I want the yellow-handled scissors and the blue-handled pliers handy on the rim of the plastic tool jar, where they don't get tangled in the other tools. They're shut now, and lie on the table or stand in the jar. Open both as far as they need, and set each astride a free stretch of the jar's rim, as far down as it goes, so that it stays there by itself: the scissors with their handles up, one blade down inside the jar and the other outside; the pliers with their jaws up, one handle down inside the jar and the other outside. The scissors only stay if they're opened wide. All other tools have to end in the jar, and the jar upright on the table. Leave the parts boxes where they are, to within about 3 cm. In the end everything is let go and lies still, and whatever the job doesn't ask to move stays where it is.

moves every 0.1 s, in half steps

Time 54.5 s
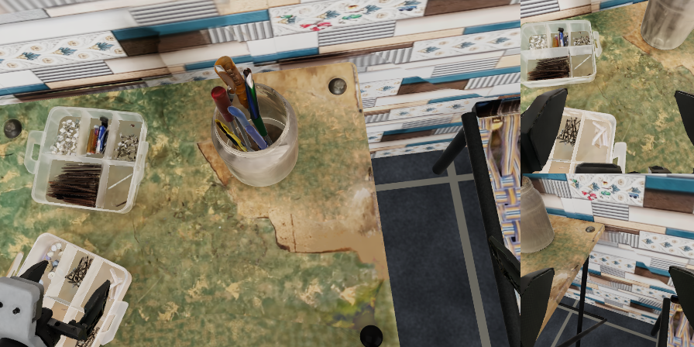C574 R563671281455529584589508545082e560678213 L428672266527556578596495471082e429672206

R477490502495492496490
R456482502492486492490
R432472504487478488478
R424470504485476487483e547464534
R433474502486478490491e544462535
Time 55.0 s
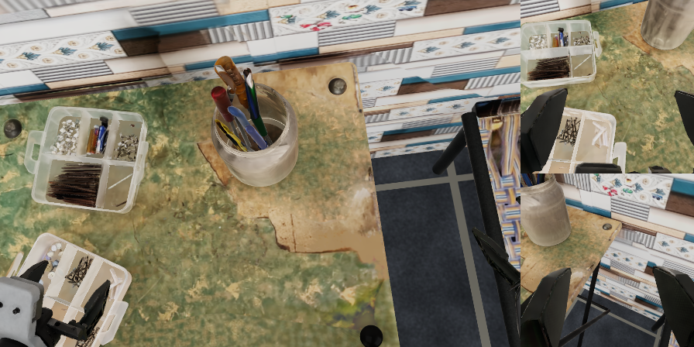C574 R552665282448539576583503556057e566674218 L428672266527556578596495471082e429672206

R428478498486478492482
R425476502486478492483
R429476503484478489491
R428488505488484492488
R424494506491488495489
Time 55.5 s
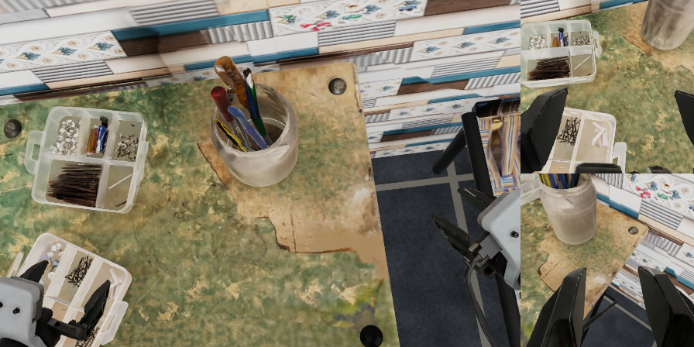C574 R537660285442549565574500567033e572664231 L428672266527556578596495471082e429672206

R416492502492486500494
R413492507501488502500
R418502512505496504500
R420504519512500503500
R449504513508500502500e497494510
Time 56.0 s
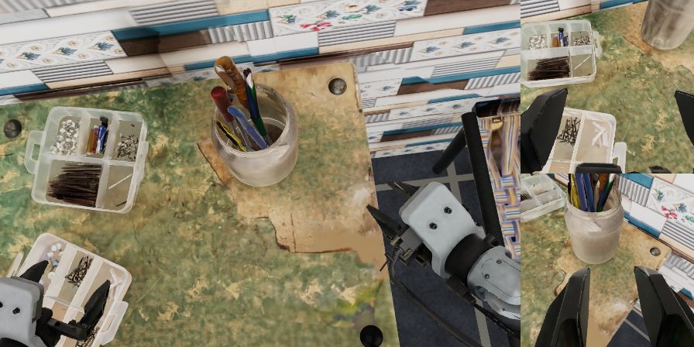C574 R519660287438546563571497571030e568663240 L428672266527556578596495471082e429672206

R450504517512504503500e500498500
R439502525519506507500
R424498528524504511500
R430502536530508512500
R430506541536508514500e460542493
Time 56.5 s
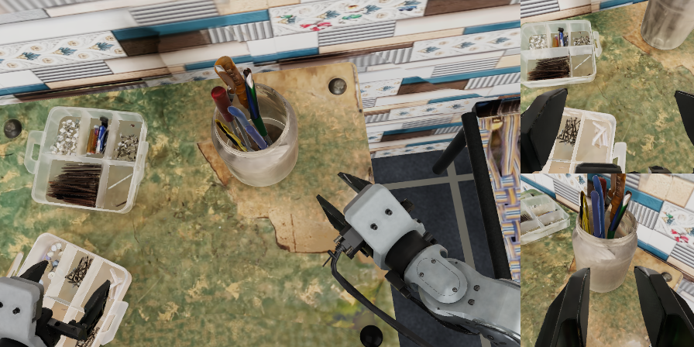C574 R504663292437534570573494568030e562668241 L428672266527556578596495471082e429672206

R456500531528508512500e480524490
R462500531531506515500
R462504533533504522500
R458508540541504526500
R459502536543502524500
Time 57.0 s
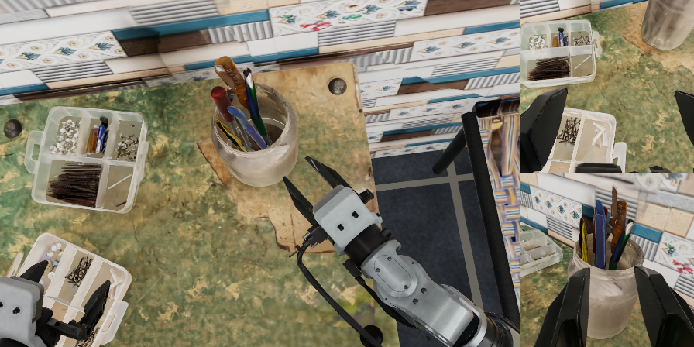C574 R495667298437509577577491563030e558675235 L428672266527556578596495471082e429672206

R470498525533502517500
R476498518527502514500
R477496514523502515500
R477498514523500515500
R484496514520500512500
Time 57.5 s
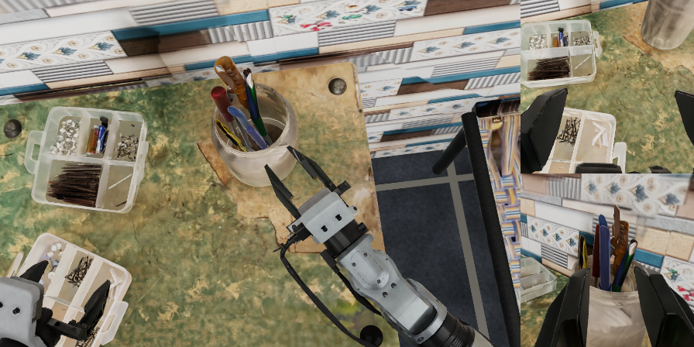C574 R490669302439489578579489560030e551679233 L428672266527556578596495471082e429672206

R489494509514500508500
R488490507512500508500
R486488506514500508500
R483490510516500509500
R485490510516500509500
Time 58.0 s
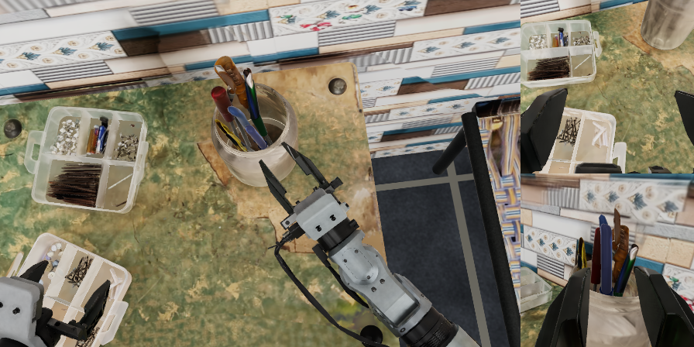C574 R489671304440481578580489559030e548680234 L428672266527556578596495471082e429672206

R488490507512500508500
R493488502507498504500
R494484500505498504500
R492482498
R494482500
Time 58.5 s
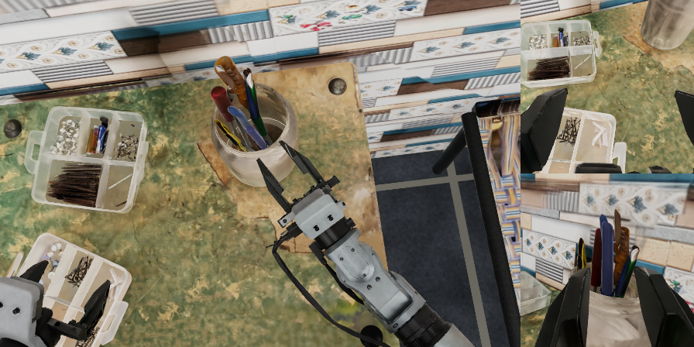C574 R488671305441477577580488558030e546680234 L428672266527556578596495471082e429672206

R494484500
R496488501
R498492499
R500496500
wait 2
R494496507
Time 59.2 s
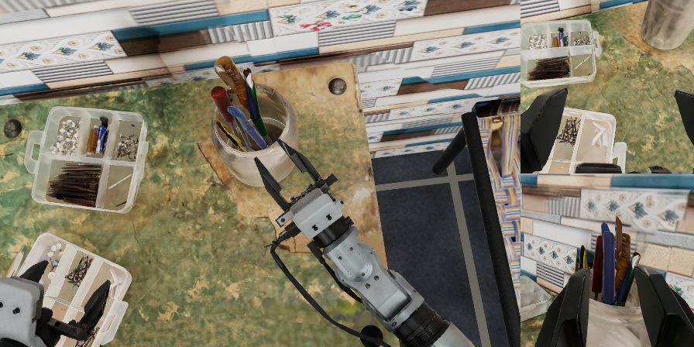C574 R487669305440475576580488559030e545680235 L428672266527556578596495471082e429672206

R488496513
R481498524499500498495
R482502526499502498495
R488504521
R493506519
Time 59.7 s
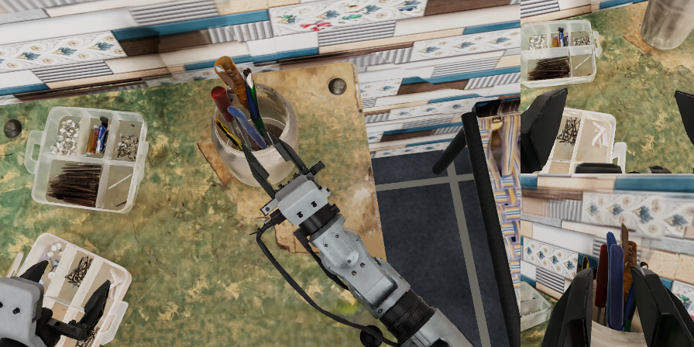C574 R483668309440475576580488559026e541679239 L428672266527556578596495471082e429672206

R493502517
R491500518
R494500515
R494500515
R494498515
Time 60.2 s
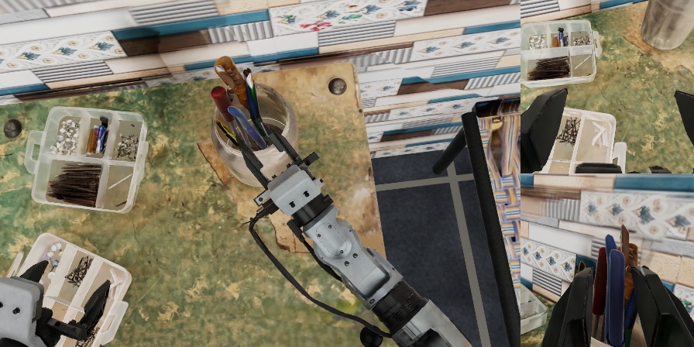C574 R481667312440475576580487558026e539678241 L428672266527556578596495471082e429672206

R494498515
R497500510
R500502506
R501500504500500500475
R501500502499500502475
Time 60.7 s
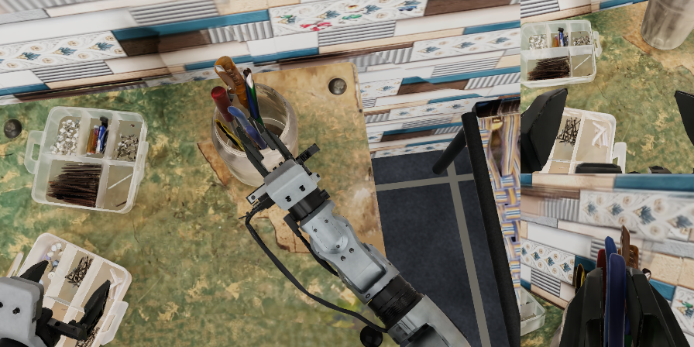C574 R480667313440476576580487558011e538677243 L428672266527556578596495471082e429672206

R501500502499500502488
R501500502499500502492
R501500502500500500492
R500500500500500500492
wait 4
R500494500
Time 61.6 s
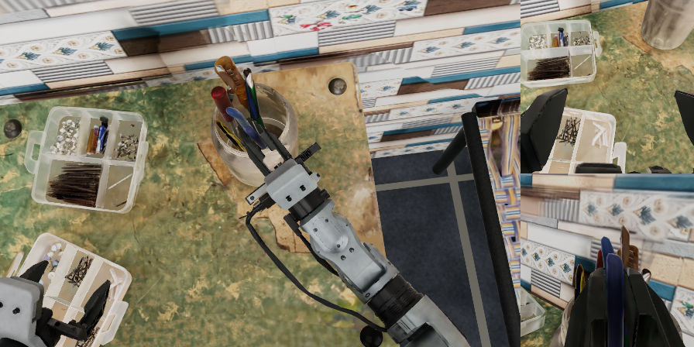C574 R480667313440475576580487558009e538677243 L428672266527556578596495471082e429672206

R498488499
R497474497
R496462493
R494446490
R493438490
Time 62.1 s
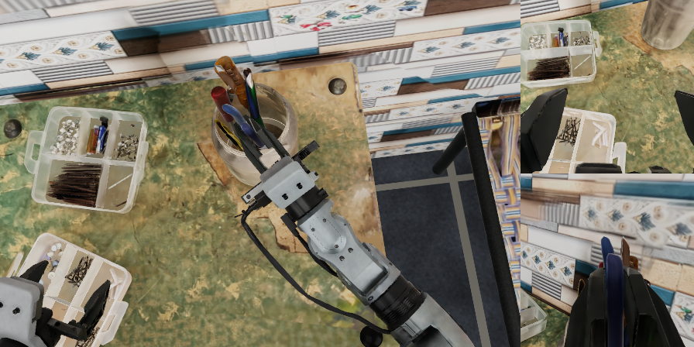C574 R479664313441477577580487558009e538677243 L428672266527556578596495471082e429672206

R493428488
R495420488
R500412485
R500406485
R506400485
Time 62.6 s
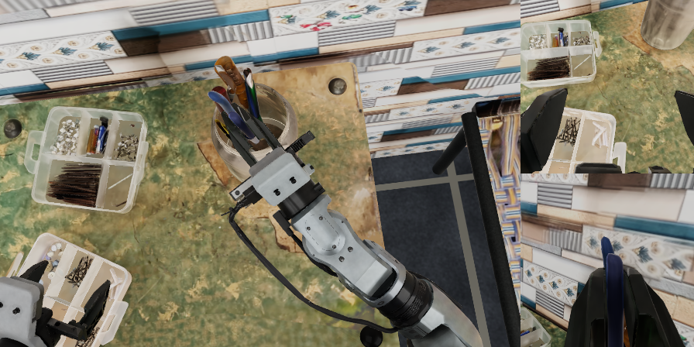C574 R478646310440476577580487559009e539673248 L428672266527556578596495471082e429672206

R510398488
R515398490e480468534
R519400493e473462536
R521414498
R519428499
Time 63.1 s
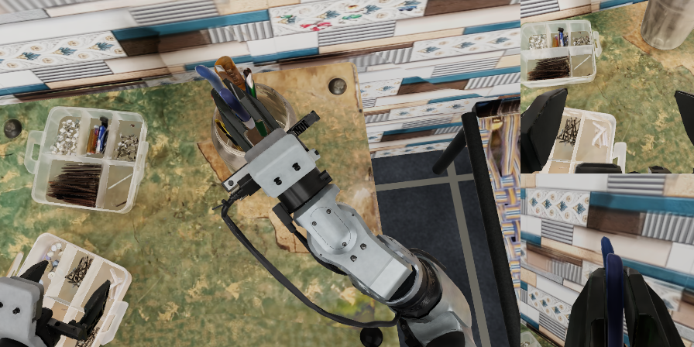C574 R479625308439475576579488559009e535666255 L428672266527556578596495471082e429672206

R514460502
R510480503
R507494504
R504492501
R504490501
R504490501
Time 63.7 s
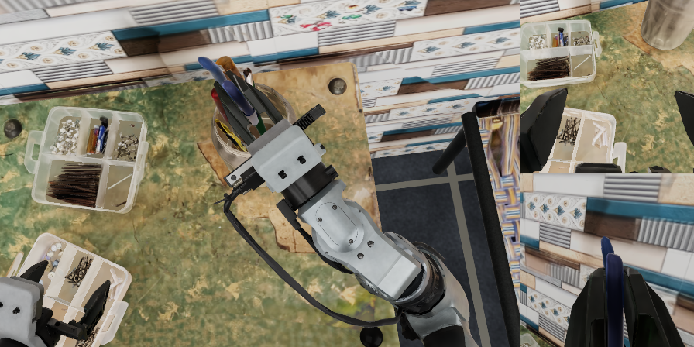C574 R481622308440476576580488559009e534664257 L428672266527556578596495471082e429672206

R504492501
R502496501
hold
hold
hold
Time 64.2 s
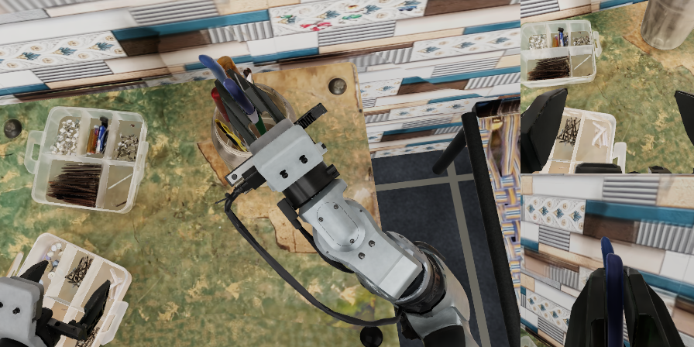C574 R481621308440475576580488559009e535664257 L428672266527556578596495471082e429672206

hold
R509504496505502491492
R517510492511504484492
R525518486516504473492
R528528483519504468492
R534528482522506465492
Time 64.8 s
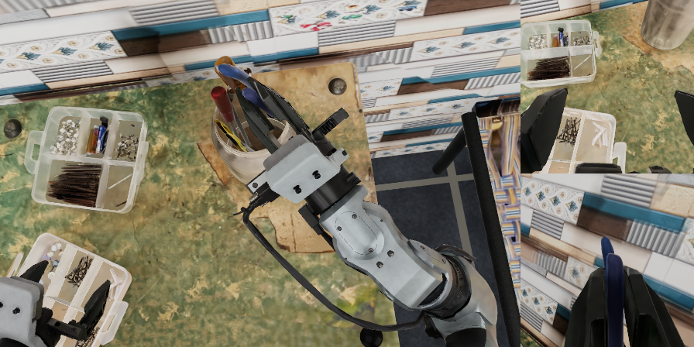C574 R486624306439477576578470554009e543663256 L428672266527556578596495471082e429672206

R533526478524506465492
R534530476524506465492
R532536476525506463492
R525552472524504465492
R515564467524502467492
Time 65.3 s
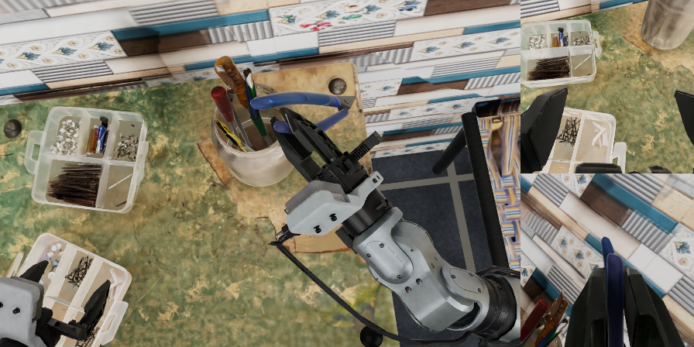C574 R493631302436481575569443544009e557663251 L428672266527556578596495471082e429672206

R509548475514500479492
R503546476513500483492
R503556476513500483492
R505576474513502477492
R502576471515500477492
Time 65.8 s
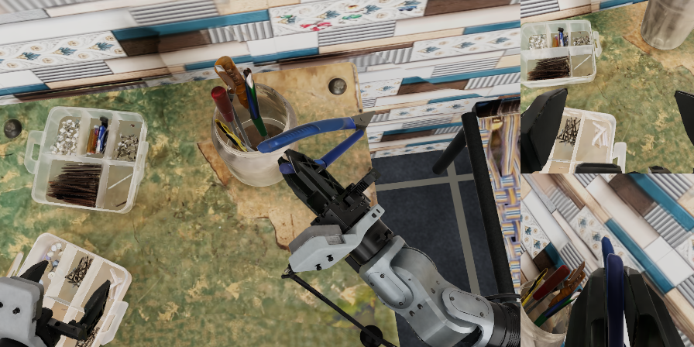C574 R493647295432486571555426538009e565665242 L428672266527556578596495471082e429672206

R501576473515500477492
R501580473515500477492
R501554482511500484492e506514472
R501556482509500484492e503516476
R499562481512500480492
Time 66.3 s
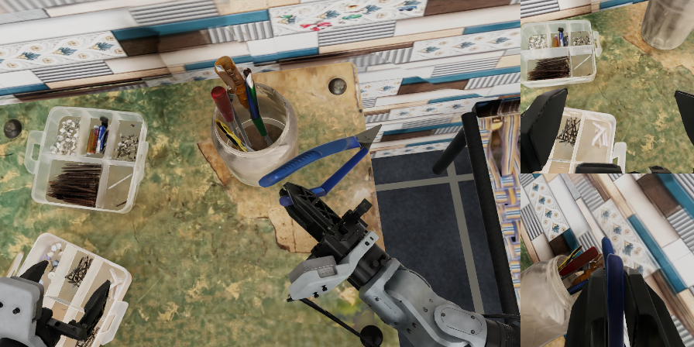C574 R493661289428490569544416533009e567666237 L428672266527556578596495471082e429672206

R501580475513502475492
R495584472514500473492
R495584472514500473492
R494582471514498473492
R494584471512500472492
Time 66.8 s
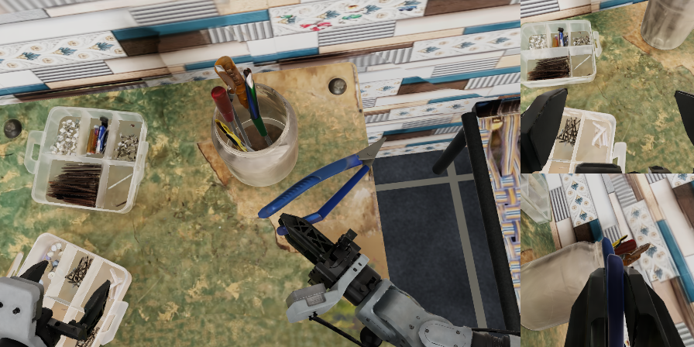C574 R491676284425496566527407525009e566668234 L428672266527556578596495471082e429672206

R492586471511500470492
R493580473510500472492
R495582474507502469492
R493584473501504467492
R495568480499504473492
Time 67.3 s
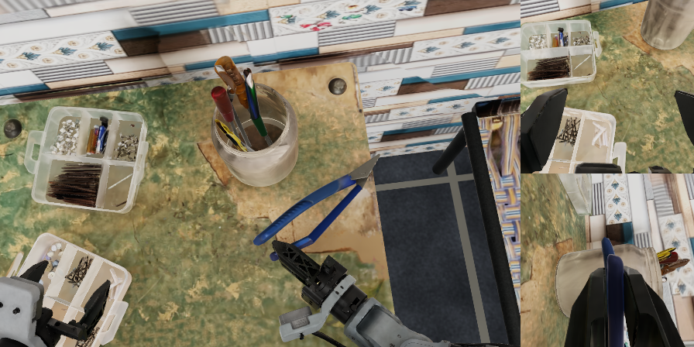C574 R487692278424509565506402520009e563672233 L428672266527556578596495471082e429672206

R494566484492508469492
R492564485488510470492e473524484
R493548488488510476492e477520485
R494540490488508476492
R498538491484510475492
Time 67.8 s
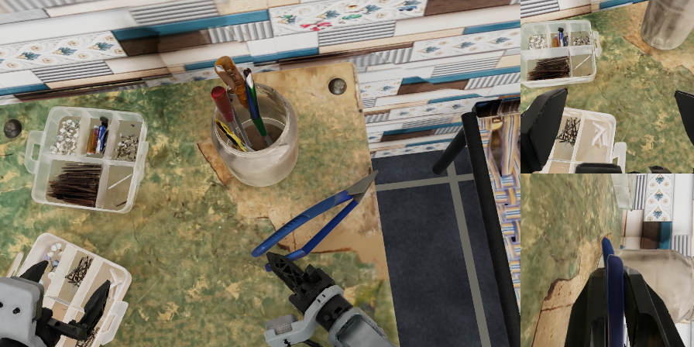C574 R484705275431531565485406529009e557676232 L428672266527556578596495471082e429672206

R494536490484510477492
R498522491489508487492
R499516496491508487492
R498516493489506487492
R495516495488508484492
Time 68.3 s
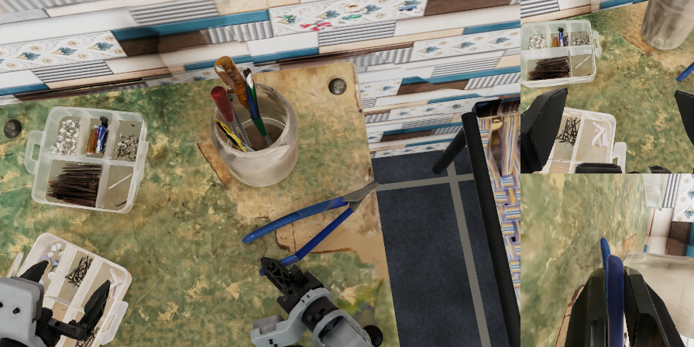C574 R482709274438545564475411539009e552678234 L428672266527556578596495471082e429672206

R496516493487508486492
R498520491485508486492
R497524487484506483492
R500524485483506485492
R506522487488504490492
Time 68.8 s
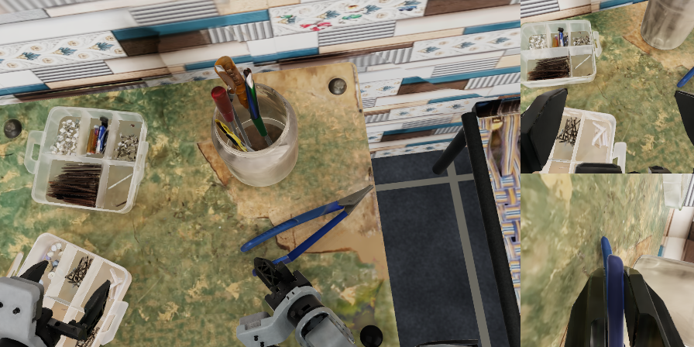C574 R480711274444555562469417546009e548679236 L428672266527556578596495471082e429672206

R509514490493504494492
R507510491
R506508493
R504506493
R504506495
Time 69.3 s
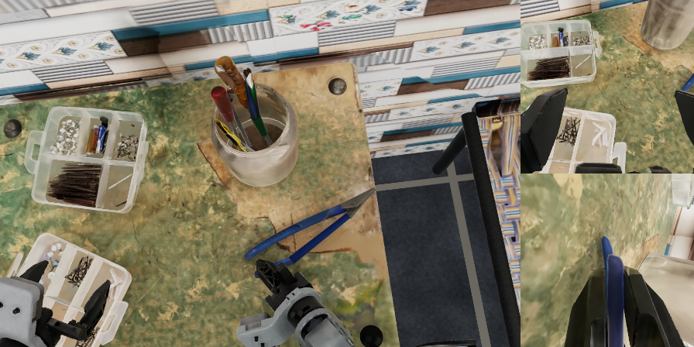C574 R481712273446557561468418548009e548679236 L428672266527556578596495471082e429672206

R503504497
hold
hold
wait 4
R498504499
R498510499
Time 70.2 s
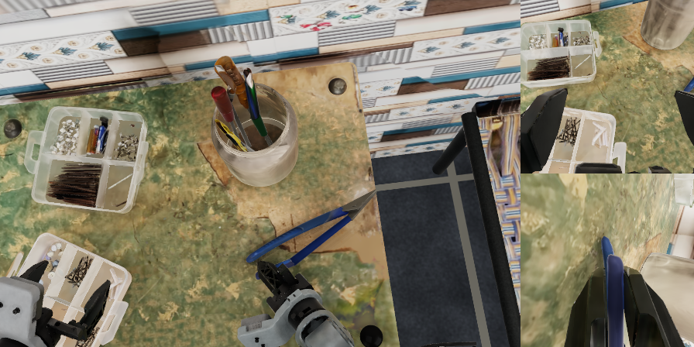C574 R481713273446558562468419548009e547679235 L428672266527556578596495471082e429672206

R500516500
R501518498
R501514498498500501514
R500508500498500501511
R500506500498500499508
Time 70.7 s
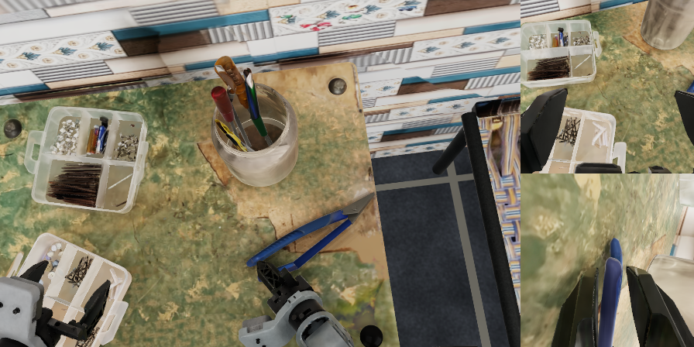C574 R481715272446558561468419548019e547680234 L428672266527556578596495471082e429672206

hold
hold
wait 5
R506494493500496500500
R512486487500490500500
R517474478499484504500
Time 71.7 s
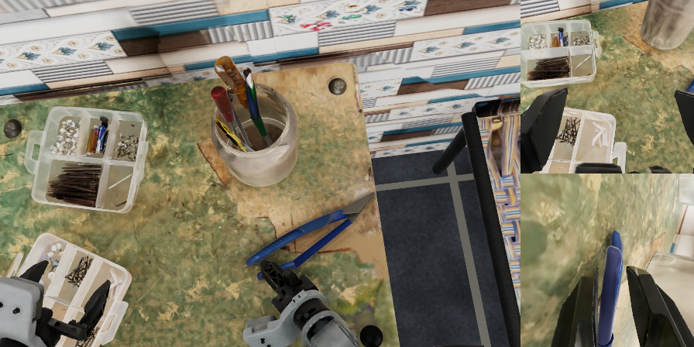C574 R483715272446558561467419548019e549679235 L428672266527556578596495471082e429672206

R519470470498482506500
R517462476494484515500
R523460486488488521500
R524452503482494534500
R529450514479500540500
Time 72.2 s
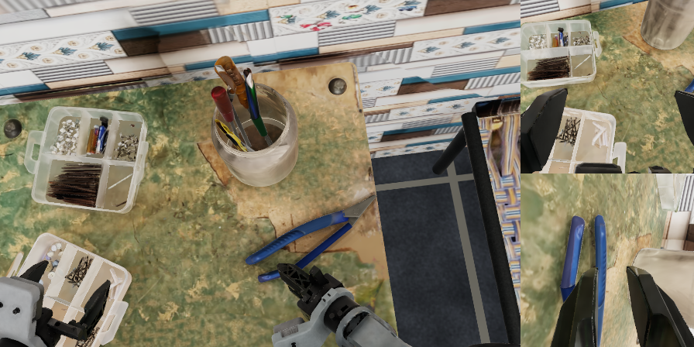C574 R490706271433553553474417550019e562672234 L428672266527556578596495471082e429672206

R528448518475502545500
R526446520474502547500
R531446523474502547500
R531446523476504547500
R530446527476508543500
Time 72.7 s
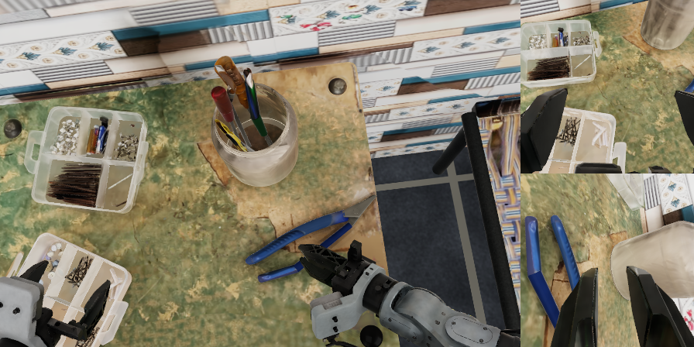C574 R497696276420537547501423563019e572663232 L428672266527556578596495471082e429672206

R521444529476510543500
R509444534473514538500
R499442535471520536500
R490444537471524531500
R482440536471524529500
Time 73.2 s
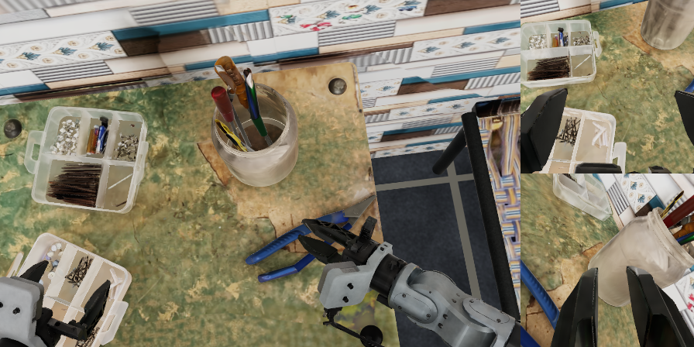C574 R496684283418524552530440575019e572663233 L428672266527556578596495471082e429672206

R481442538470524527500
R483446537468526526500e470526517
R477454539470528525500e456534525
R474460547473532522500
R464474554477536514500
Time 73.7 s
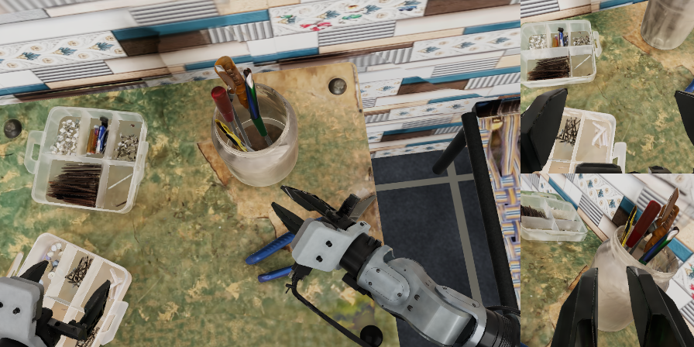C574 R490673290424519562553463576019e564669238 L428672266527556578596495471082e429672206

R458488553478536511500
R477502539484528504500
R485510537485526500500
R484504535489524501500
R478500533489522501500
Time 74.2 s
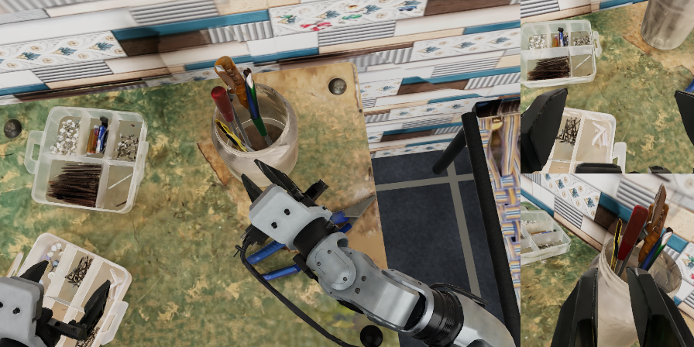C574 R482670299437522574570476567019e548673246 L428672266527556578596495471082e429672206

R486504529490520499500
R492504521494512500500
R493502517496510501500
R492498514498508501500
R489494516497508503500
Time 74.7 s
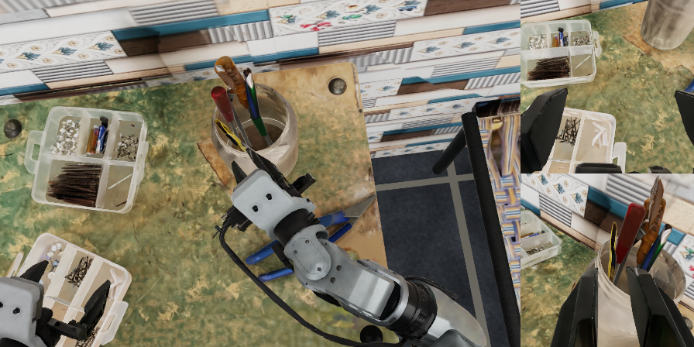C574 R478671303445526580578480560019e539673248 L428672266527556578596495471082e429672206

R491496516498508501500
R489496516498508501500
R490496514498508501500
R495496511498506501500
R498496508
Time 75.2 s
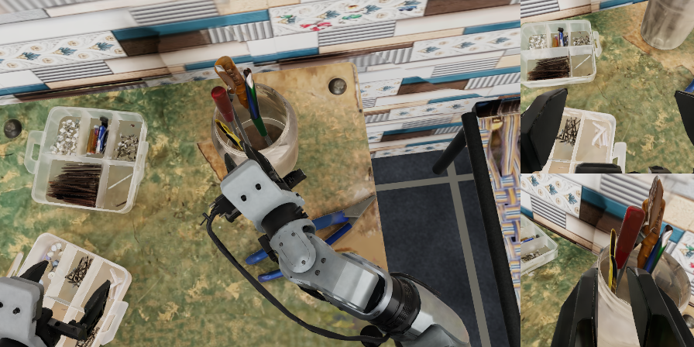C574 R477671306449527582581483556019e535673249 L428672266527556578596495471082e429672206

R499496504
R498494501
R498494501
R498494501
R498496499
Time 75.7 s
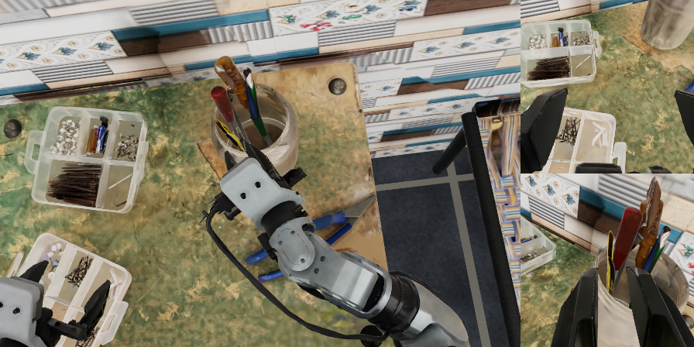C574 R477670306450527582581482556019e535672249 L428672266527556578596495471082e429672206

hold
hold
R493502509
R489504518
R486510529
R483512531
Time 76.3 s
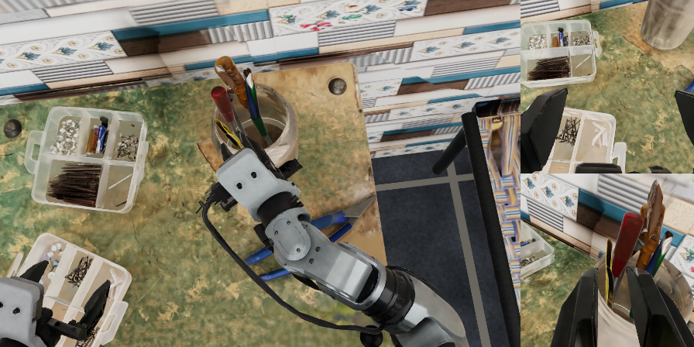C574 R475671310449527582581483556019e534671250 L428672266527556578596495471082e429672206

R487510523
R488510520
R489508518
R487506517
R490506514
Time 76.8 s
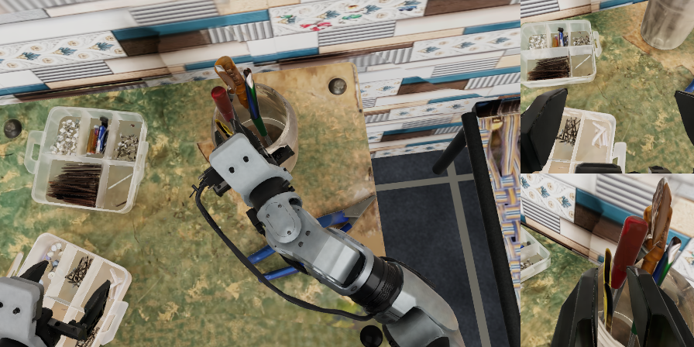C574 R473673314450527582581483555019e531669252 L428672266527556578596495471082e429672206

R489506511
R488504513
R488504513
R493502509
R496502505
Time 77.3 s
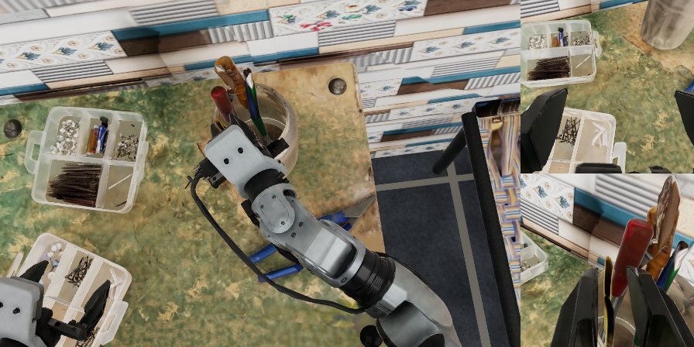C574 R471674317450527582582483555019e530668253 L428672266527556578596495471082e429672206

R496498501
R496498501502500499481
R496496499502500499481
R496498499502500499493
hold
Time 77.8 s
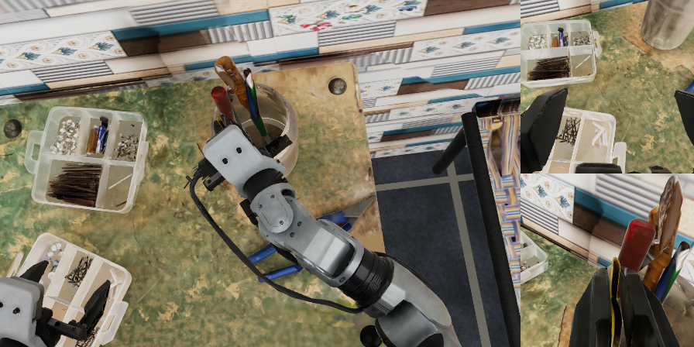C574 R471674317450527582582483555006e529668253 L428672266527556578596495471082e429672206

hold
hold
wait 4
R500494500500496500496
R500488500500490500496
R497476497500484500496
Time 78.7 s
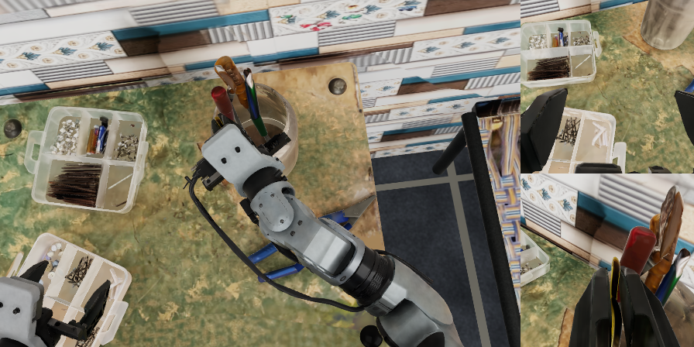C574 R470672317447526581579482558006e530667254 L428672266527556578596495471082e429672206

R499470498498484501496
R497460495498486501496
R499452496497488503496
R499442496497490503496
R499436496499490504496
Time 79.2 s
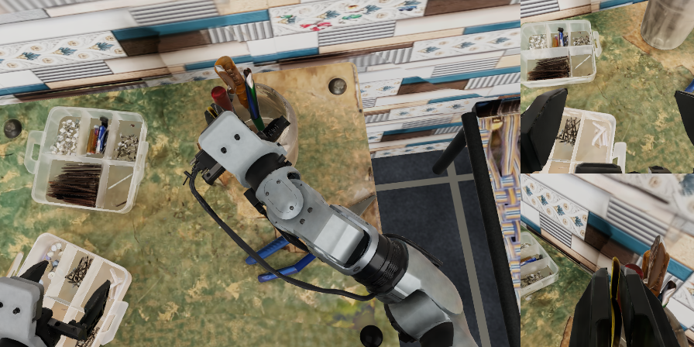C574 R470663317440526576574481565006e532663257 L428672266527556578596495471082e429672206

R500426492499490504496
R503420490501492504496
R506414487501492504496
R508412486500492506496
R513408483500492506496
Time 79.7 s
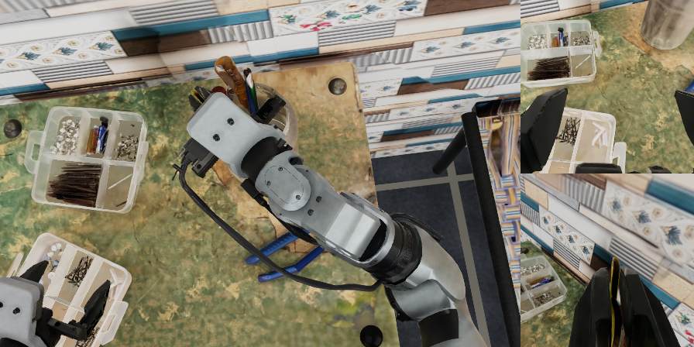C574 R469645314434522572569481569006e531654262 L428672266527556578596495471082e429672206

R516408482500492506496
R517420484500494506496
R516436486500494506496
R512466493
R511486499
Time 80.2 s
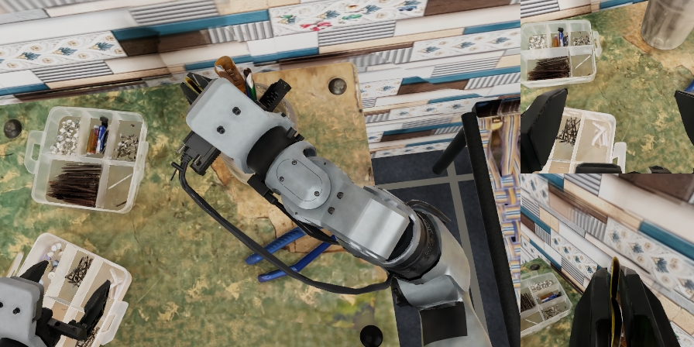C574 R470628310429517569566481573006e531645265 L428672266527556578596495471082e429672206

R506498502
R506498502
R505498504
R505498504
R504498501
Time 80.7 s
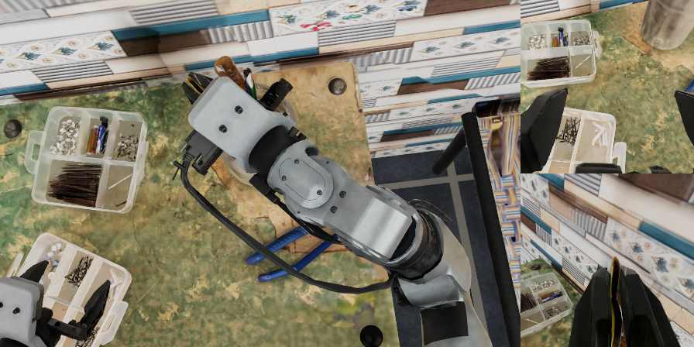C574 R471628310429517568566482573006e531645265 L428672266527556578596495471082e429672206

hold
hold
hold
hold
R501504490505496495496
R500506479511488491496
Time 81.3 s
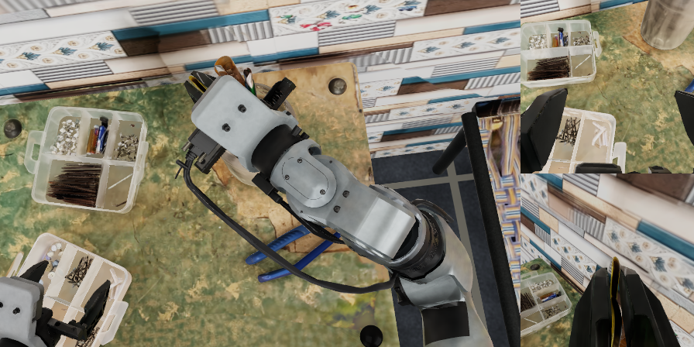C574 R472627310429517568565481573006e532645265 L428672266527556578595495471082e429672206

R496510462520478487496
R491516450525474484496
R491518442528470483496
R490516439530468481496
R492516440531468479496
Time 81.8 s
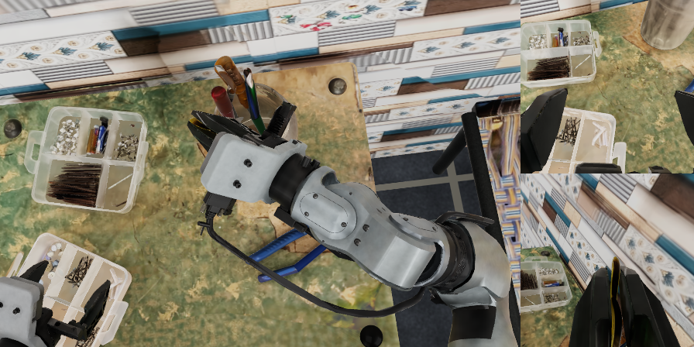C574 R472630300419515556547459578006e541646264 L428672266527556578595495471082e429672206

R493516442530468481496
R492518440530468481496
R493518442530468481496
R493518442530468481496
R495518443530468481496
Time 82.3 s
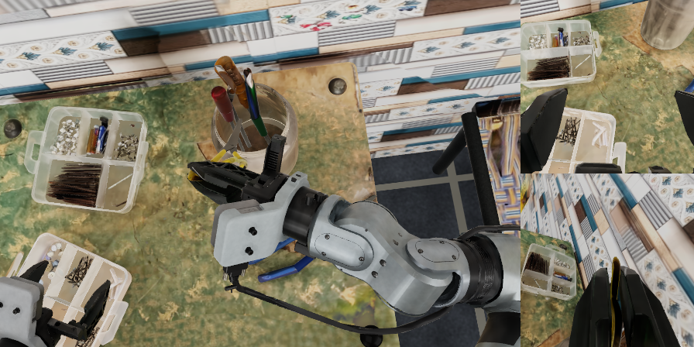C574 R471633287409517539520436574006e550645262 L428672266527556578595495471082e429672206

R496524447530468483496
R496528449528468483496
R496536455528468481496
R497542460529468479496
R498550464527470478496
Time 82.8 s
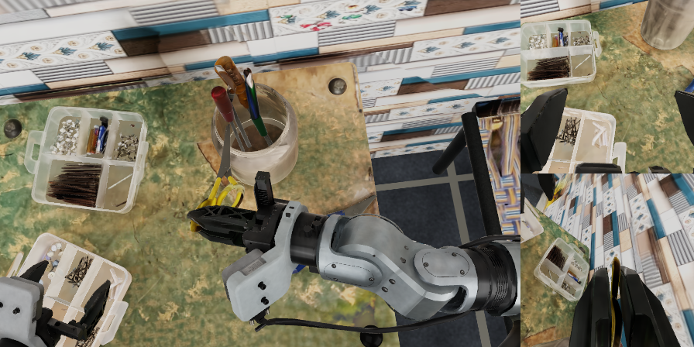C574 R470639277405523522495421562006e556644260 L428672266527556578595495471082e429672206

R497552466526470480496
R497554466526470480496
R498554468525470478496
R498554468525468478496
R498554468525470478496e494512500
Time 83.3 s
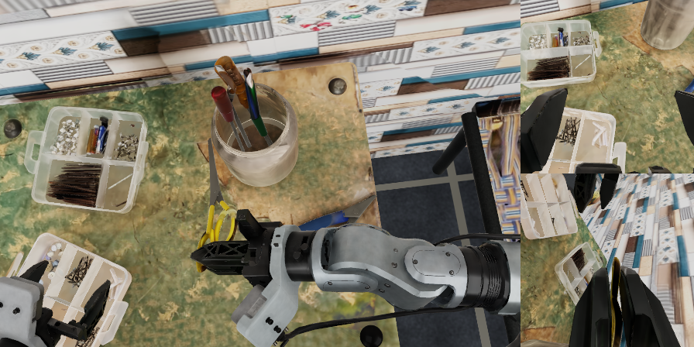C574 R469650267407537503466414538006e557644259 L428672266527556578595495471082e429672206

R498554468527470478496
R498554468527470478496
R500556469527470478496
R498554468525470478496
R500560469525468478496
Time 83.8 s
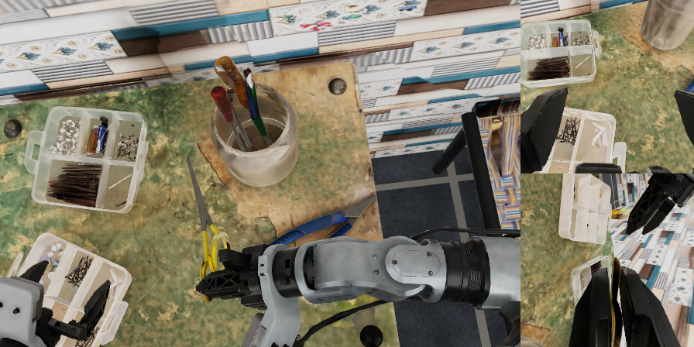C574 R469661260416553490447416509006e554645260 L428672266527556578595495471082e429672206

R501566473522466479496
R504578478520466479496
R507584483520466479496
R509590484520464481496
R508588486517464482496e470526502
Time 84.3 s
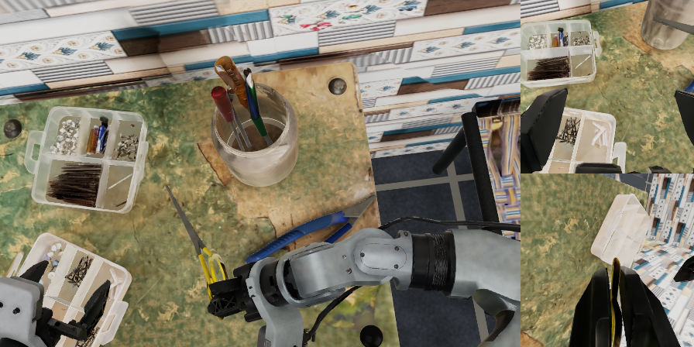C574 R470678255429567480436426479006e549646262 L428672266527556578595495471082e429672206

R507562491512476487496e479522500
R508562492512478487496
R510572493513474485496
R507560490508478488496
R508564492510476486496
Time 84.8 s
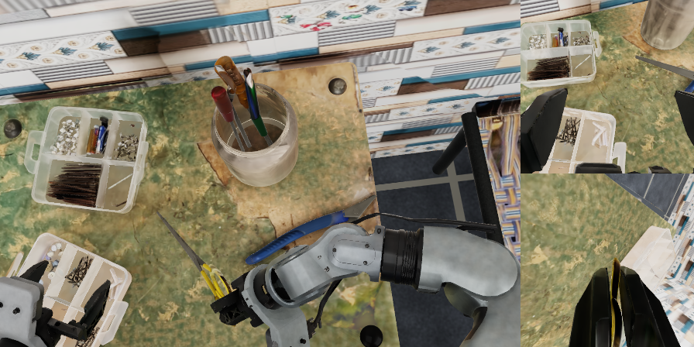C574 R471691253440576474435435460006e543650263 L428672266527556578595495471082e429672206

R507570490512472487496
R505558489510478488496
R510558494510482488496
R506556493509482490496
R505556491509480490496
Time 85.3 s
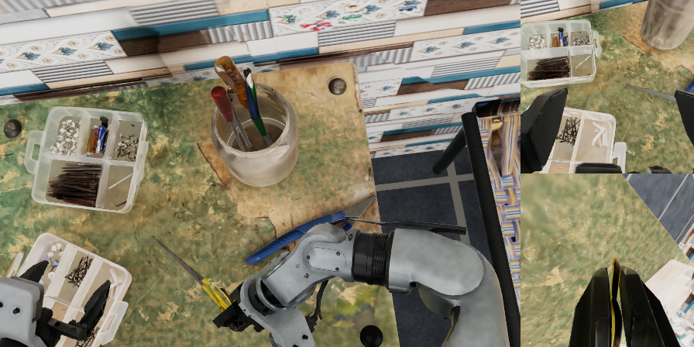C574 R472703251452583471439444444006e536652263 L428672266527556578595495471082e429672206

R505548495507486491496
R505542497504490493496
R503534497504494495496
R504528495501494496496
R502522494
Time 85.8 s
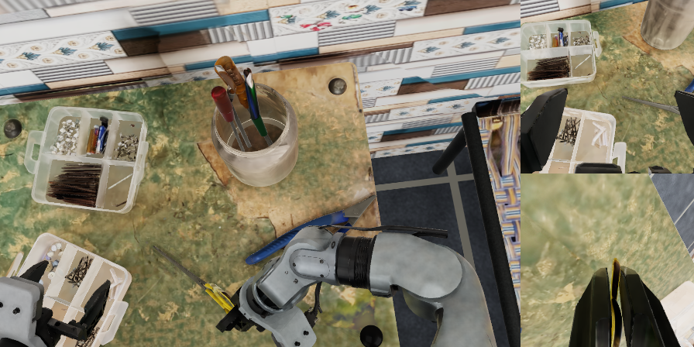C574 R473711251459587472442451435006e532654262 L428672266527556578595495471082e429672206

R500522492
R500522494
R500522494498500499496
R500520494
R500514494
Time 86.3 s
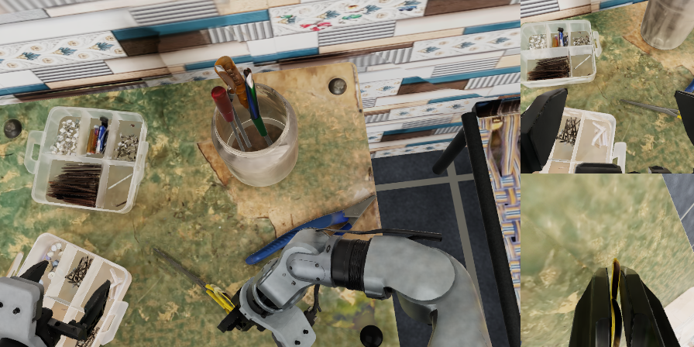C574 R473714251459587472443451434006e531655261 L428672266527556578595495471082e429672206

R502512492
R505510491
R505510491
R503508490
R505508491
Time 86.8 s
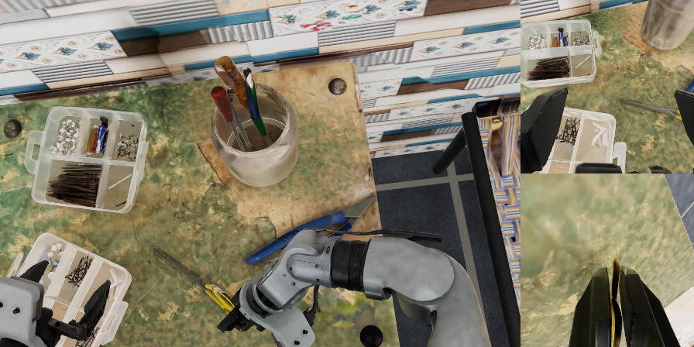C574 R472715251458586472443451434006e530655261 L428672266527556578595495471082e429672206

R504508493
R504506493
R504504495
R504502495
R503502497
R503502497
R503500497
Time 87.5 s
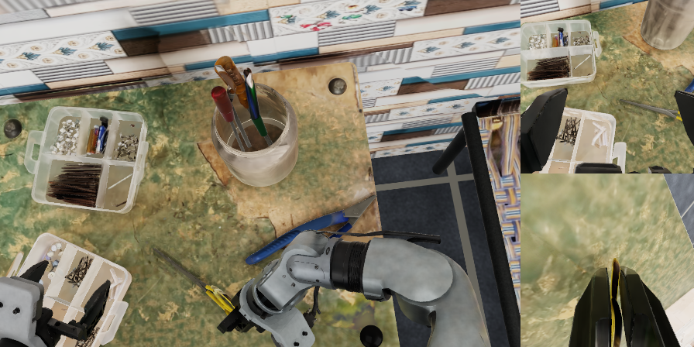C574 R472716250458586471442451435006e530656261 L428672266527556578595495471082e429672206

hold
hold
hold
hold
hold
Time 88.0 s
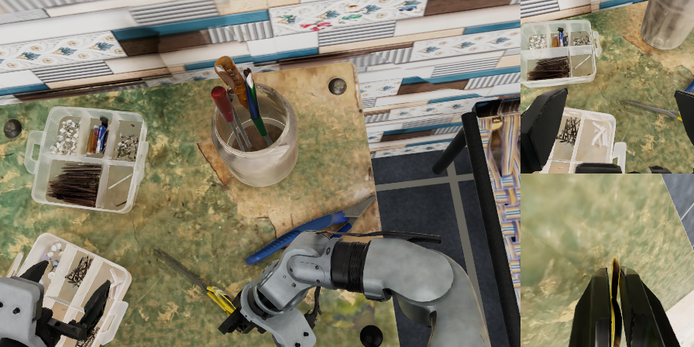C574 R473716250459586471442451435006e530656261 L428672266527556578595495471082e429672206

R500500500500500500515
R500500500500500500515
R492496506501502502511
R487494509503504505500
R490494507
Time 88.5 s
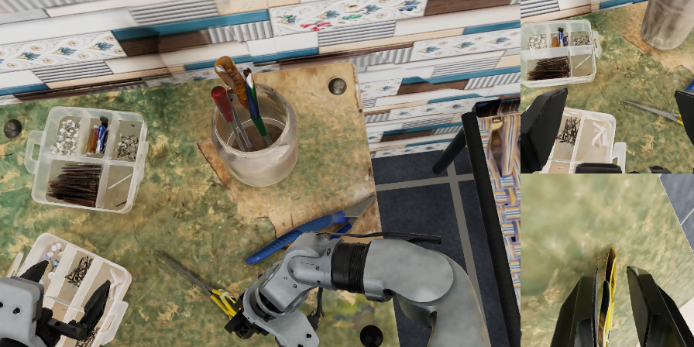C574 R474717249460587470442451435019e531656261 L428672266527556578595495471082e429672206

R492494506
R495496503
R503486505
R508476508
R522464510
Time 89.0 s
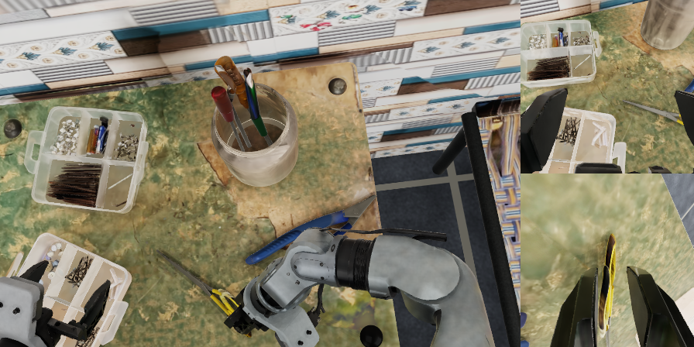C574 R474715251459587472441451435019e532655262 L428672266527556578595495471082e429672206

R529458508
R550454508499500496500
R565450506499502496500
R574456502498502493500
R575462500500502494500
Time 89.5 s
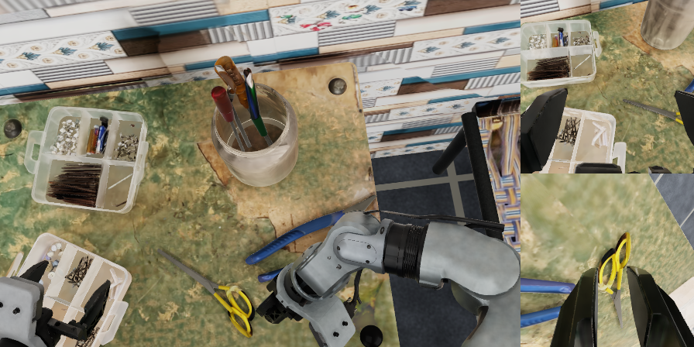C574 R488705255461588473437454437019e545648263 L428672266527556578595495471082e429672206

R573466498500502494500
R573472498500504494500
R576476496498504493500
R578480497498504493500
R552488494
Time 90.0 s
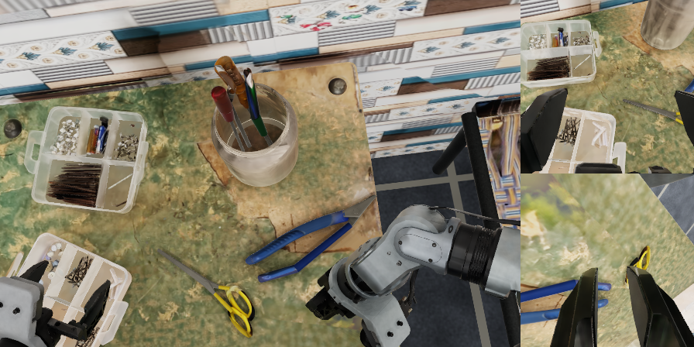C574 R504699256465590476432457440019e559641258 L428672266527556578595495471082e429672206

R552492494497502495500
R565494497500504494500
R584494503501506490500e551488460
R558498500500504492500e533496472
R556496499500502492500
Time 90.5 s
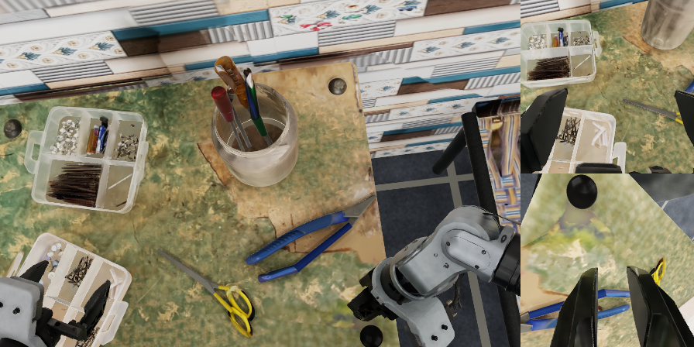C574 R517697256467592477428460443019e567638252 L428672266527556578595495471082e429672206

R569494505500504492500
R588496504501508490500
R562500503500506492500
R558500502500504492500
R558500502500504492500
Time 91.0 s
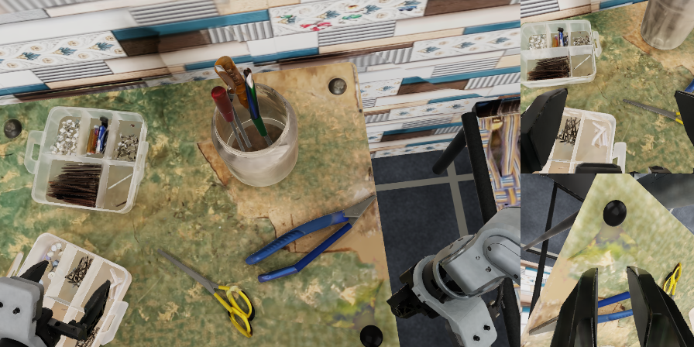C574 R530695257471593479424464446019e572634246 L428672266527556578595495471082e429672206

R568500502501506490500
R558500502500504492500
R539502501500504494500
R535502501500504494500
R533502501500504494500
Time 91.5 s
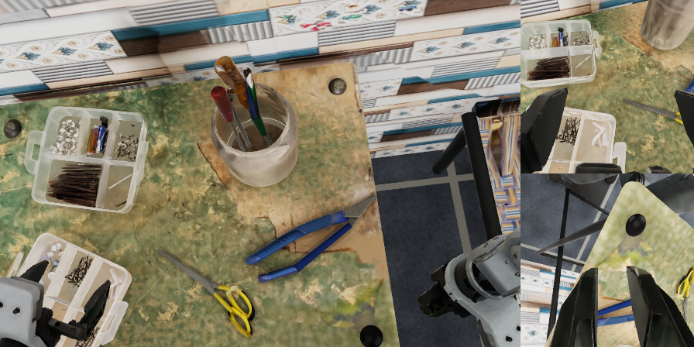C574 R539694257473594480422466448019e575632241 L428672266527556578595495471082e429672206

R535502500500504494500
R530504498498504493500
R528504497498504493500
R527504499497504495500
R529502500499504496500
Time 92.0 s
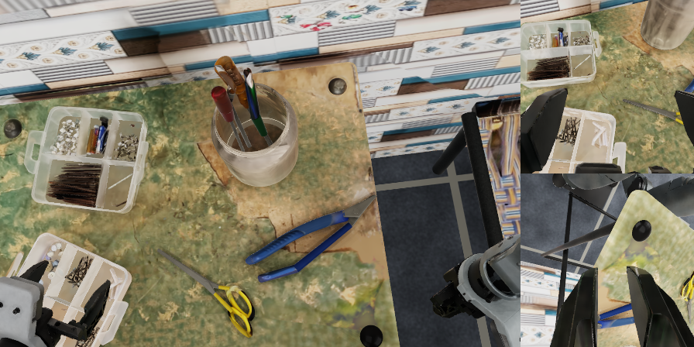C574 R543694257473594479421466449019e576631240 L428672266527556578595495471082e429672206

R529504500500504494500
R523504500500504494500
R515504500
R513504497
R511504497
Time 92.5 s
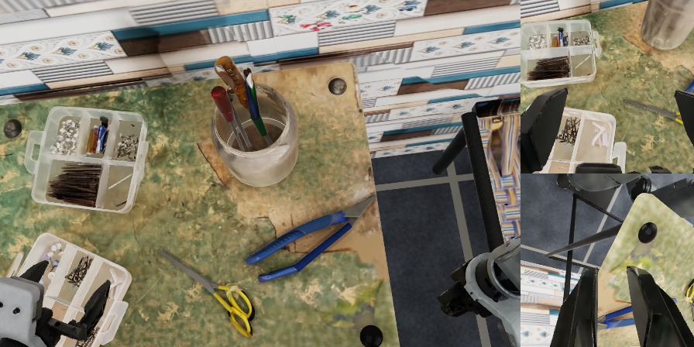C574 R544694257475595480420468449019e576630239 L428672266527556578595495471082e429672206

R511504499
R513504499
R509504498
R506504500
R504502499
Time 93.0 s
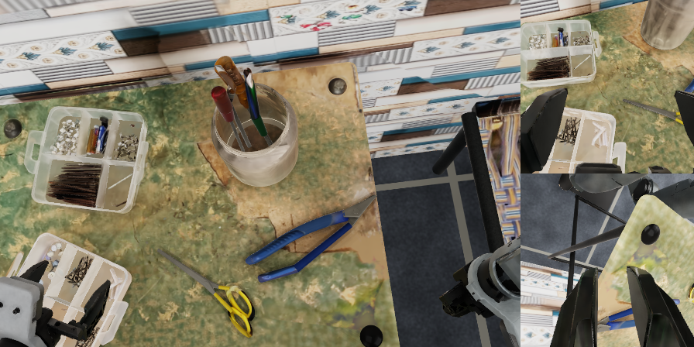C574 R545694257476595480420469450019e576630239 L428672266527556578595495471082e429672206

hold
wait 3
L513500512492506498494
L524502525487514496494
L541504540477522492487
L551510548470526488490
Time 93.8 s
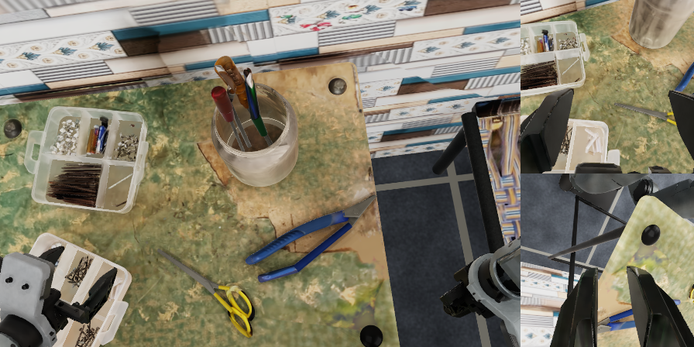C574 R546694257476595480419469450019e576630239 L432671272535561571592491462070e426667212

L558512552466528486485
L561518550462530487489
L541516532472520490494e490458545
L539518530471520492490e494454544
L550514537470524489490
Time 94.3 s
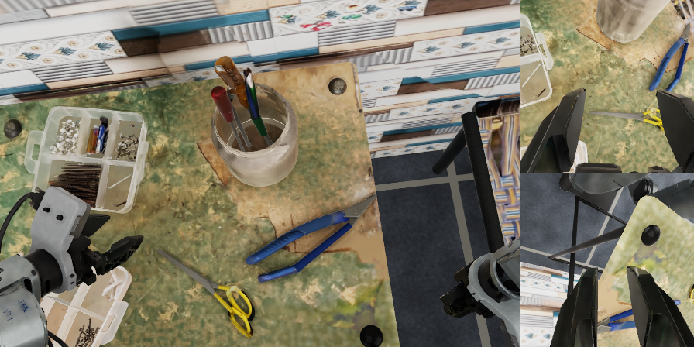C574 R546694257476595480419469450019e576630239 L442673280549571551584477451053e423658224

L557510541474530495488
L554530523475530501493
L549542497487532511494
L549544482498534516500
L547544467510534524500
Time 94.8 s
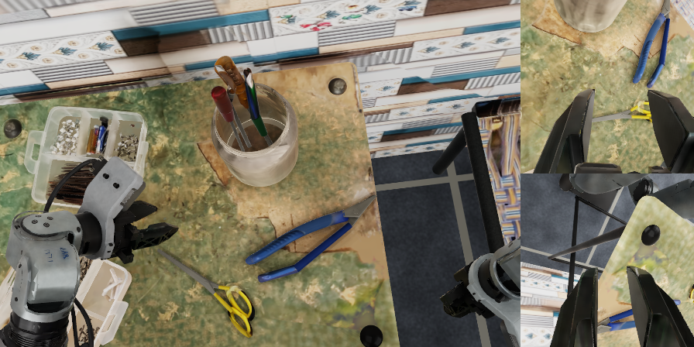C574 R546694257476595480419469450019e576630239 L454680283556579526570472435040e425654234

L546542463518534526500e496520476
L532522476518524517500e493508481
L538518477517526515500
L542528474517528519500
L533524480514522516500
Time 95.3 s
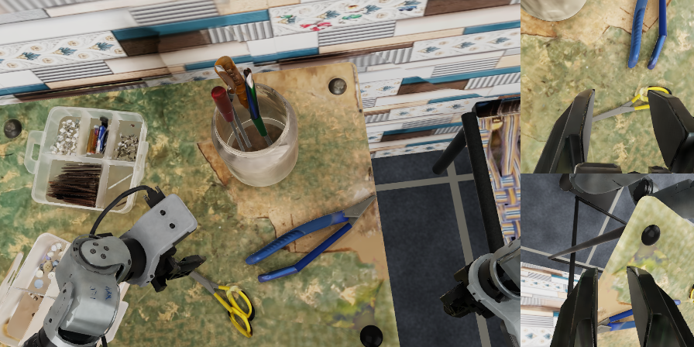C574 R546694257476595480419469450019e576630239 L462689275548585522558488419040e425658231

L540524492509518519500
L547530503506514524500
L544530500502514521500
L541532509498508522500
L548532522495506526500
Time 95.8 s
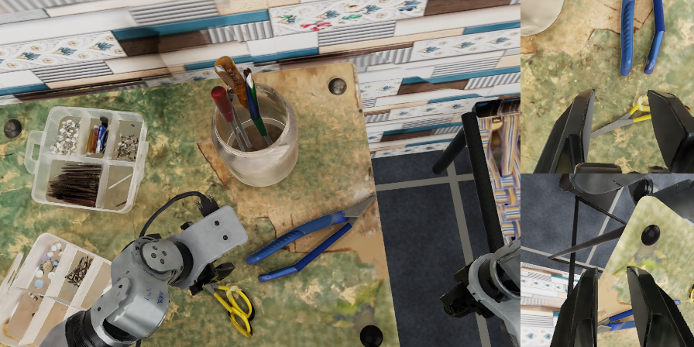C574 R546694257476595480419469450019e576630239 L470695275538590520550498414040e430660237

L564534522489508526500
L563542513482506526500
L562546515480504526500
L558540522485502525500
L533526522493500519500
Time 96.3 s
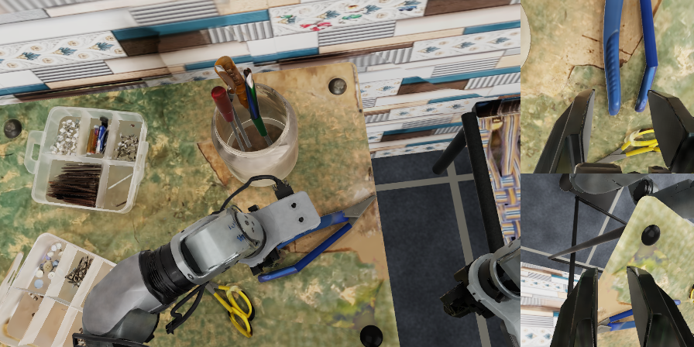C574 R546694257476595480419469450019e576630239 L486703279523597508544497410040e447656254

L522522525498500516500
L522518527501500513500e542474520
L532516526502502509500e546472521
L524516519498500508500
L523512515
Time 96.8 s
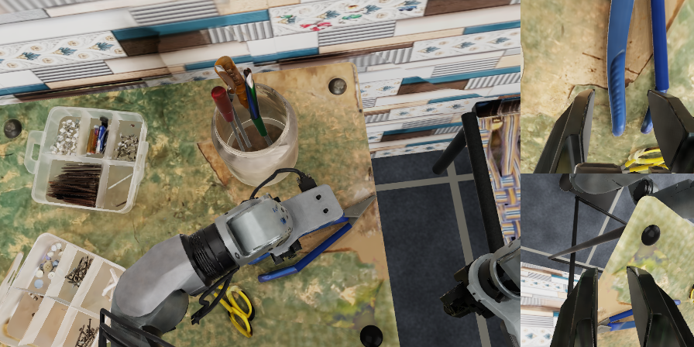C574 R546694257476595480419469450019e576630239 L491710282512599505544499410040e456653258

L517506515
L510504517505500504500
L512502518
L510502515
L510500517e513482506
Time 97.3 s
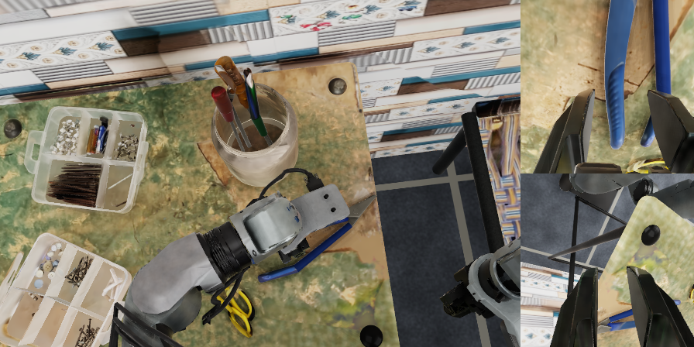C574 R546694257476595480419469450019e576630239 L493714283510599503544498410040e460653259

L510498515504502501500e513482506
L512500508
L510496509
L507490510
L507490510
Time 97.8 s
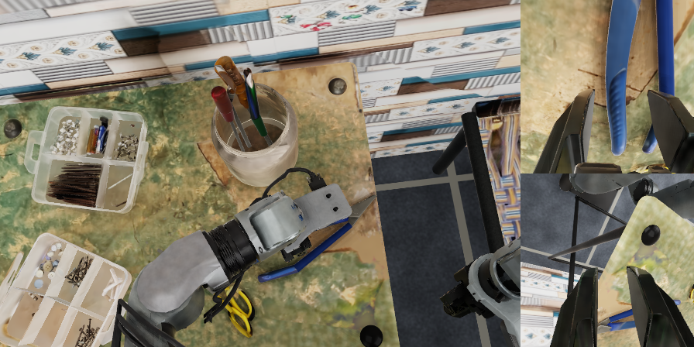C574 R546694257476595480419469450019e576630239 L493715283509600502544498410040e462652259

L507488510
L507488510
L507488510
L506490510
L504492507
L503496505
L501498502
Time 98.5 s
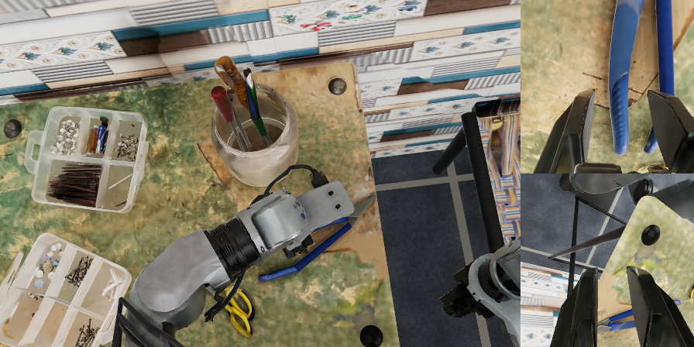C574 R546694257476595480419469450019e576630239 L494714284510599504543499410040e462652259

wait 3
L502508501
L502516501
L500516500
L497520497
L499518498
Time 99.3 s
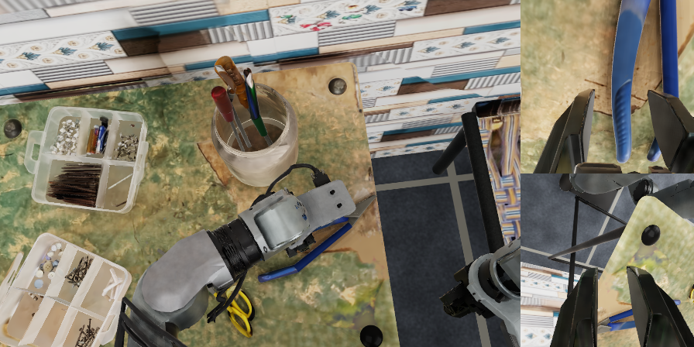C574 R546694257476595480419469450019e576630239 L495715285510599505543500410040e463652259

L499520496
L497520495
L495520495
L497518495
L497514495
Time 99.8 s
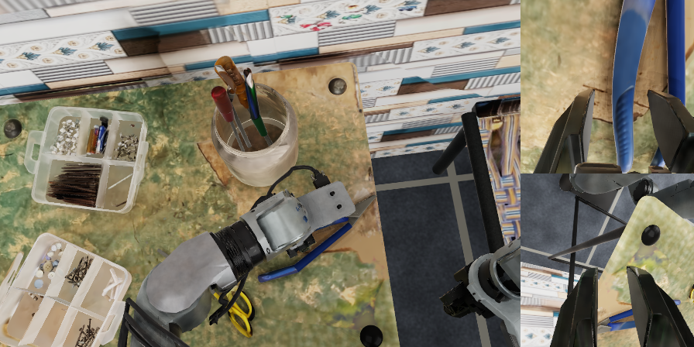C574 R546694257476595480419469450019e576630239 L495718285510599505543500410040e464654259

L497510495
L497508495498500501460
L498508493498502501460
L497508495499500502475
L497508495499500502476
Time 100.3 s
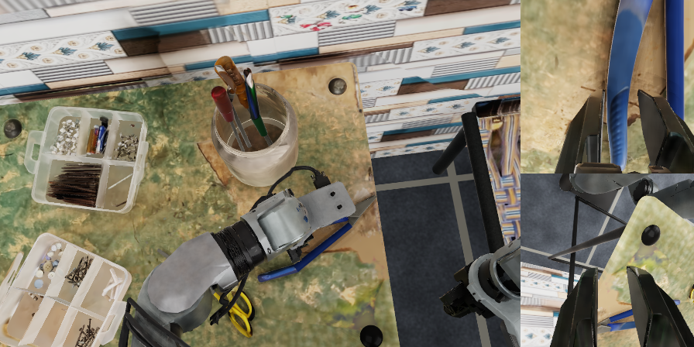C574 R546694257476595480419469450019e576630239 L495718285511599504543499410024e464654259

L497506495500500500476
L497506495
L495508495
L498508493
L497506495
L497506495
L497506495
L497506495
L497506495
L497506495
L495494495
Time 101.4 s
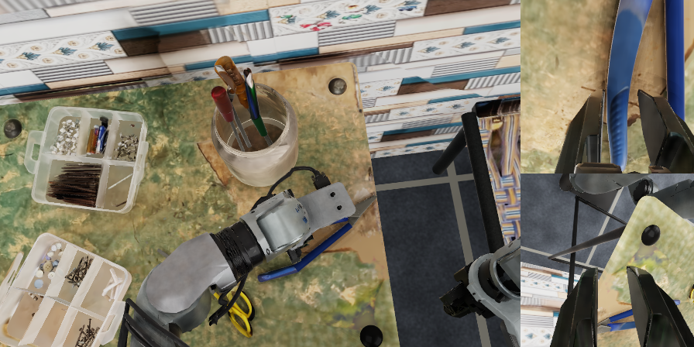C574 R546694257476595480419469450019e576630239 L495718285511599505543500410024e463654259

L495480495
L493462496502498494490
L498444501508496486490
L496434505517496476490
L495432505521494470490
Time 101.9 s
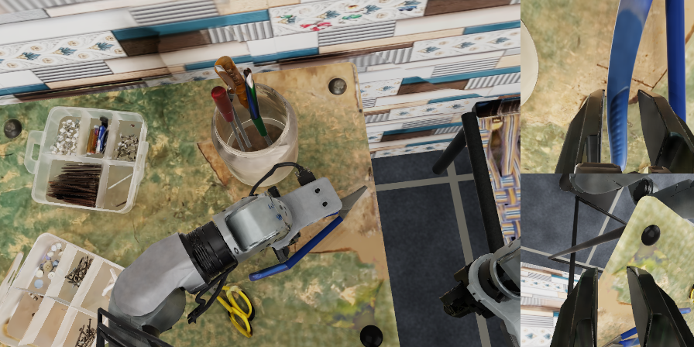C574 R546694257476595480419469450019e576630239 L491711286514598510546503411024e456652258

L499430502525494463490
L501428504530494461490
L498426508532494459490
L497422512532492459490e427490455
L496420513532492459490e435488451
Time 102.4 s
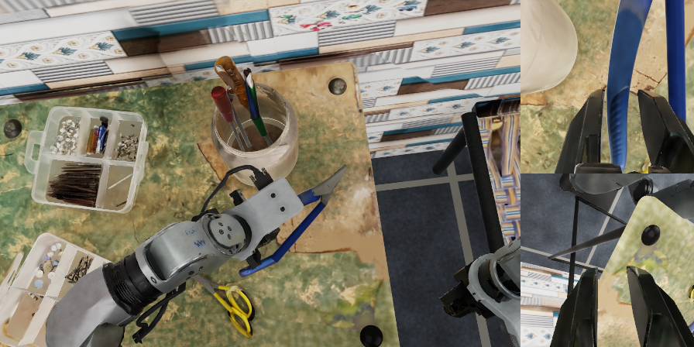C574 R546694257476595480419469450019e576630239 L486699287534589531555508417024e438653250

L502418509532492459490
L497416510534490462490
L492410514535486464490
L486404515536482467490
L479400515537480471490
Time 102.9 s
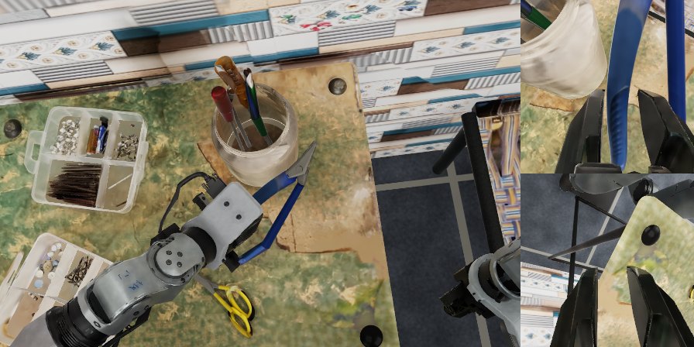C574 R546694257476595480419469450019e576630239 L480683289548568556568512427024e426650236

L477392516537476471490
L477392514537476473490
L473392515537474473490
L473392513537474473490e485488458
L471398515536474475490e489494464
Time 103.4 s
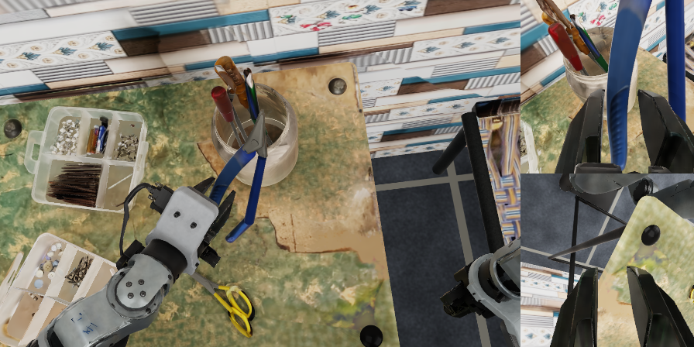C574 R546694257476595480419469450019e576630239 L473665292543544579583515446024e421647226

L470396517538474475490
L471414523538470477490
L476430527538470475490
L481456530536470477490
L478472535535466481490
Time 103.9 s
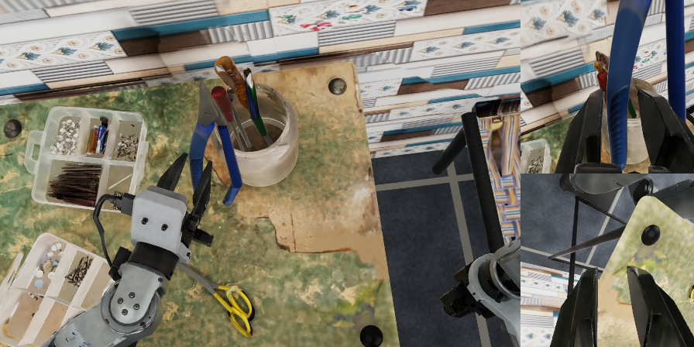C574 R546694257476595480419469450019e576630239 L468652298529517594595509469024e421652224

L482484536532466482490
L482492536530466483490
L479488538532466482490
L480488534532468484490
L483488522524476490490
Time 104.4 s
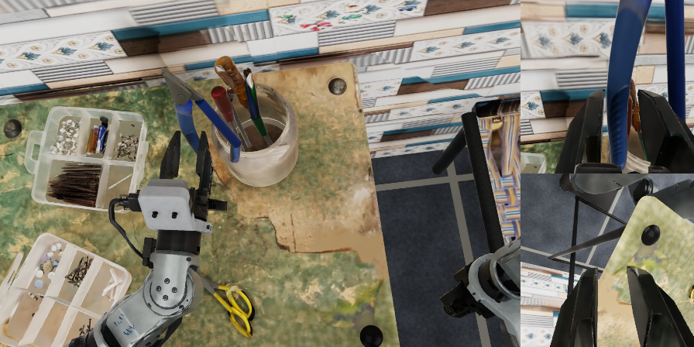C574 R546694257476595480419469450019e576630239 L466653306506496600600499493024e429666230

L487486517521480493490
L489486516519484493490
L492486514519484493490
L492486512516486494490
L494486507513492497490
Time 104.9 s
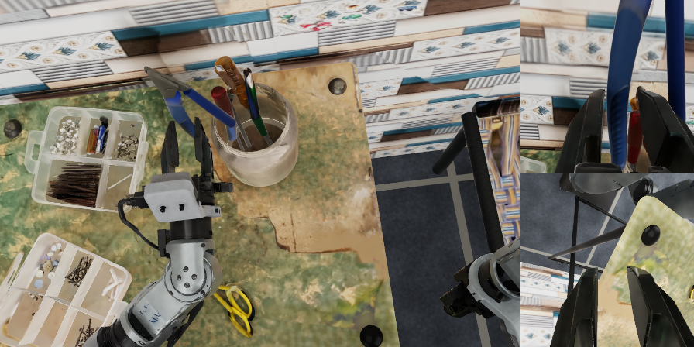C574 R546694257476595480419469450019e576630239 L464654310493487599600494506024e435671232

L496486505511494497490
L496486505512492495490
L497488510514490494490
L496486507514492496490
L498484501511496497490
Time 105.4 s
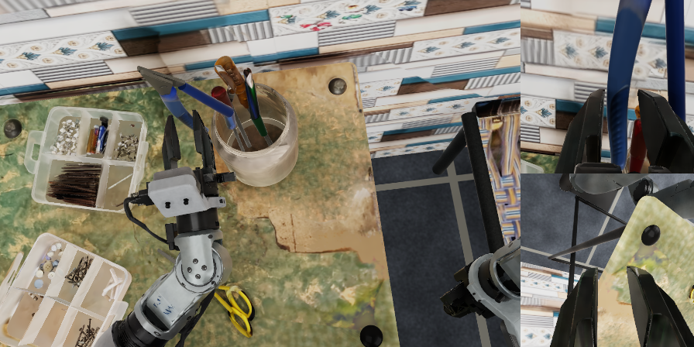C574 R546694257476595480419469450019e576630239 L463654312487483598599490512024e438673234

L499484498509498498490
L501484496506500500490
L503486497
L503484497
L503486497
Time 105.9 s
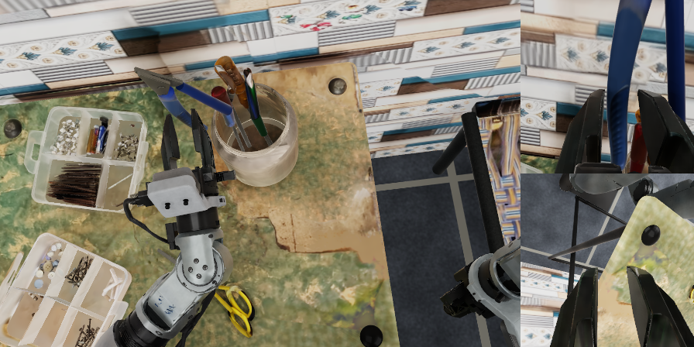C574 R546694257476595480419469450019e576630239 L463653312486481597599490512024e438674234

L501492498
L500496500
hold
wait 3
L498516499
L498532499
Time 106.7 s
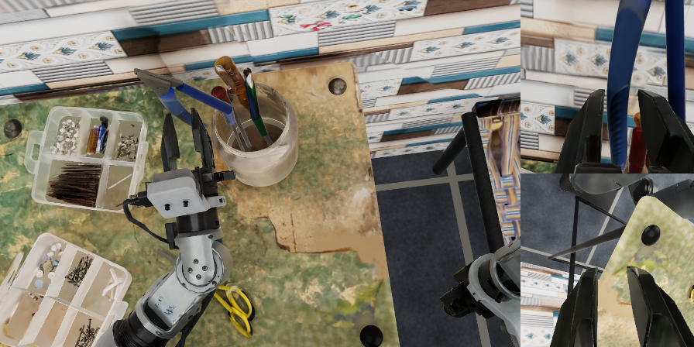C574 R546694257476595480419469450019e576630239 L463652311486479597599490512024e438674233

L492556500498500501490
L492570500496500505490
L480566498496500513490
L471560498496500522490
L459552497495498532490
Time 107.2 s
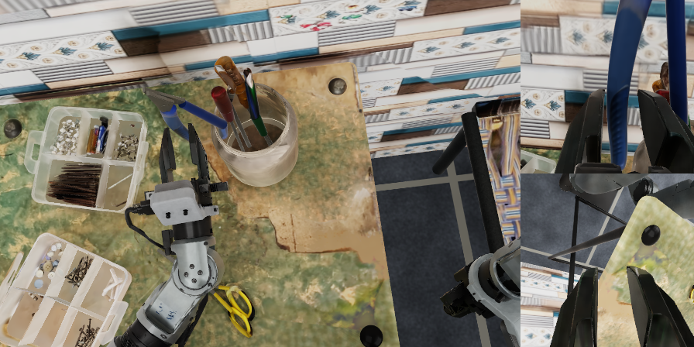C574 R546694257476595480419469450019e576630239 L458665311488480597599499512024e437676228

L451550497494496538490
L455552498494496538490
L465556499495498532490
L485564502497498520490e518520488
L499572502497498512490e533530495
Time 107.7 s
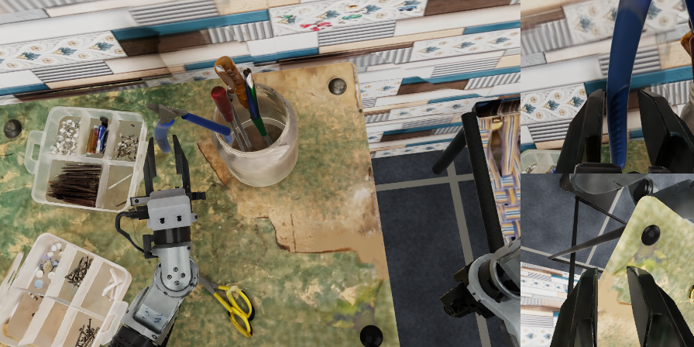C574 R546694257476595480419469450019e576630239 L451674311491479597597521513024e435676225

L512576503496498505490
L513570504
L510552503
L512542501
L512538501
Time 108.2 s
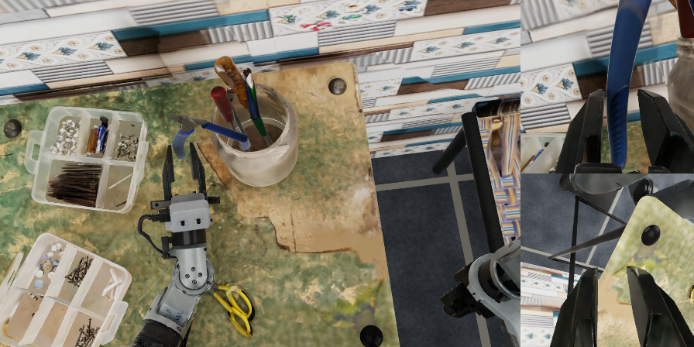C574 R546694257476595480419469450019e576630239 L455687313492480598596524513024e444681227

L516542500
L513534499
L509524498
L508520500
L509520498
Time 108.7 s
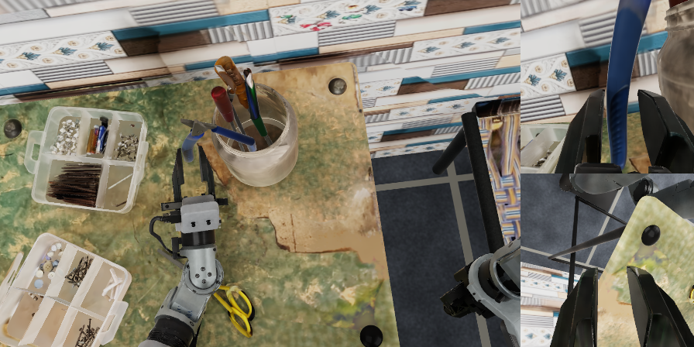C574 R546694257476595480419469450019e576630239 L457692313492480598596524513024e448682229

L509520498
L509518498
L508518500
L511520499
L509516498
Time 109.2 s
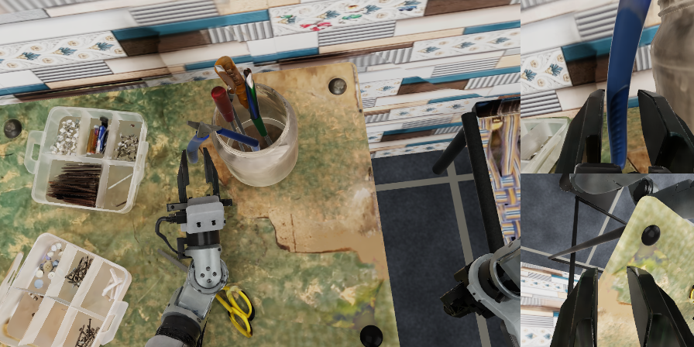C574 R546694257476595480419469450019e576630239 L458695313492480598596524513024e451682231

L507512498
L505506497
L505506497
L507504498
L505506497
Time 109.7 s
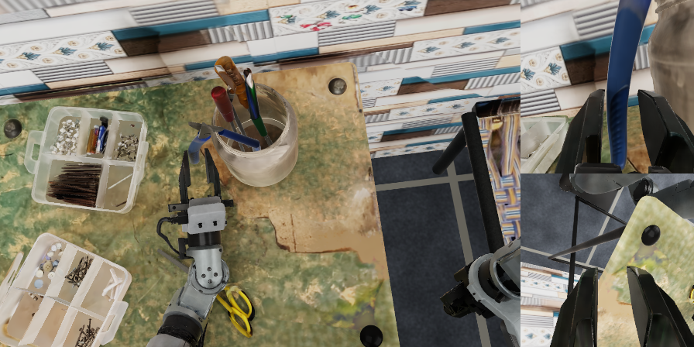C574 R546694257476595480419469450019e576630239 L458696313492480598596524513024e452682231

L504504499
L502504499
hold
hold
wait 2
L498502499500500500514
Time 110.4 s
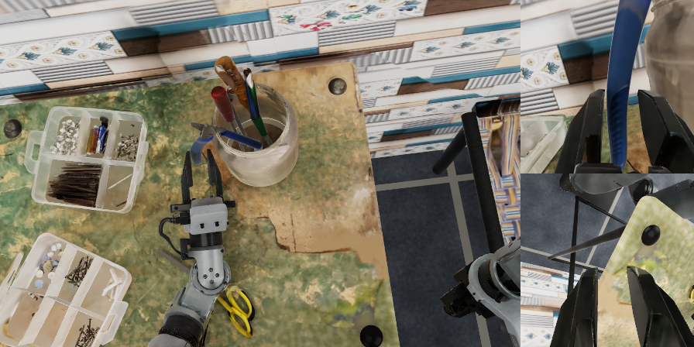C574 R546694257476595480419469450019e576630239 L459696313492481598596524512025e452682231

L500500500500500500510
L500500500500500500507
L500506500
L500506500
L500504500
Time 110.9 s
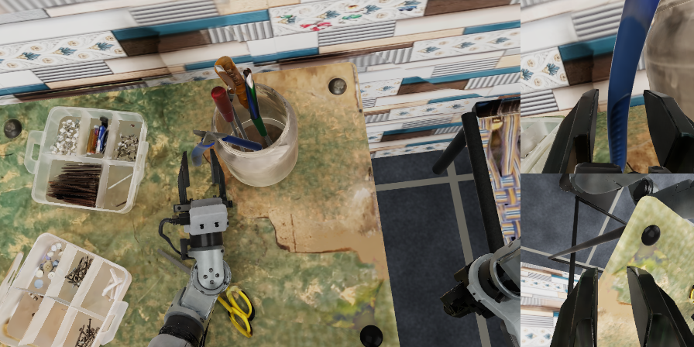C574 R546694257476595480419469450019e576630239 L459695313492480598596523512033e452682231

hold
hold
hold
hold
L500498484
L503496466
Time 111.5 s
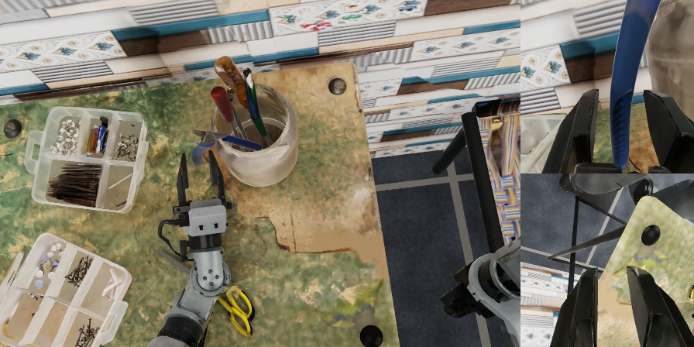C574 R546694257476595480419469450019e576630239 L458696311491481598596524513033e451682230

L509494455496506505500
L515492454493512509500
L512492466489518516493
L517496476486522519493
L514500487481526524491
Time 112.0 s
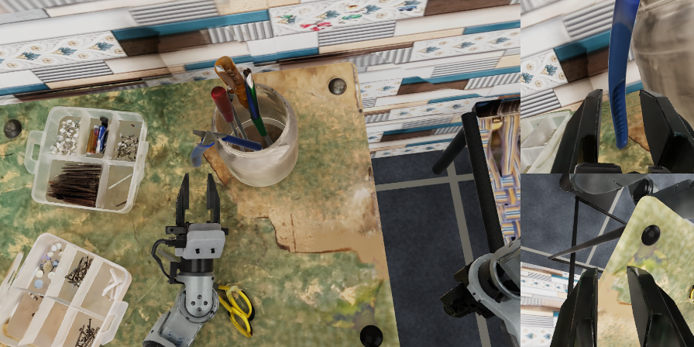C574 R546694257476595480419469450019e576630239 L459695304502486599594533503027e442681221

L511506491478528525494
L510508494476530527491
L508510494476528527494
L506510493475528528491
L505506495476528527494
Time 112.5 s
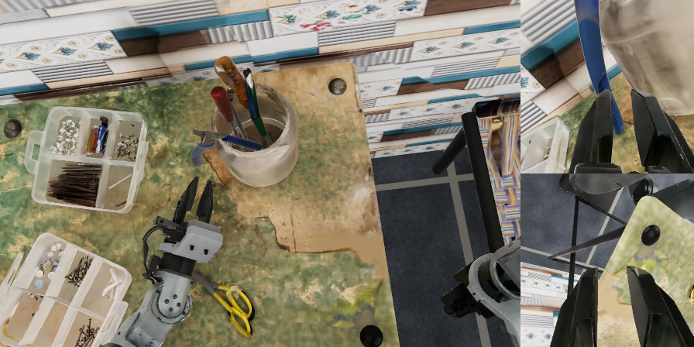C574 R546694257476595480419469450019e576630239 L461697302527509596581552473013e431673220

L505504495476528527493
L504506495478528527500e478470504
L506506493478528527500e480470505
L500502494479526530500
L500502485479526531494
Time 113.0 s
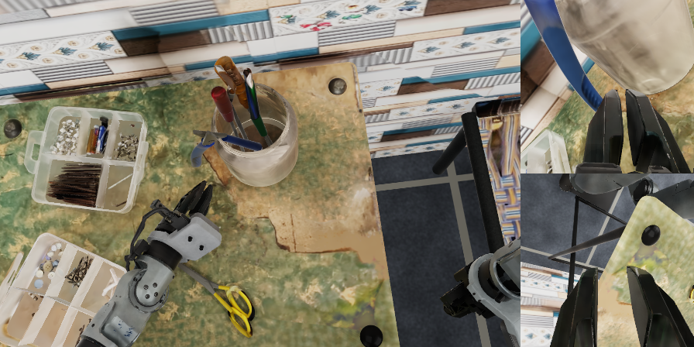C574 R546694257476595480419469450019e576630239 L463699300543533584559560447003e426665222

L505506476477526531494
L506508471477524531500
L507508469477524531500
L505510466477524531500
L503510466478524533500
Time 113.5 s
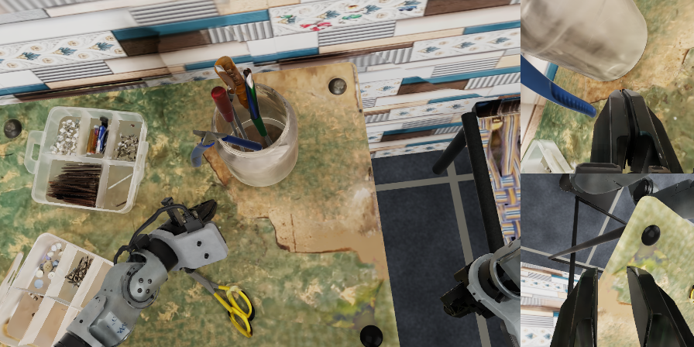C574 R546694257476595480419469450019e576630239 L465701293548557567533559426000e423657224

L504510464478524533500
L503510466478524533500
L501510465478524533500
L501510465478524533500
L498510464478524535500
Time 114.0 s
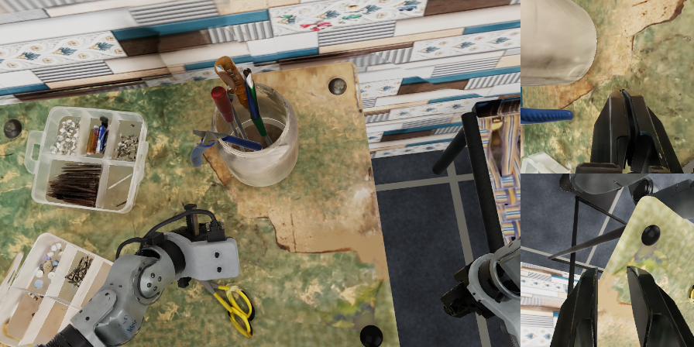C574 R546694257476595480419469450019e576630239 L467703286544576547506550414000e422653227

L496510462478524535500
L495512459480524534500
L493514457480526534500
L491512458480526534500
L491510458480526534500
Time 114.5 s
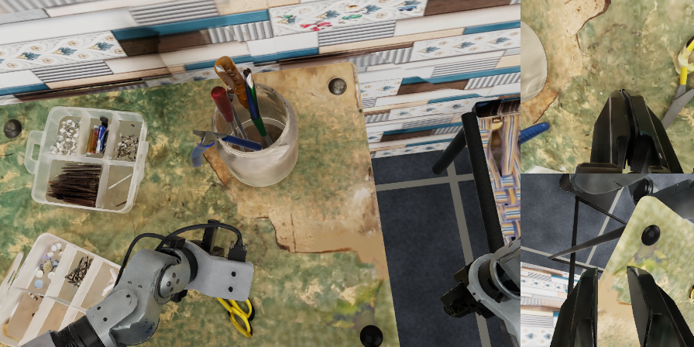C574 R546694257476595480419469450019e576630239 L467706275529593523474530408000e424651232

L491512458480524534500
L490512456482524534500e511510520
L489514457482524534500
L489510464485524533500
L491506479490516522500
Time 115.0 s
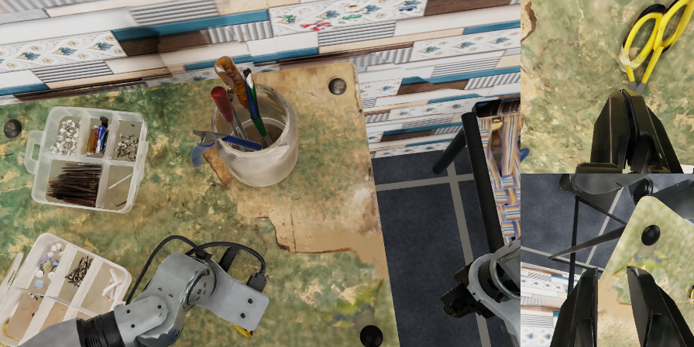C574 R546694257476595480419469450019e576630239 L467708266511599505453509412000e426652236

L492512485494510515500
L493518490495506511500
L496518493497506512500
L494512498500504508500
L495508505500502506500
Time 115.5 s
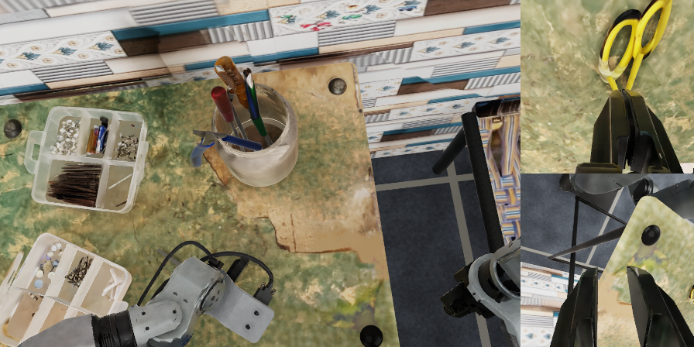C574 R546694257476595480419469450019e576630239 L466712261502600499446500416000e428654239

L496508507
L496510507
L496510507
L497512503
L499512504501500502500
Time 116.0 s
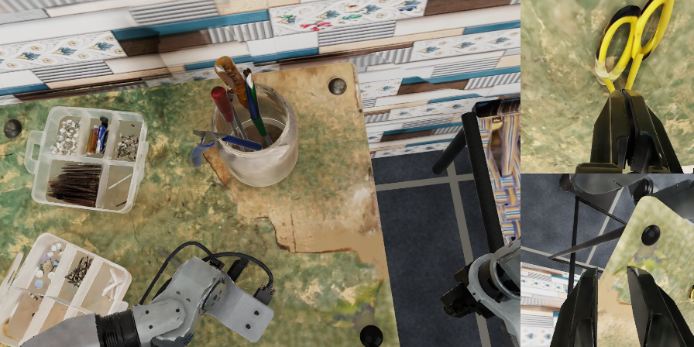C574 R546694257476595480419469450019e576630239 L466714261500600498445498416000e429655239

L499508504
L498504506
L496500507
L496498505
L498498506
L498498506
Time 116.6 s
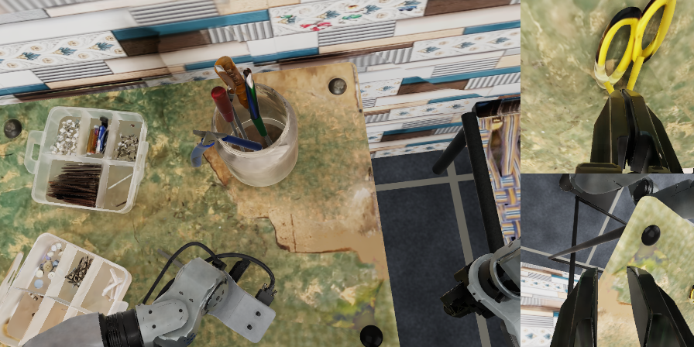C574 R546694257476595480419469450019e576630239 L466715261499600498445498417000e429655239

L498498506
L499498504
hold
hold
hold
L496504499
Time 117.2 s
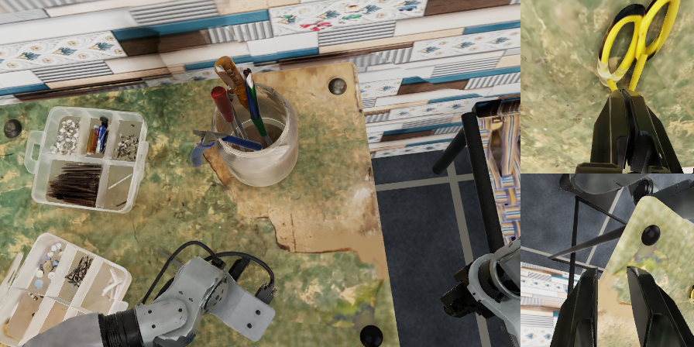C574 R546694257476595480419469450019e576630239 L466715262500600499445499416000e429656239

L494508498
L494510498
L496510499
L498510499500502500500
L498510499
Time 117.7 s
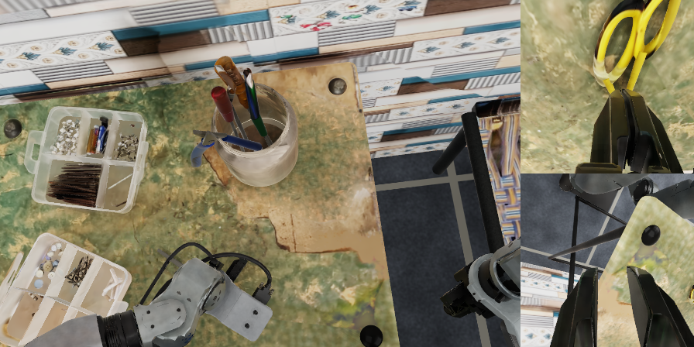C574 R546694257476595480419469450019e576630239 L465717262499600499446499416000e429656238

L501510498
L501510498
L503510497
L501510498
L503510497
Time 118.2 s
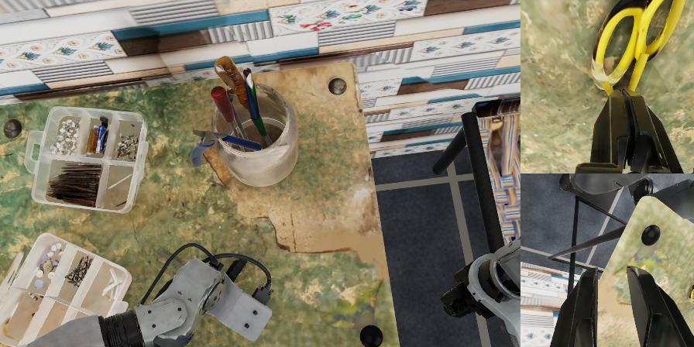C574 R546694257476595480419469450019e576630239 L464718262499600499446499416000e429657238

L502510499
L503512497
L501512496
L500500500
L500500500500500500500
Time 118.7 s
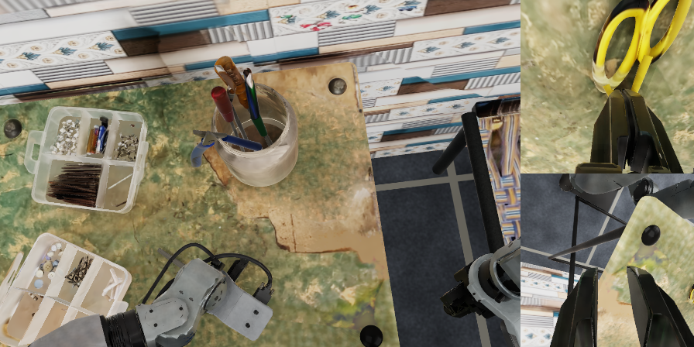C574 R546694257476595480419469450019e576630239 L465719262499600500445499417000e429657238

hold
hold
L500500500500500500536
L500500500500500500536
L499502498498500499526
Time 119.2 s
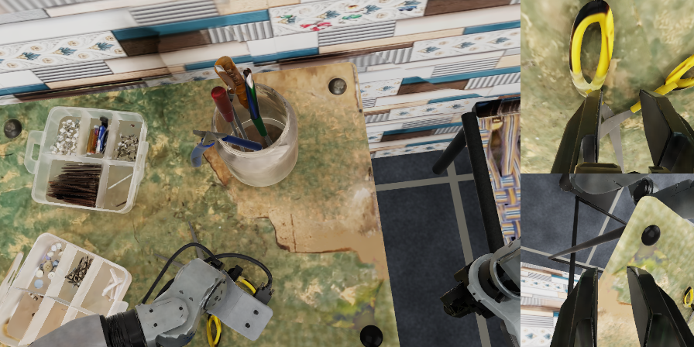C574 R546694257476595480419469450019e576630239 L465719262499600499445499417028e429657238

L500502500500500500507
L500500500500500500505
L500500500500498500505
L500500500500500500494
L500500500500500500494
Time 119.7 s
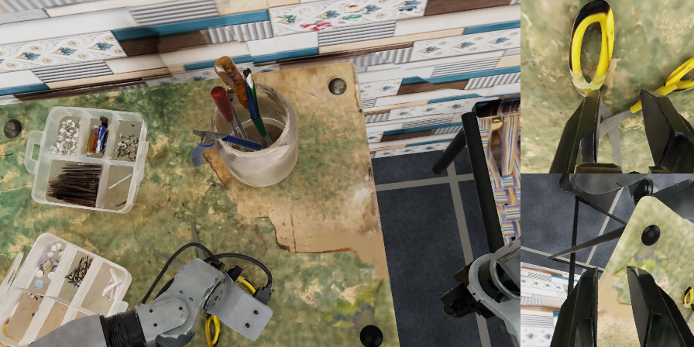C574 R546694257476595480419469450019e576630239 L465719262499600500445499417027e429657238

L500492500500508500495
L501482498500518500500
L498480493500532500500
L497484487498542499500
L497492482498546499500
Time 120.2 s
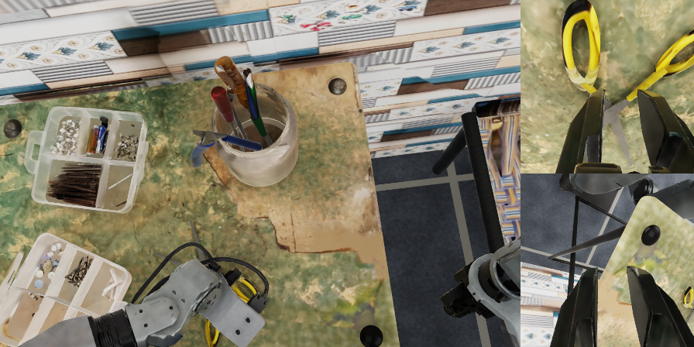C574 R546694257476595480419469450019e576630239 L463717262499600500434500425024e427654238

L497494482499546498500
L499496487500532500500
L501496490500530500500
L499498489500530500500
L497498489500532500500
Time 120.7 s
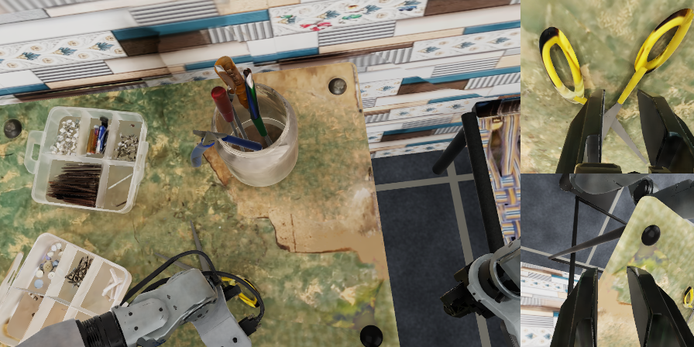C574 R546694257476595480419469450019e576630239 L462716259499600499416499446024e426651236

L494498490500530500500
L494496490500532500500
L494498492500526500500
L497498495500516500500
hold
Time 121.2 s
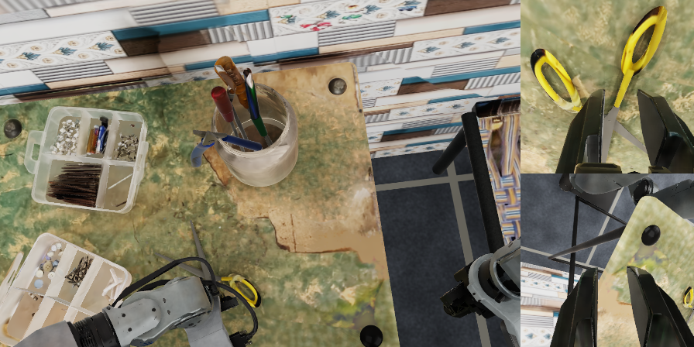C574 R546694257476595480419469450019e576630239 L461715257500600499408499461024e425649235

hold
hold
L496504501500512500500
L494508500500522500500
L492508500499522502500
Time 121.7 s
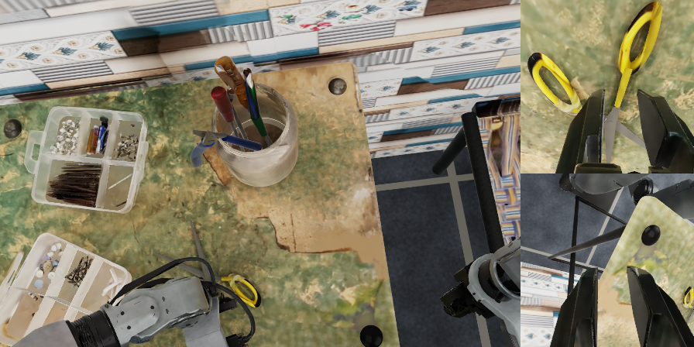C574 R546694257476595480419469450019e576630239 L461716257500600500405500468024e425649236

L494508498498522501500
L498510499498524499500
L501514498498526499500
L501510498500518500500
L501510498500510500500
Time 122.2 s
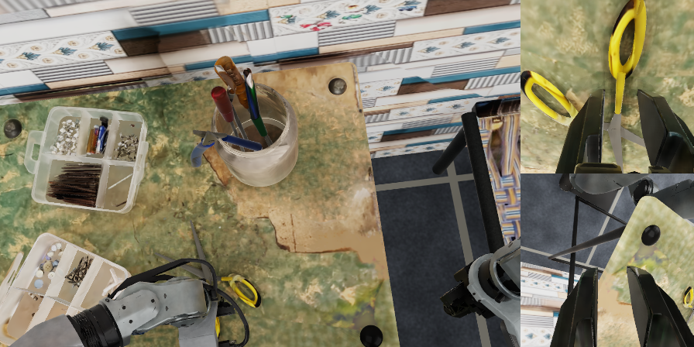C574 R546694257476595480419469450019e576630239 L460718257499600499402499482024e425649237

L502510501
L502510501
L501512496
L499514496
L501510496
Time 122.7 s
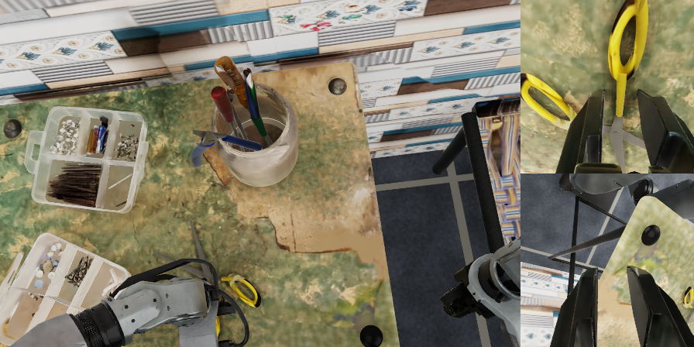C574 R546694257476595480419469450019e576630239 L460719258499600500401499484023e426650237

L500500500
L500500500500500500500
hold
hold
L498502501500498500476
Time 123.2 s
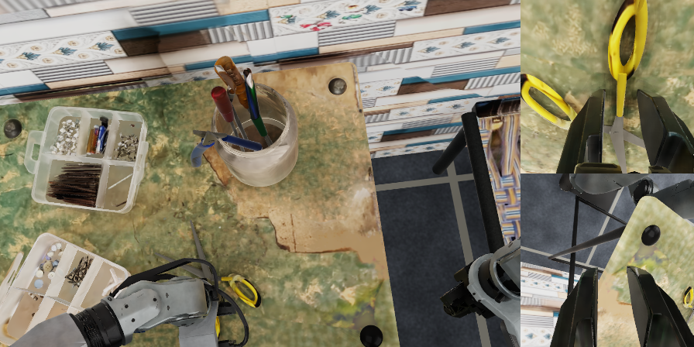C574 R546694257476595480419469450019e576630239 L460719258500600500401500485023e426650237

L498502501500498500476
L498502499500500500489
L501502498500500500495
L501502498500500500495
L501502498500500500495
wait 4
L501488498
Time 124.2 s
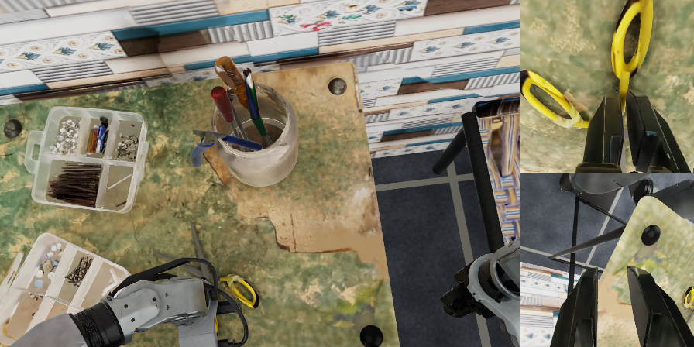C574 R546694257476595480419469450019e576630239 L460719258499600501401499485005e426649237

L502474499498498499495
L508450500498494491495
L517434507498490485495
L520422512496484476495
L531416515496480470495
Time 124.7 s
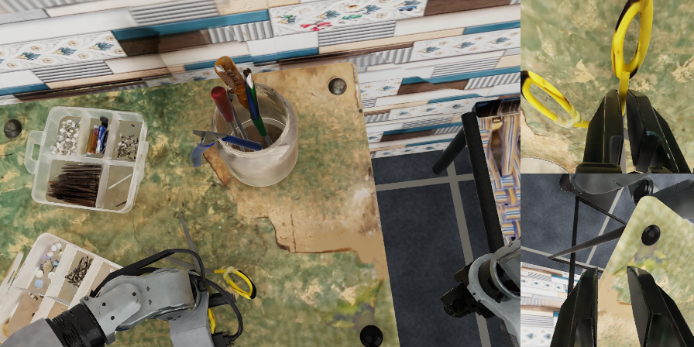C574 R546694257476595480419469450019e576630239 L460708260506600501403506476005e424643234

L533412517496476463495
L536410518497474460495
L536408520497474460495
L537406523497474460495
L535406524497472460495
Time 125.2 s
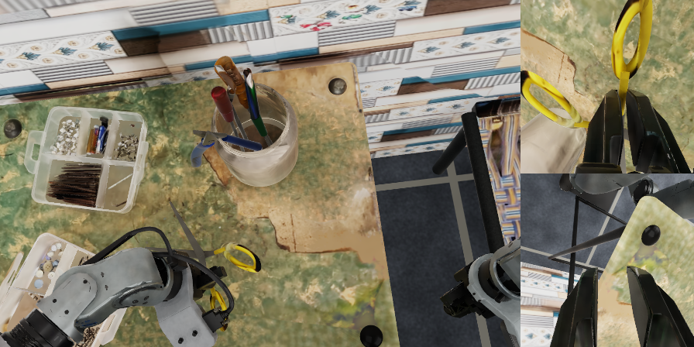C574 R546694257476595480419469450019e576630239 L466690265532595502415530457005e422636229

L535406524497472460495
L535412522499470460495
L536416520499470460495
L534424518499468460495
L539426515499470460495
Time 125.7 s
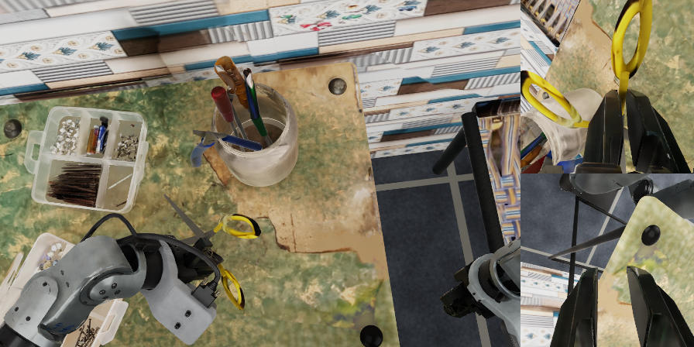C574 R546694257476595480419469450019e576630239 L471675269552585510436547439005e421633226

L537430515498470462495
L537432515500468463495
L537434515500468463495
L538436513498468464495
L538436513498470464495
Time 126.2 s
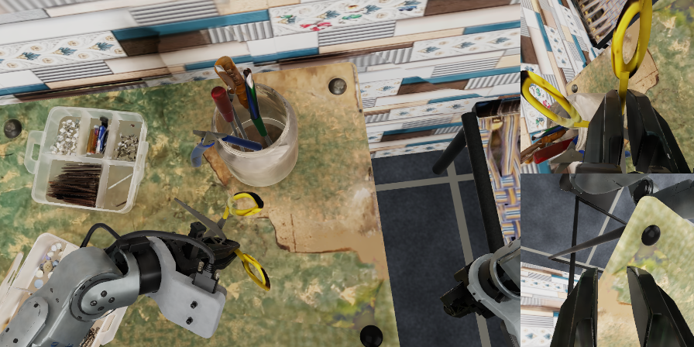C574 R546694257476595480419469450019e576630239 L479662272568569524466559427005e421630222

L534436514498468464495
L533440517498468462495
L529444523498470462495
L526452534498472462495
L523458544499474460495
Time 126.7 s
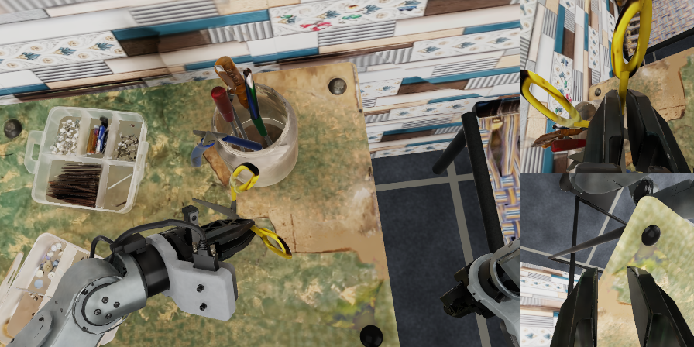C574 R546694257476595480419469450019e576630239 L485652277575551541500562422005e421629221

L520464553499474458495
L516466563499474458495
L513472564497474458495e505532541
L511472565497474458495e507538543
L513460566504474457495
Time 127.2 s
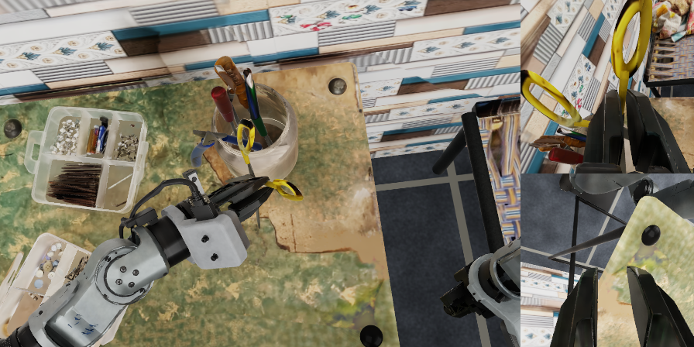C574 R546694257476595480419469450019e576630239 L490648290578529555535553423005e422635229

L509450565507474460495
L504466545504482472495
L502474538503484476495
L503474532504488478495
L506476531502490478495
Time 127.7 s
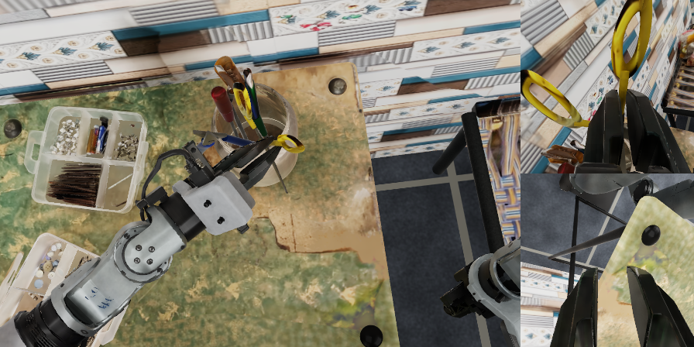C574 R546694257476595480419469450019e576630239 L492644299574514566554545429005e424640236

L503476526503490480495
L501478517502494484495
L503478513503494488495
L503478513503496488495
L505480512503496488495
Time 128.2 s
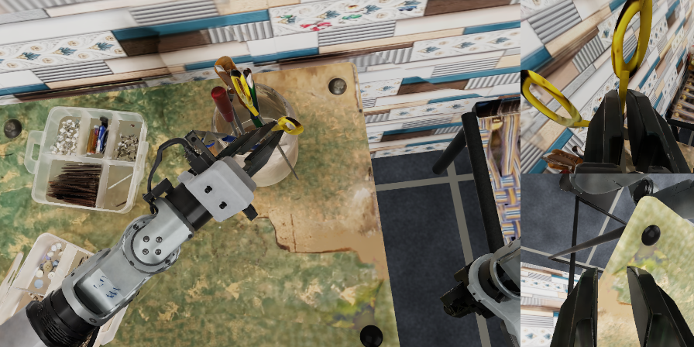C574 R546694257476595480419469450019e576630239 L492643303572509569561541432005e426642238

L503478513503496488495
L503478513504496487495
L503480511503496488495
L502480507505498491495
L501480502504500493495
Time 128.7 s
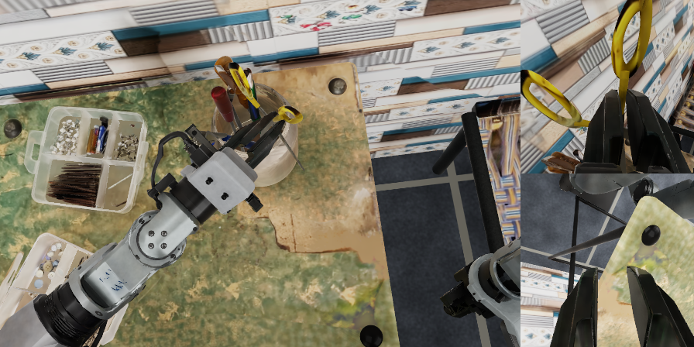C574 R546694257476595480419469450019e576630239 L492643305570506572565538434005e427643240

L502482501504500495495
L502482501504500495495
L502482499
L502484499
L502488499
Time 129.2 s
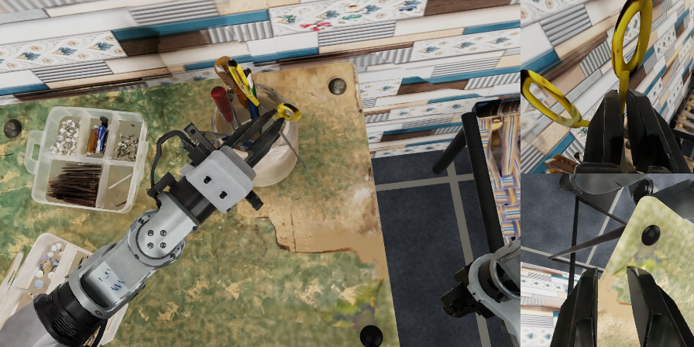C574 R546694257476595480419469450019e576630239 L492641305570504572566537434005e427643240

L500492500
L500496500
hold
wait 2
L499514502
L498530501
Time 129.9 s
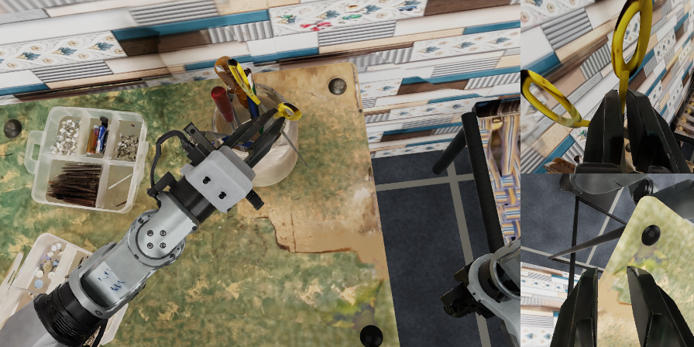C574 R546694257476595480419469450019e576630239 L493641305570502571566536434005e427644240

L495552503
L493568504501500502495
L493570504
L495568505
L495546503
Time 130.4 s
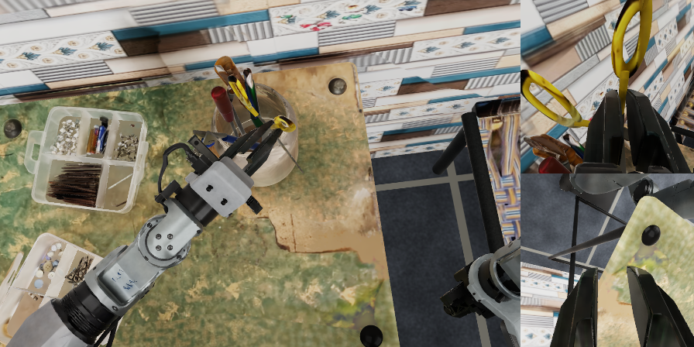C574 R546694257476595480419469450019e576630239 L491654307569502572567537435005e427650239

L498540499
L499540498501502502495
L499542498
L501536498
L501526498e504520495
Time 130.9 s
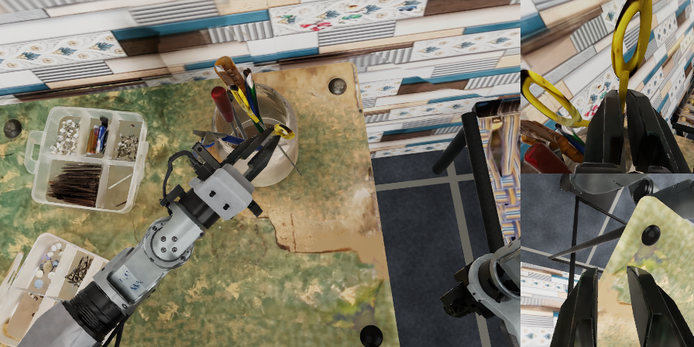C574 R546694257476595480419469450019e576630239 L491661307570501572566537435005e428654238

L501524496
L501518498
L498518499
L501518496
L501520496
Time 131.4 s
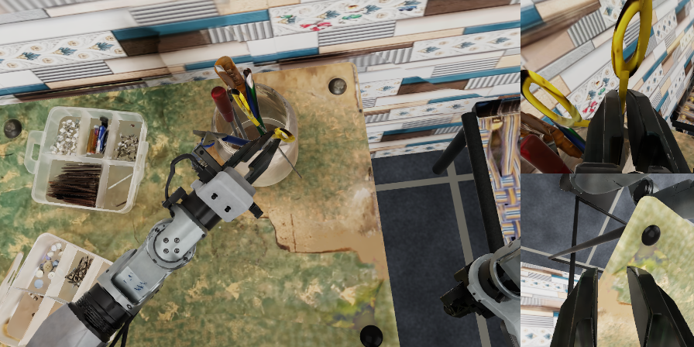C574 R546694257476595480419469450019e576630239 L490664307570501572566538435005e429656238

L504520495
L501520496
L502514494
L501510496
L504510495
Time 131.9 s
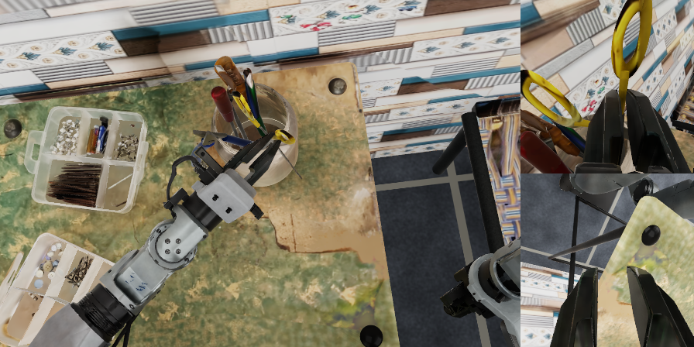C574 R546694257476595480419469450019e576630239 L490665307570501572566538435005e429657238

L504510495
L504510495
L501508496
L503504497
L503504497
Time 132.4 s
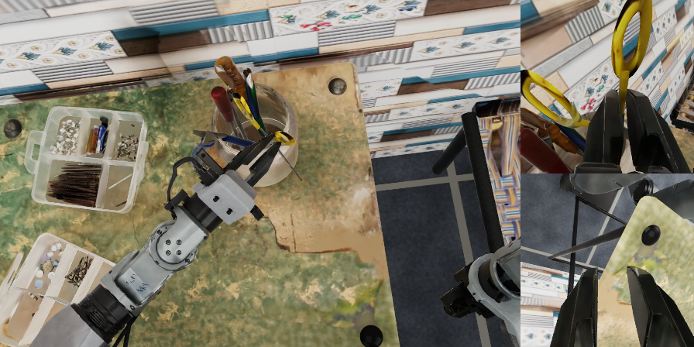C574 R546694257476595480419469450019e576630239 L490666307570502572566538435005e429657238

L503502497
L502502499
hold
hold
L500502500500500500514
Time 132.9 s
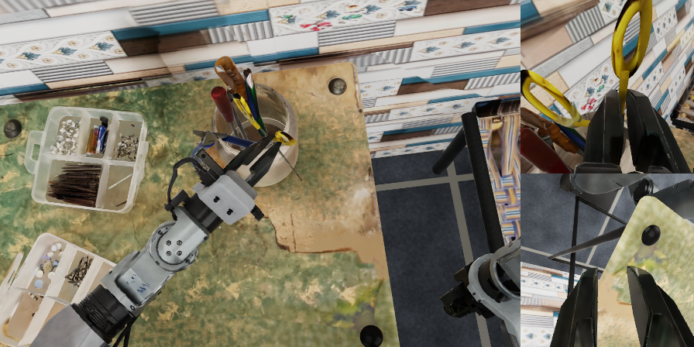C574 R546694257476595480419469450019e576630239 L490666307569502572566538435005e429657238

L500502500500500500513
L498500501502498501509
L495498503
hold
hold
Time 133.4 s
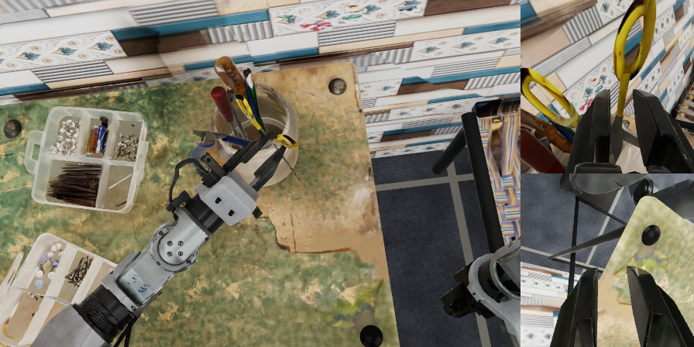C574 R546694257476595480419469450019e576630239 L491666306570502571566538435017e429658238

L490498491
L480498482
L469488471
L464474465
L460458458501502496507
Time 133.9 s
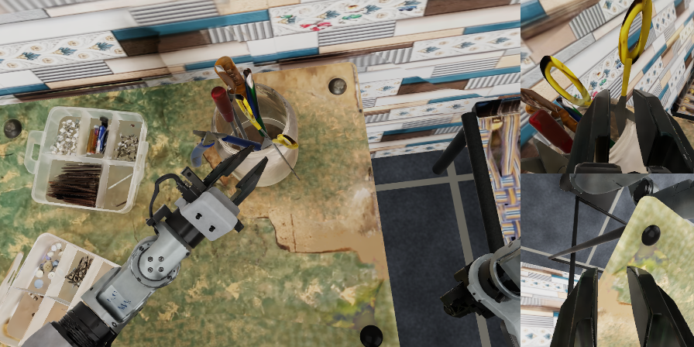C574 R546694257476595480419469450019e576630239 L484665301569503572565540436018e424653232

L459446455499502496507
L456434458499502496509
L457426461500504494506
L463434469500502494507
L472444474500502494505
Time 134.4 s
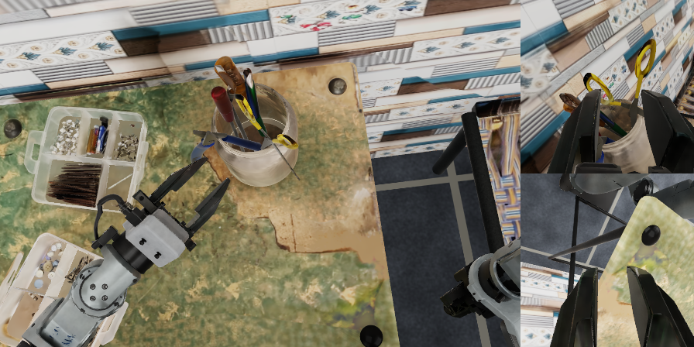C574 R546694257476595480419469450019e576630239 L474652293570503572565540435031e419640221

L485466486
L491486495
L498498501
L496500501
L495500503
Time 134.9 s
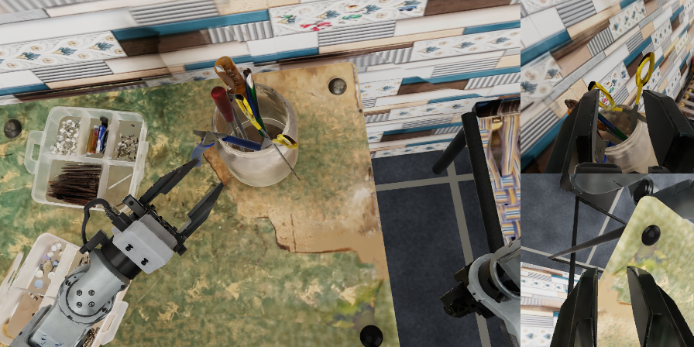C574 R546694257476595480419469450019e576630239 L473648292570501571565539435032e419636219

L495500503
L495500503
L498502501
hold
hold
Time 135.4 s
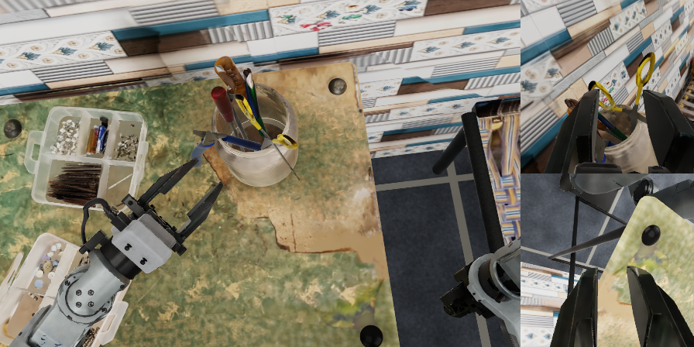C574 R546694257476595480419469450019e576630239 L473648292570501571566538435032e419636219

hold
hold
hold
hold
hold
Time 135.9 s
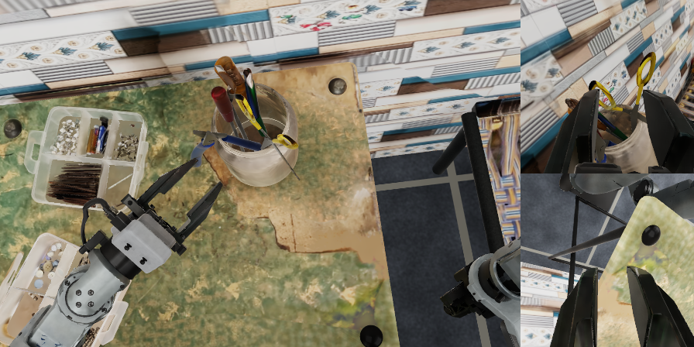C574 R546694257476595480419469450019e576630239 L473648292570501571566538435032e419636219

hold
hold
hold
hold
hold
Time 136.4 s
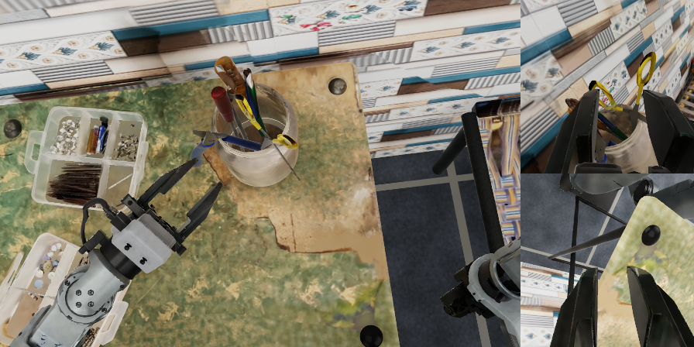C574 R546694257476595480419469450019e576630239 L473648292570501571566538435032e419636219

done
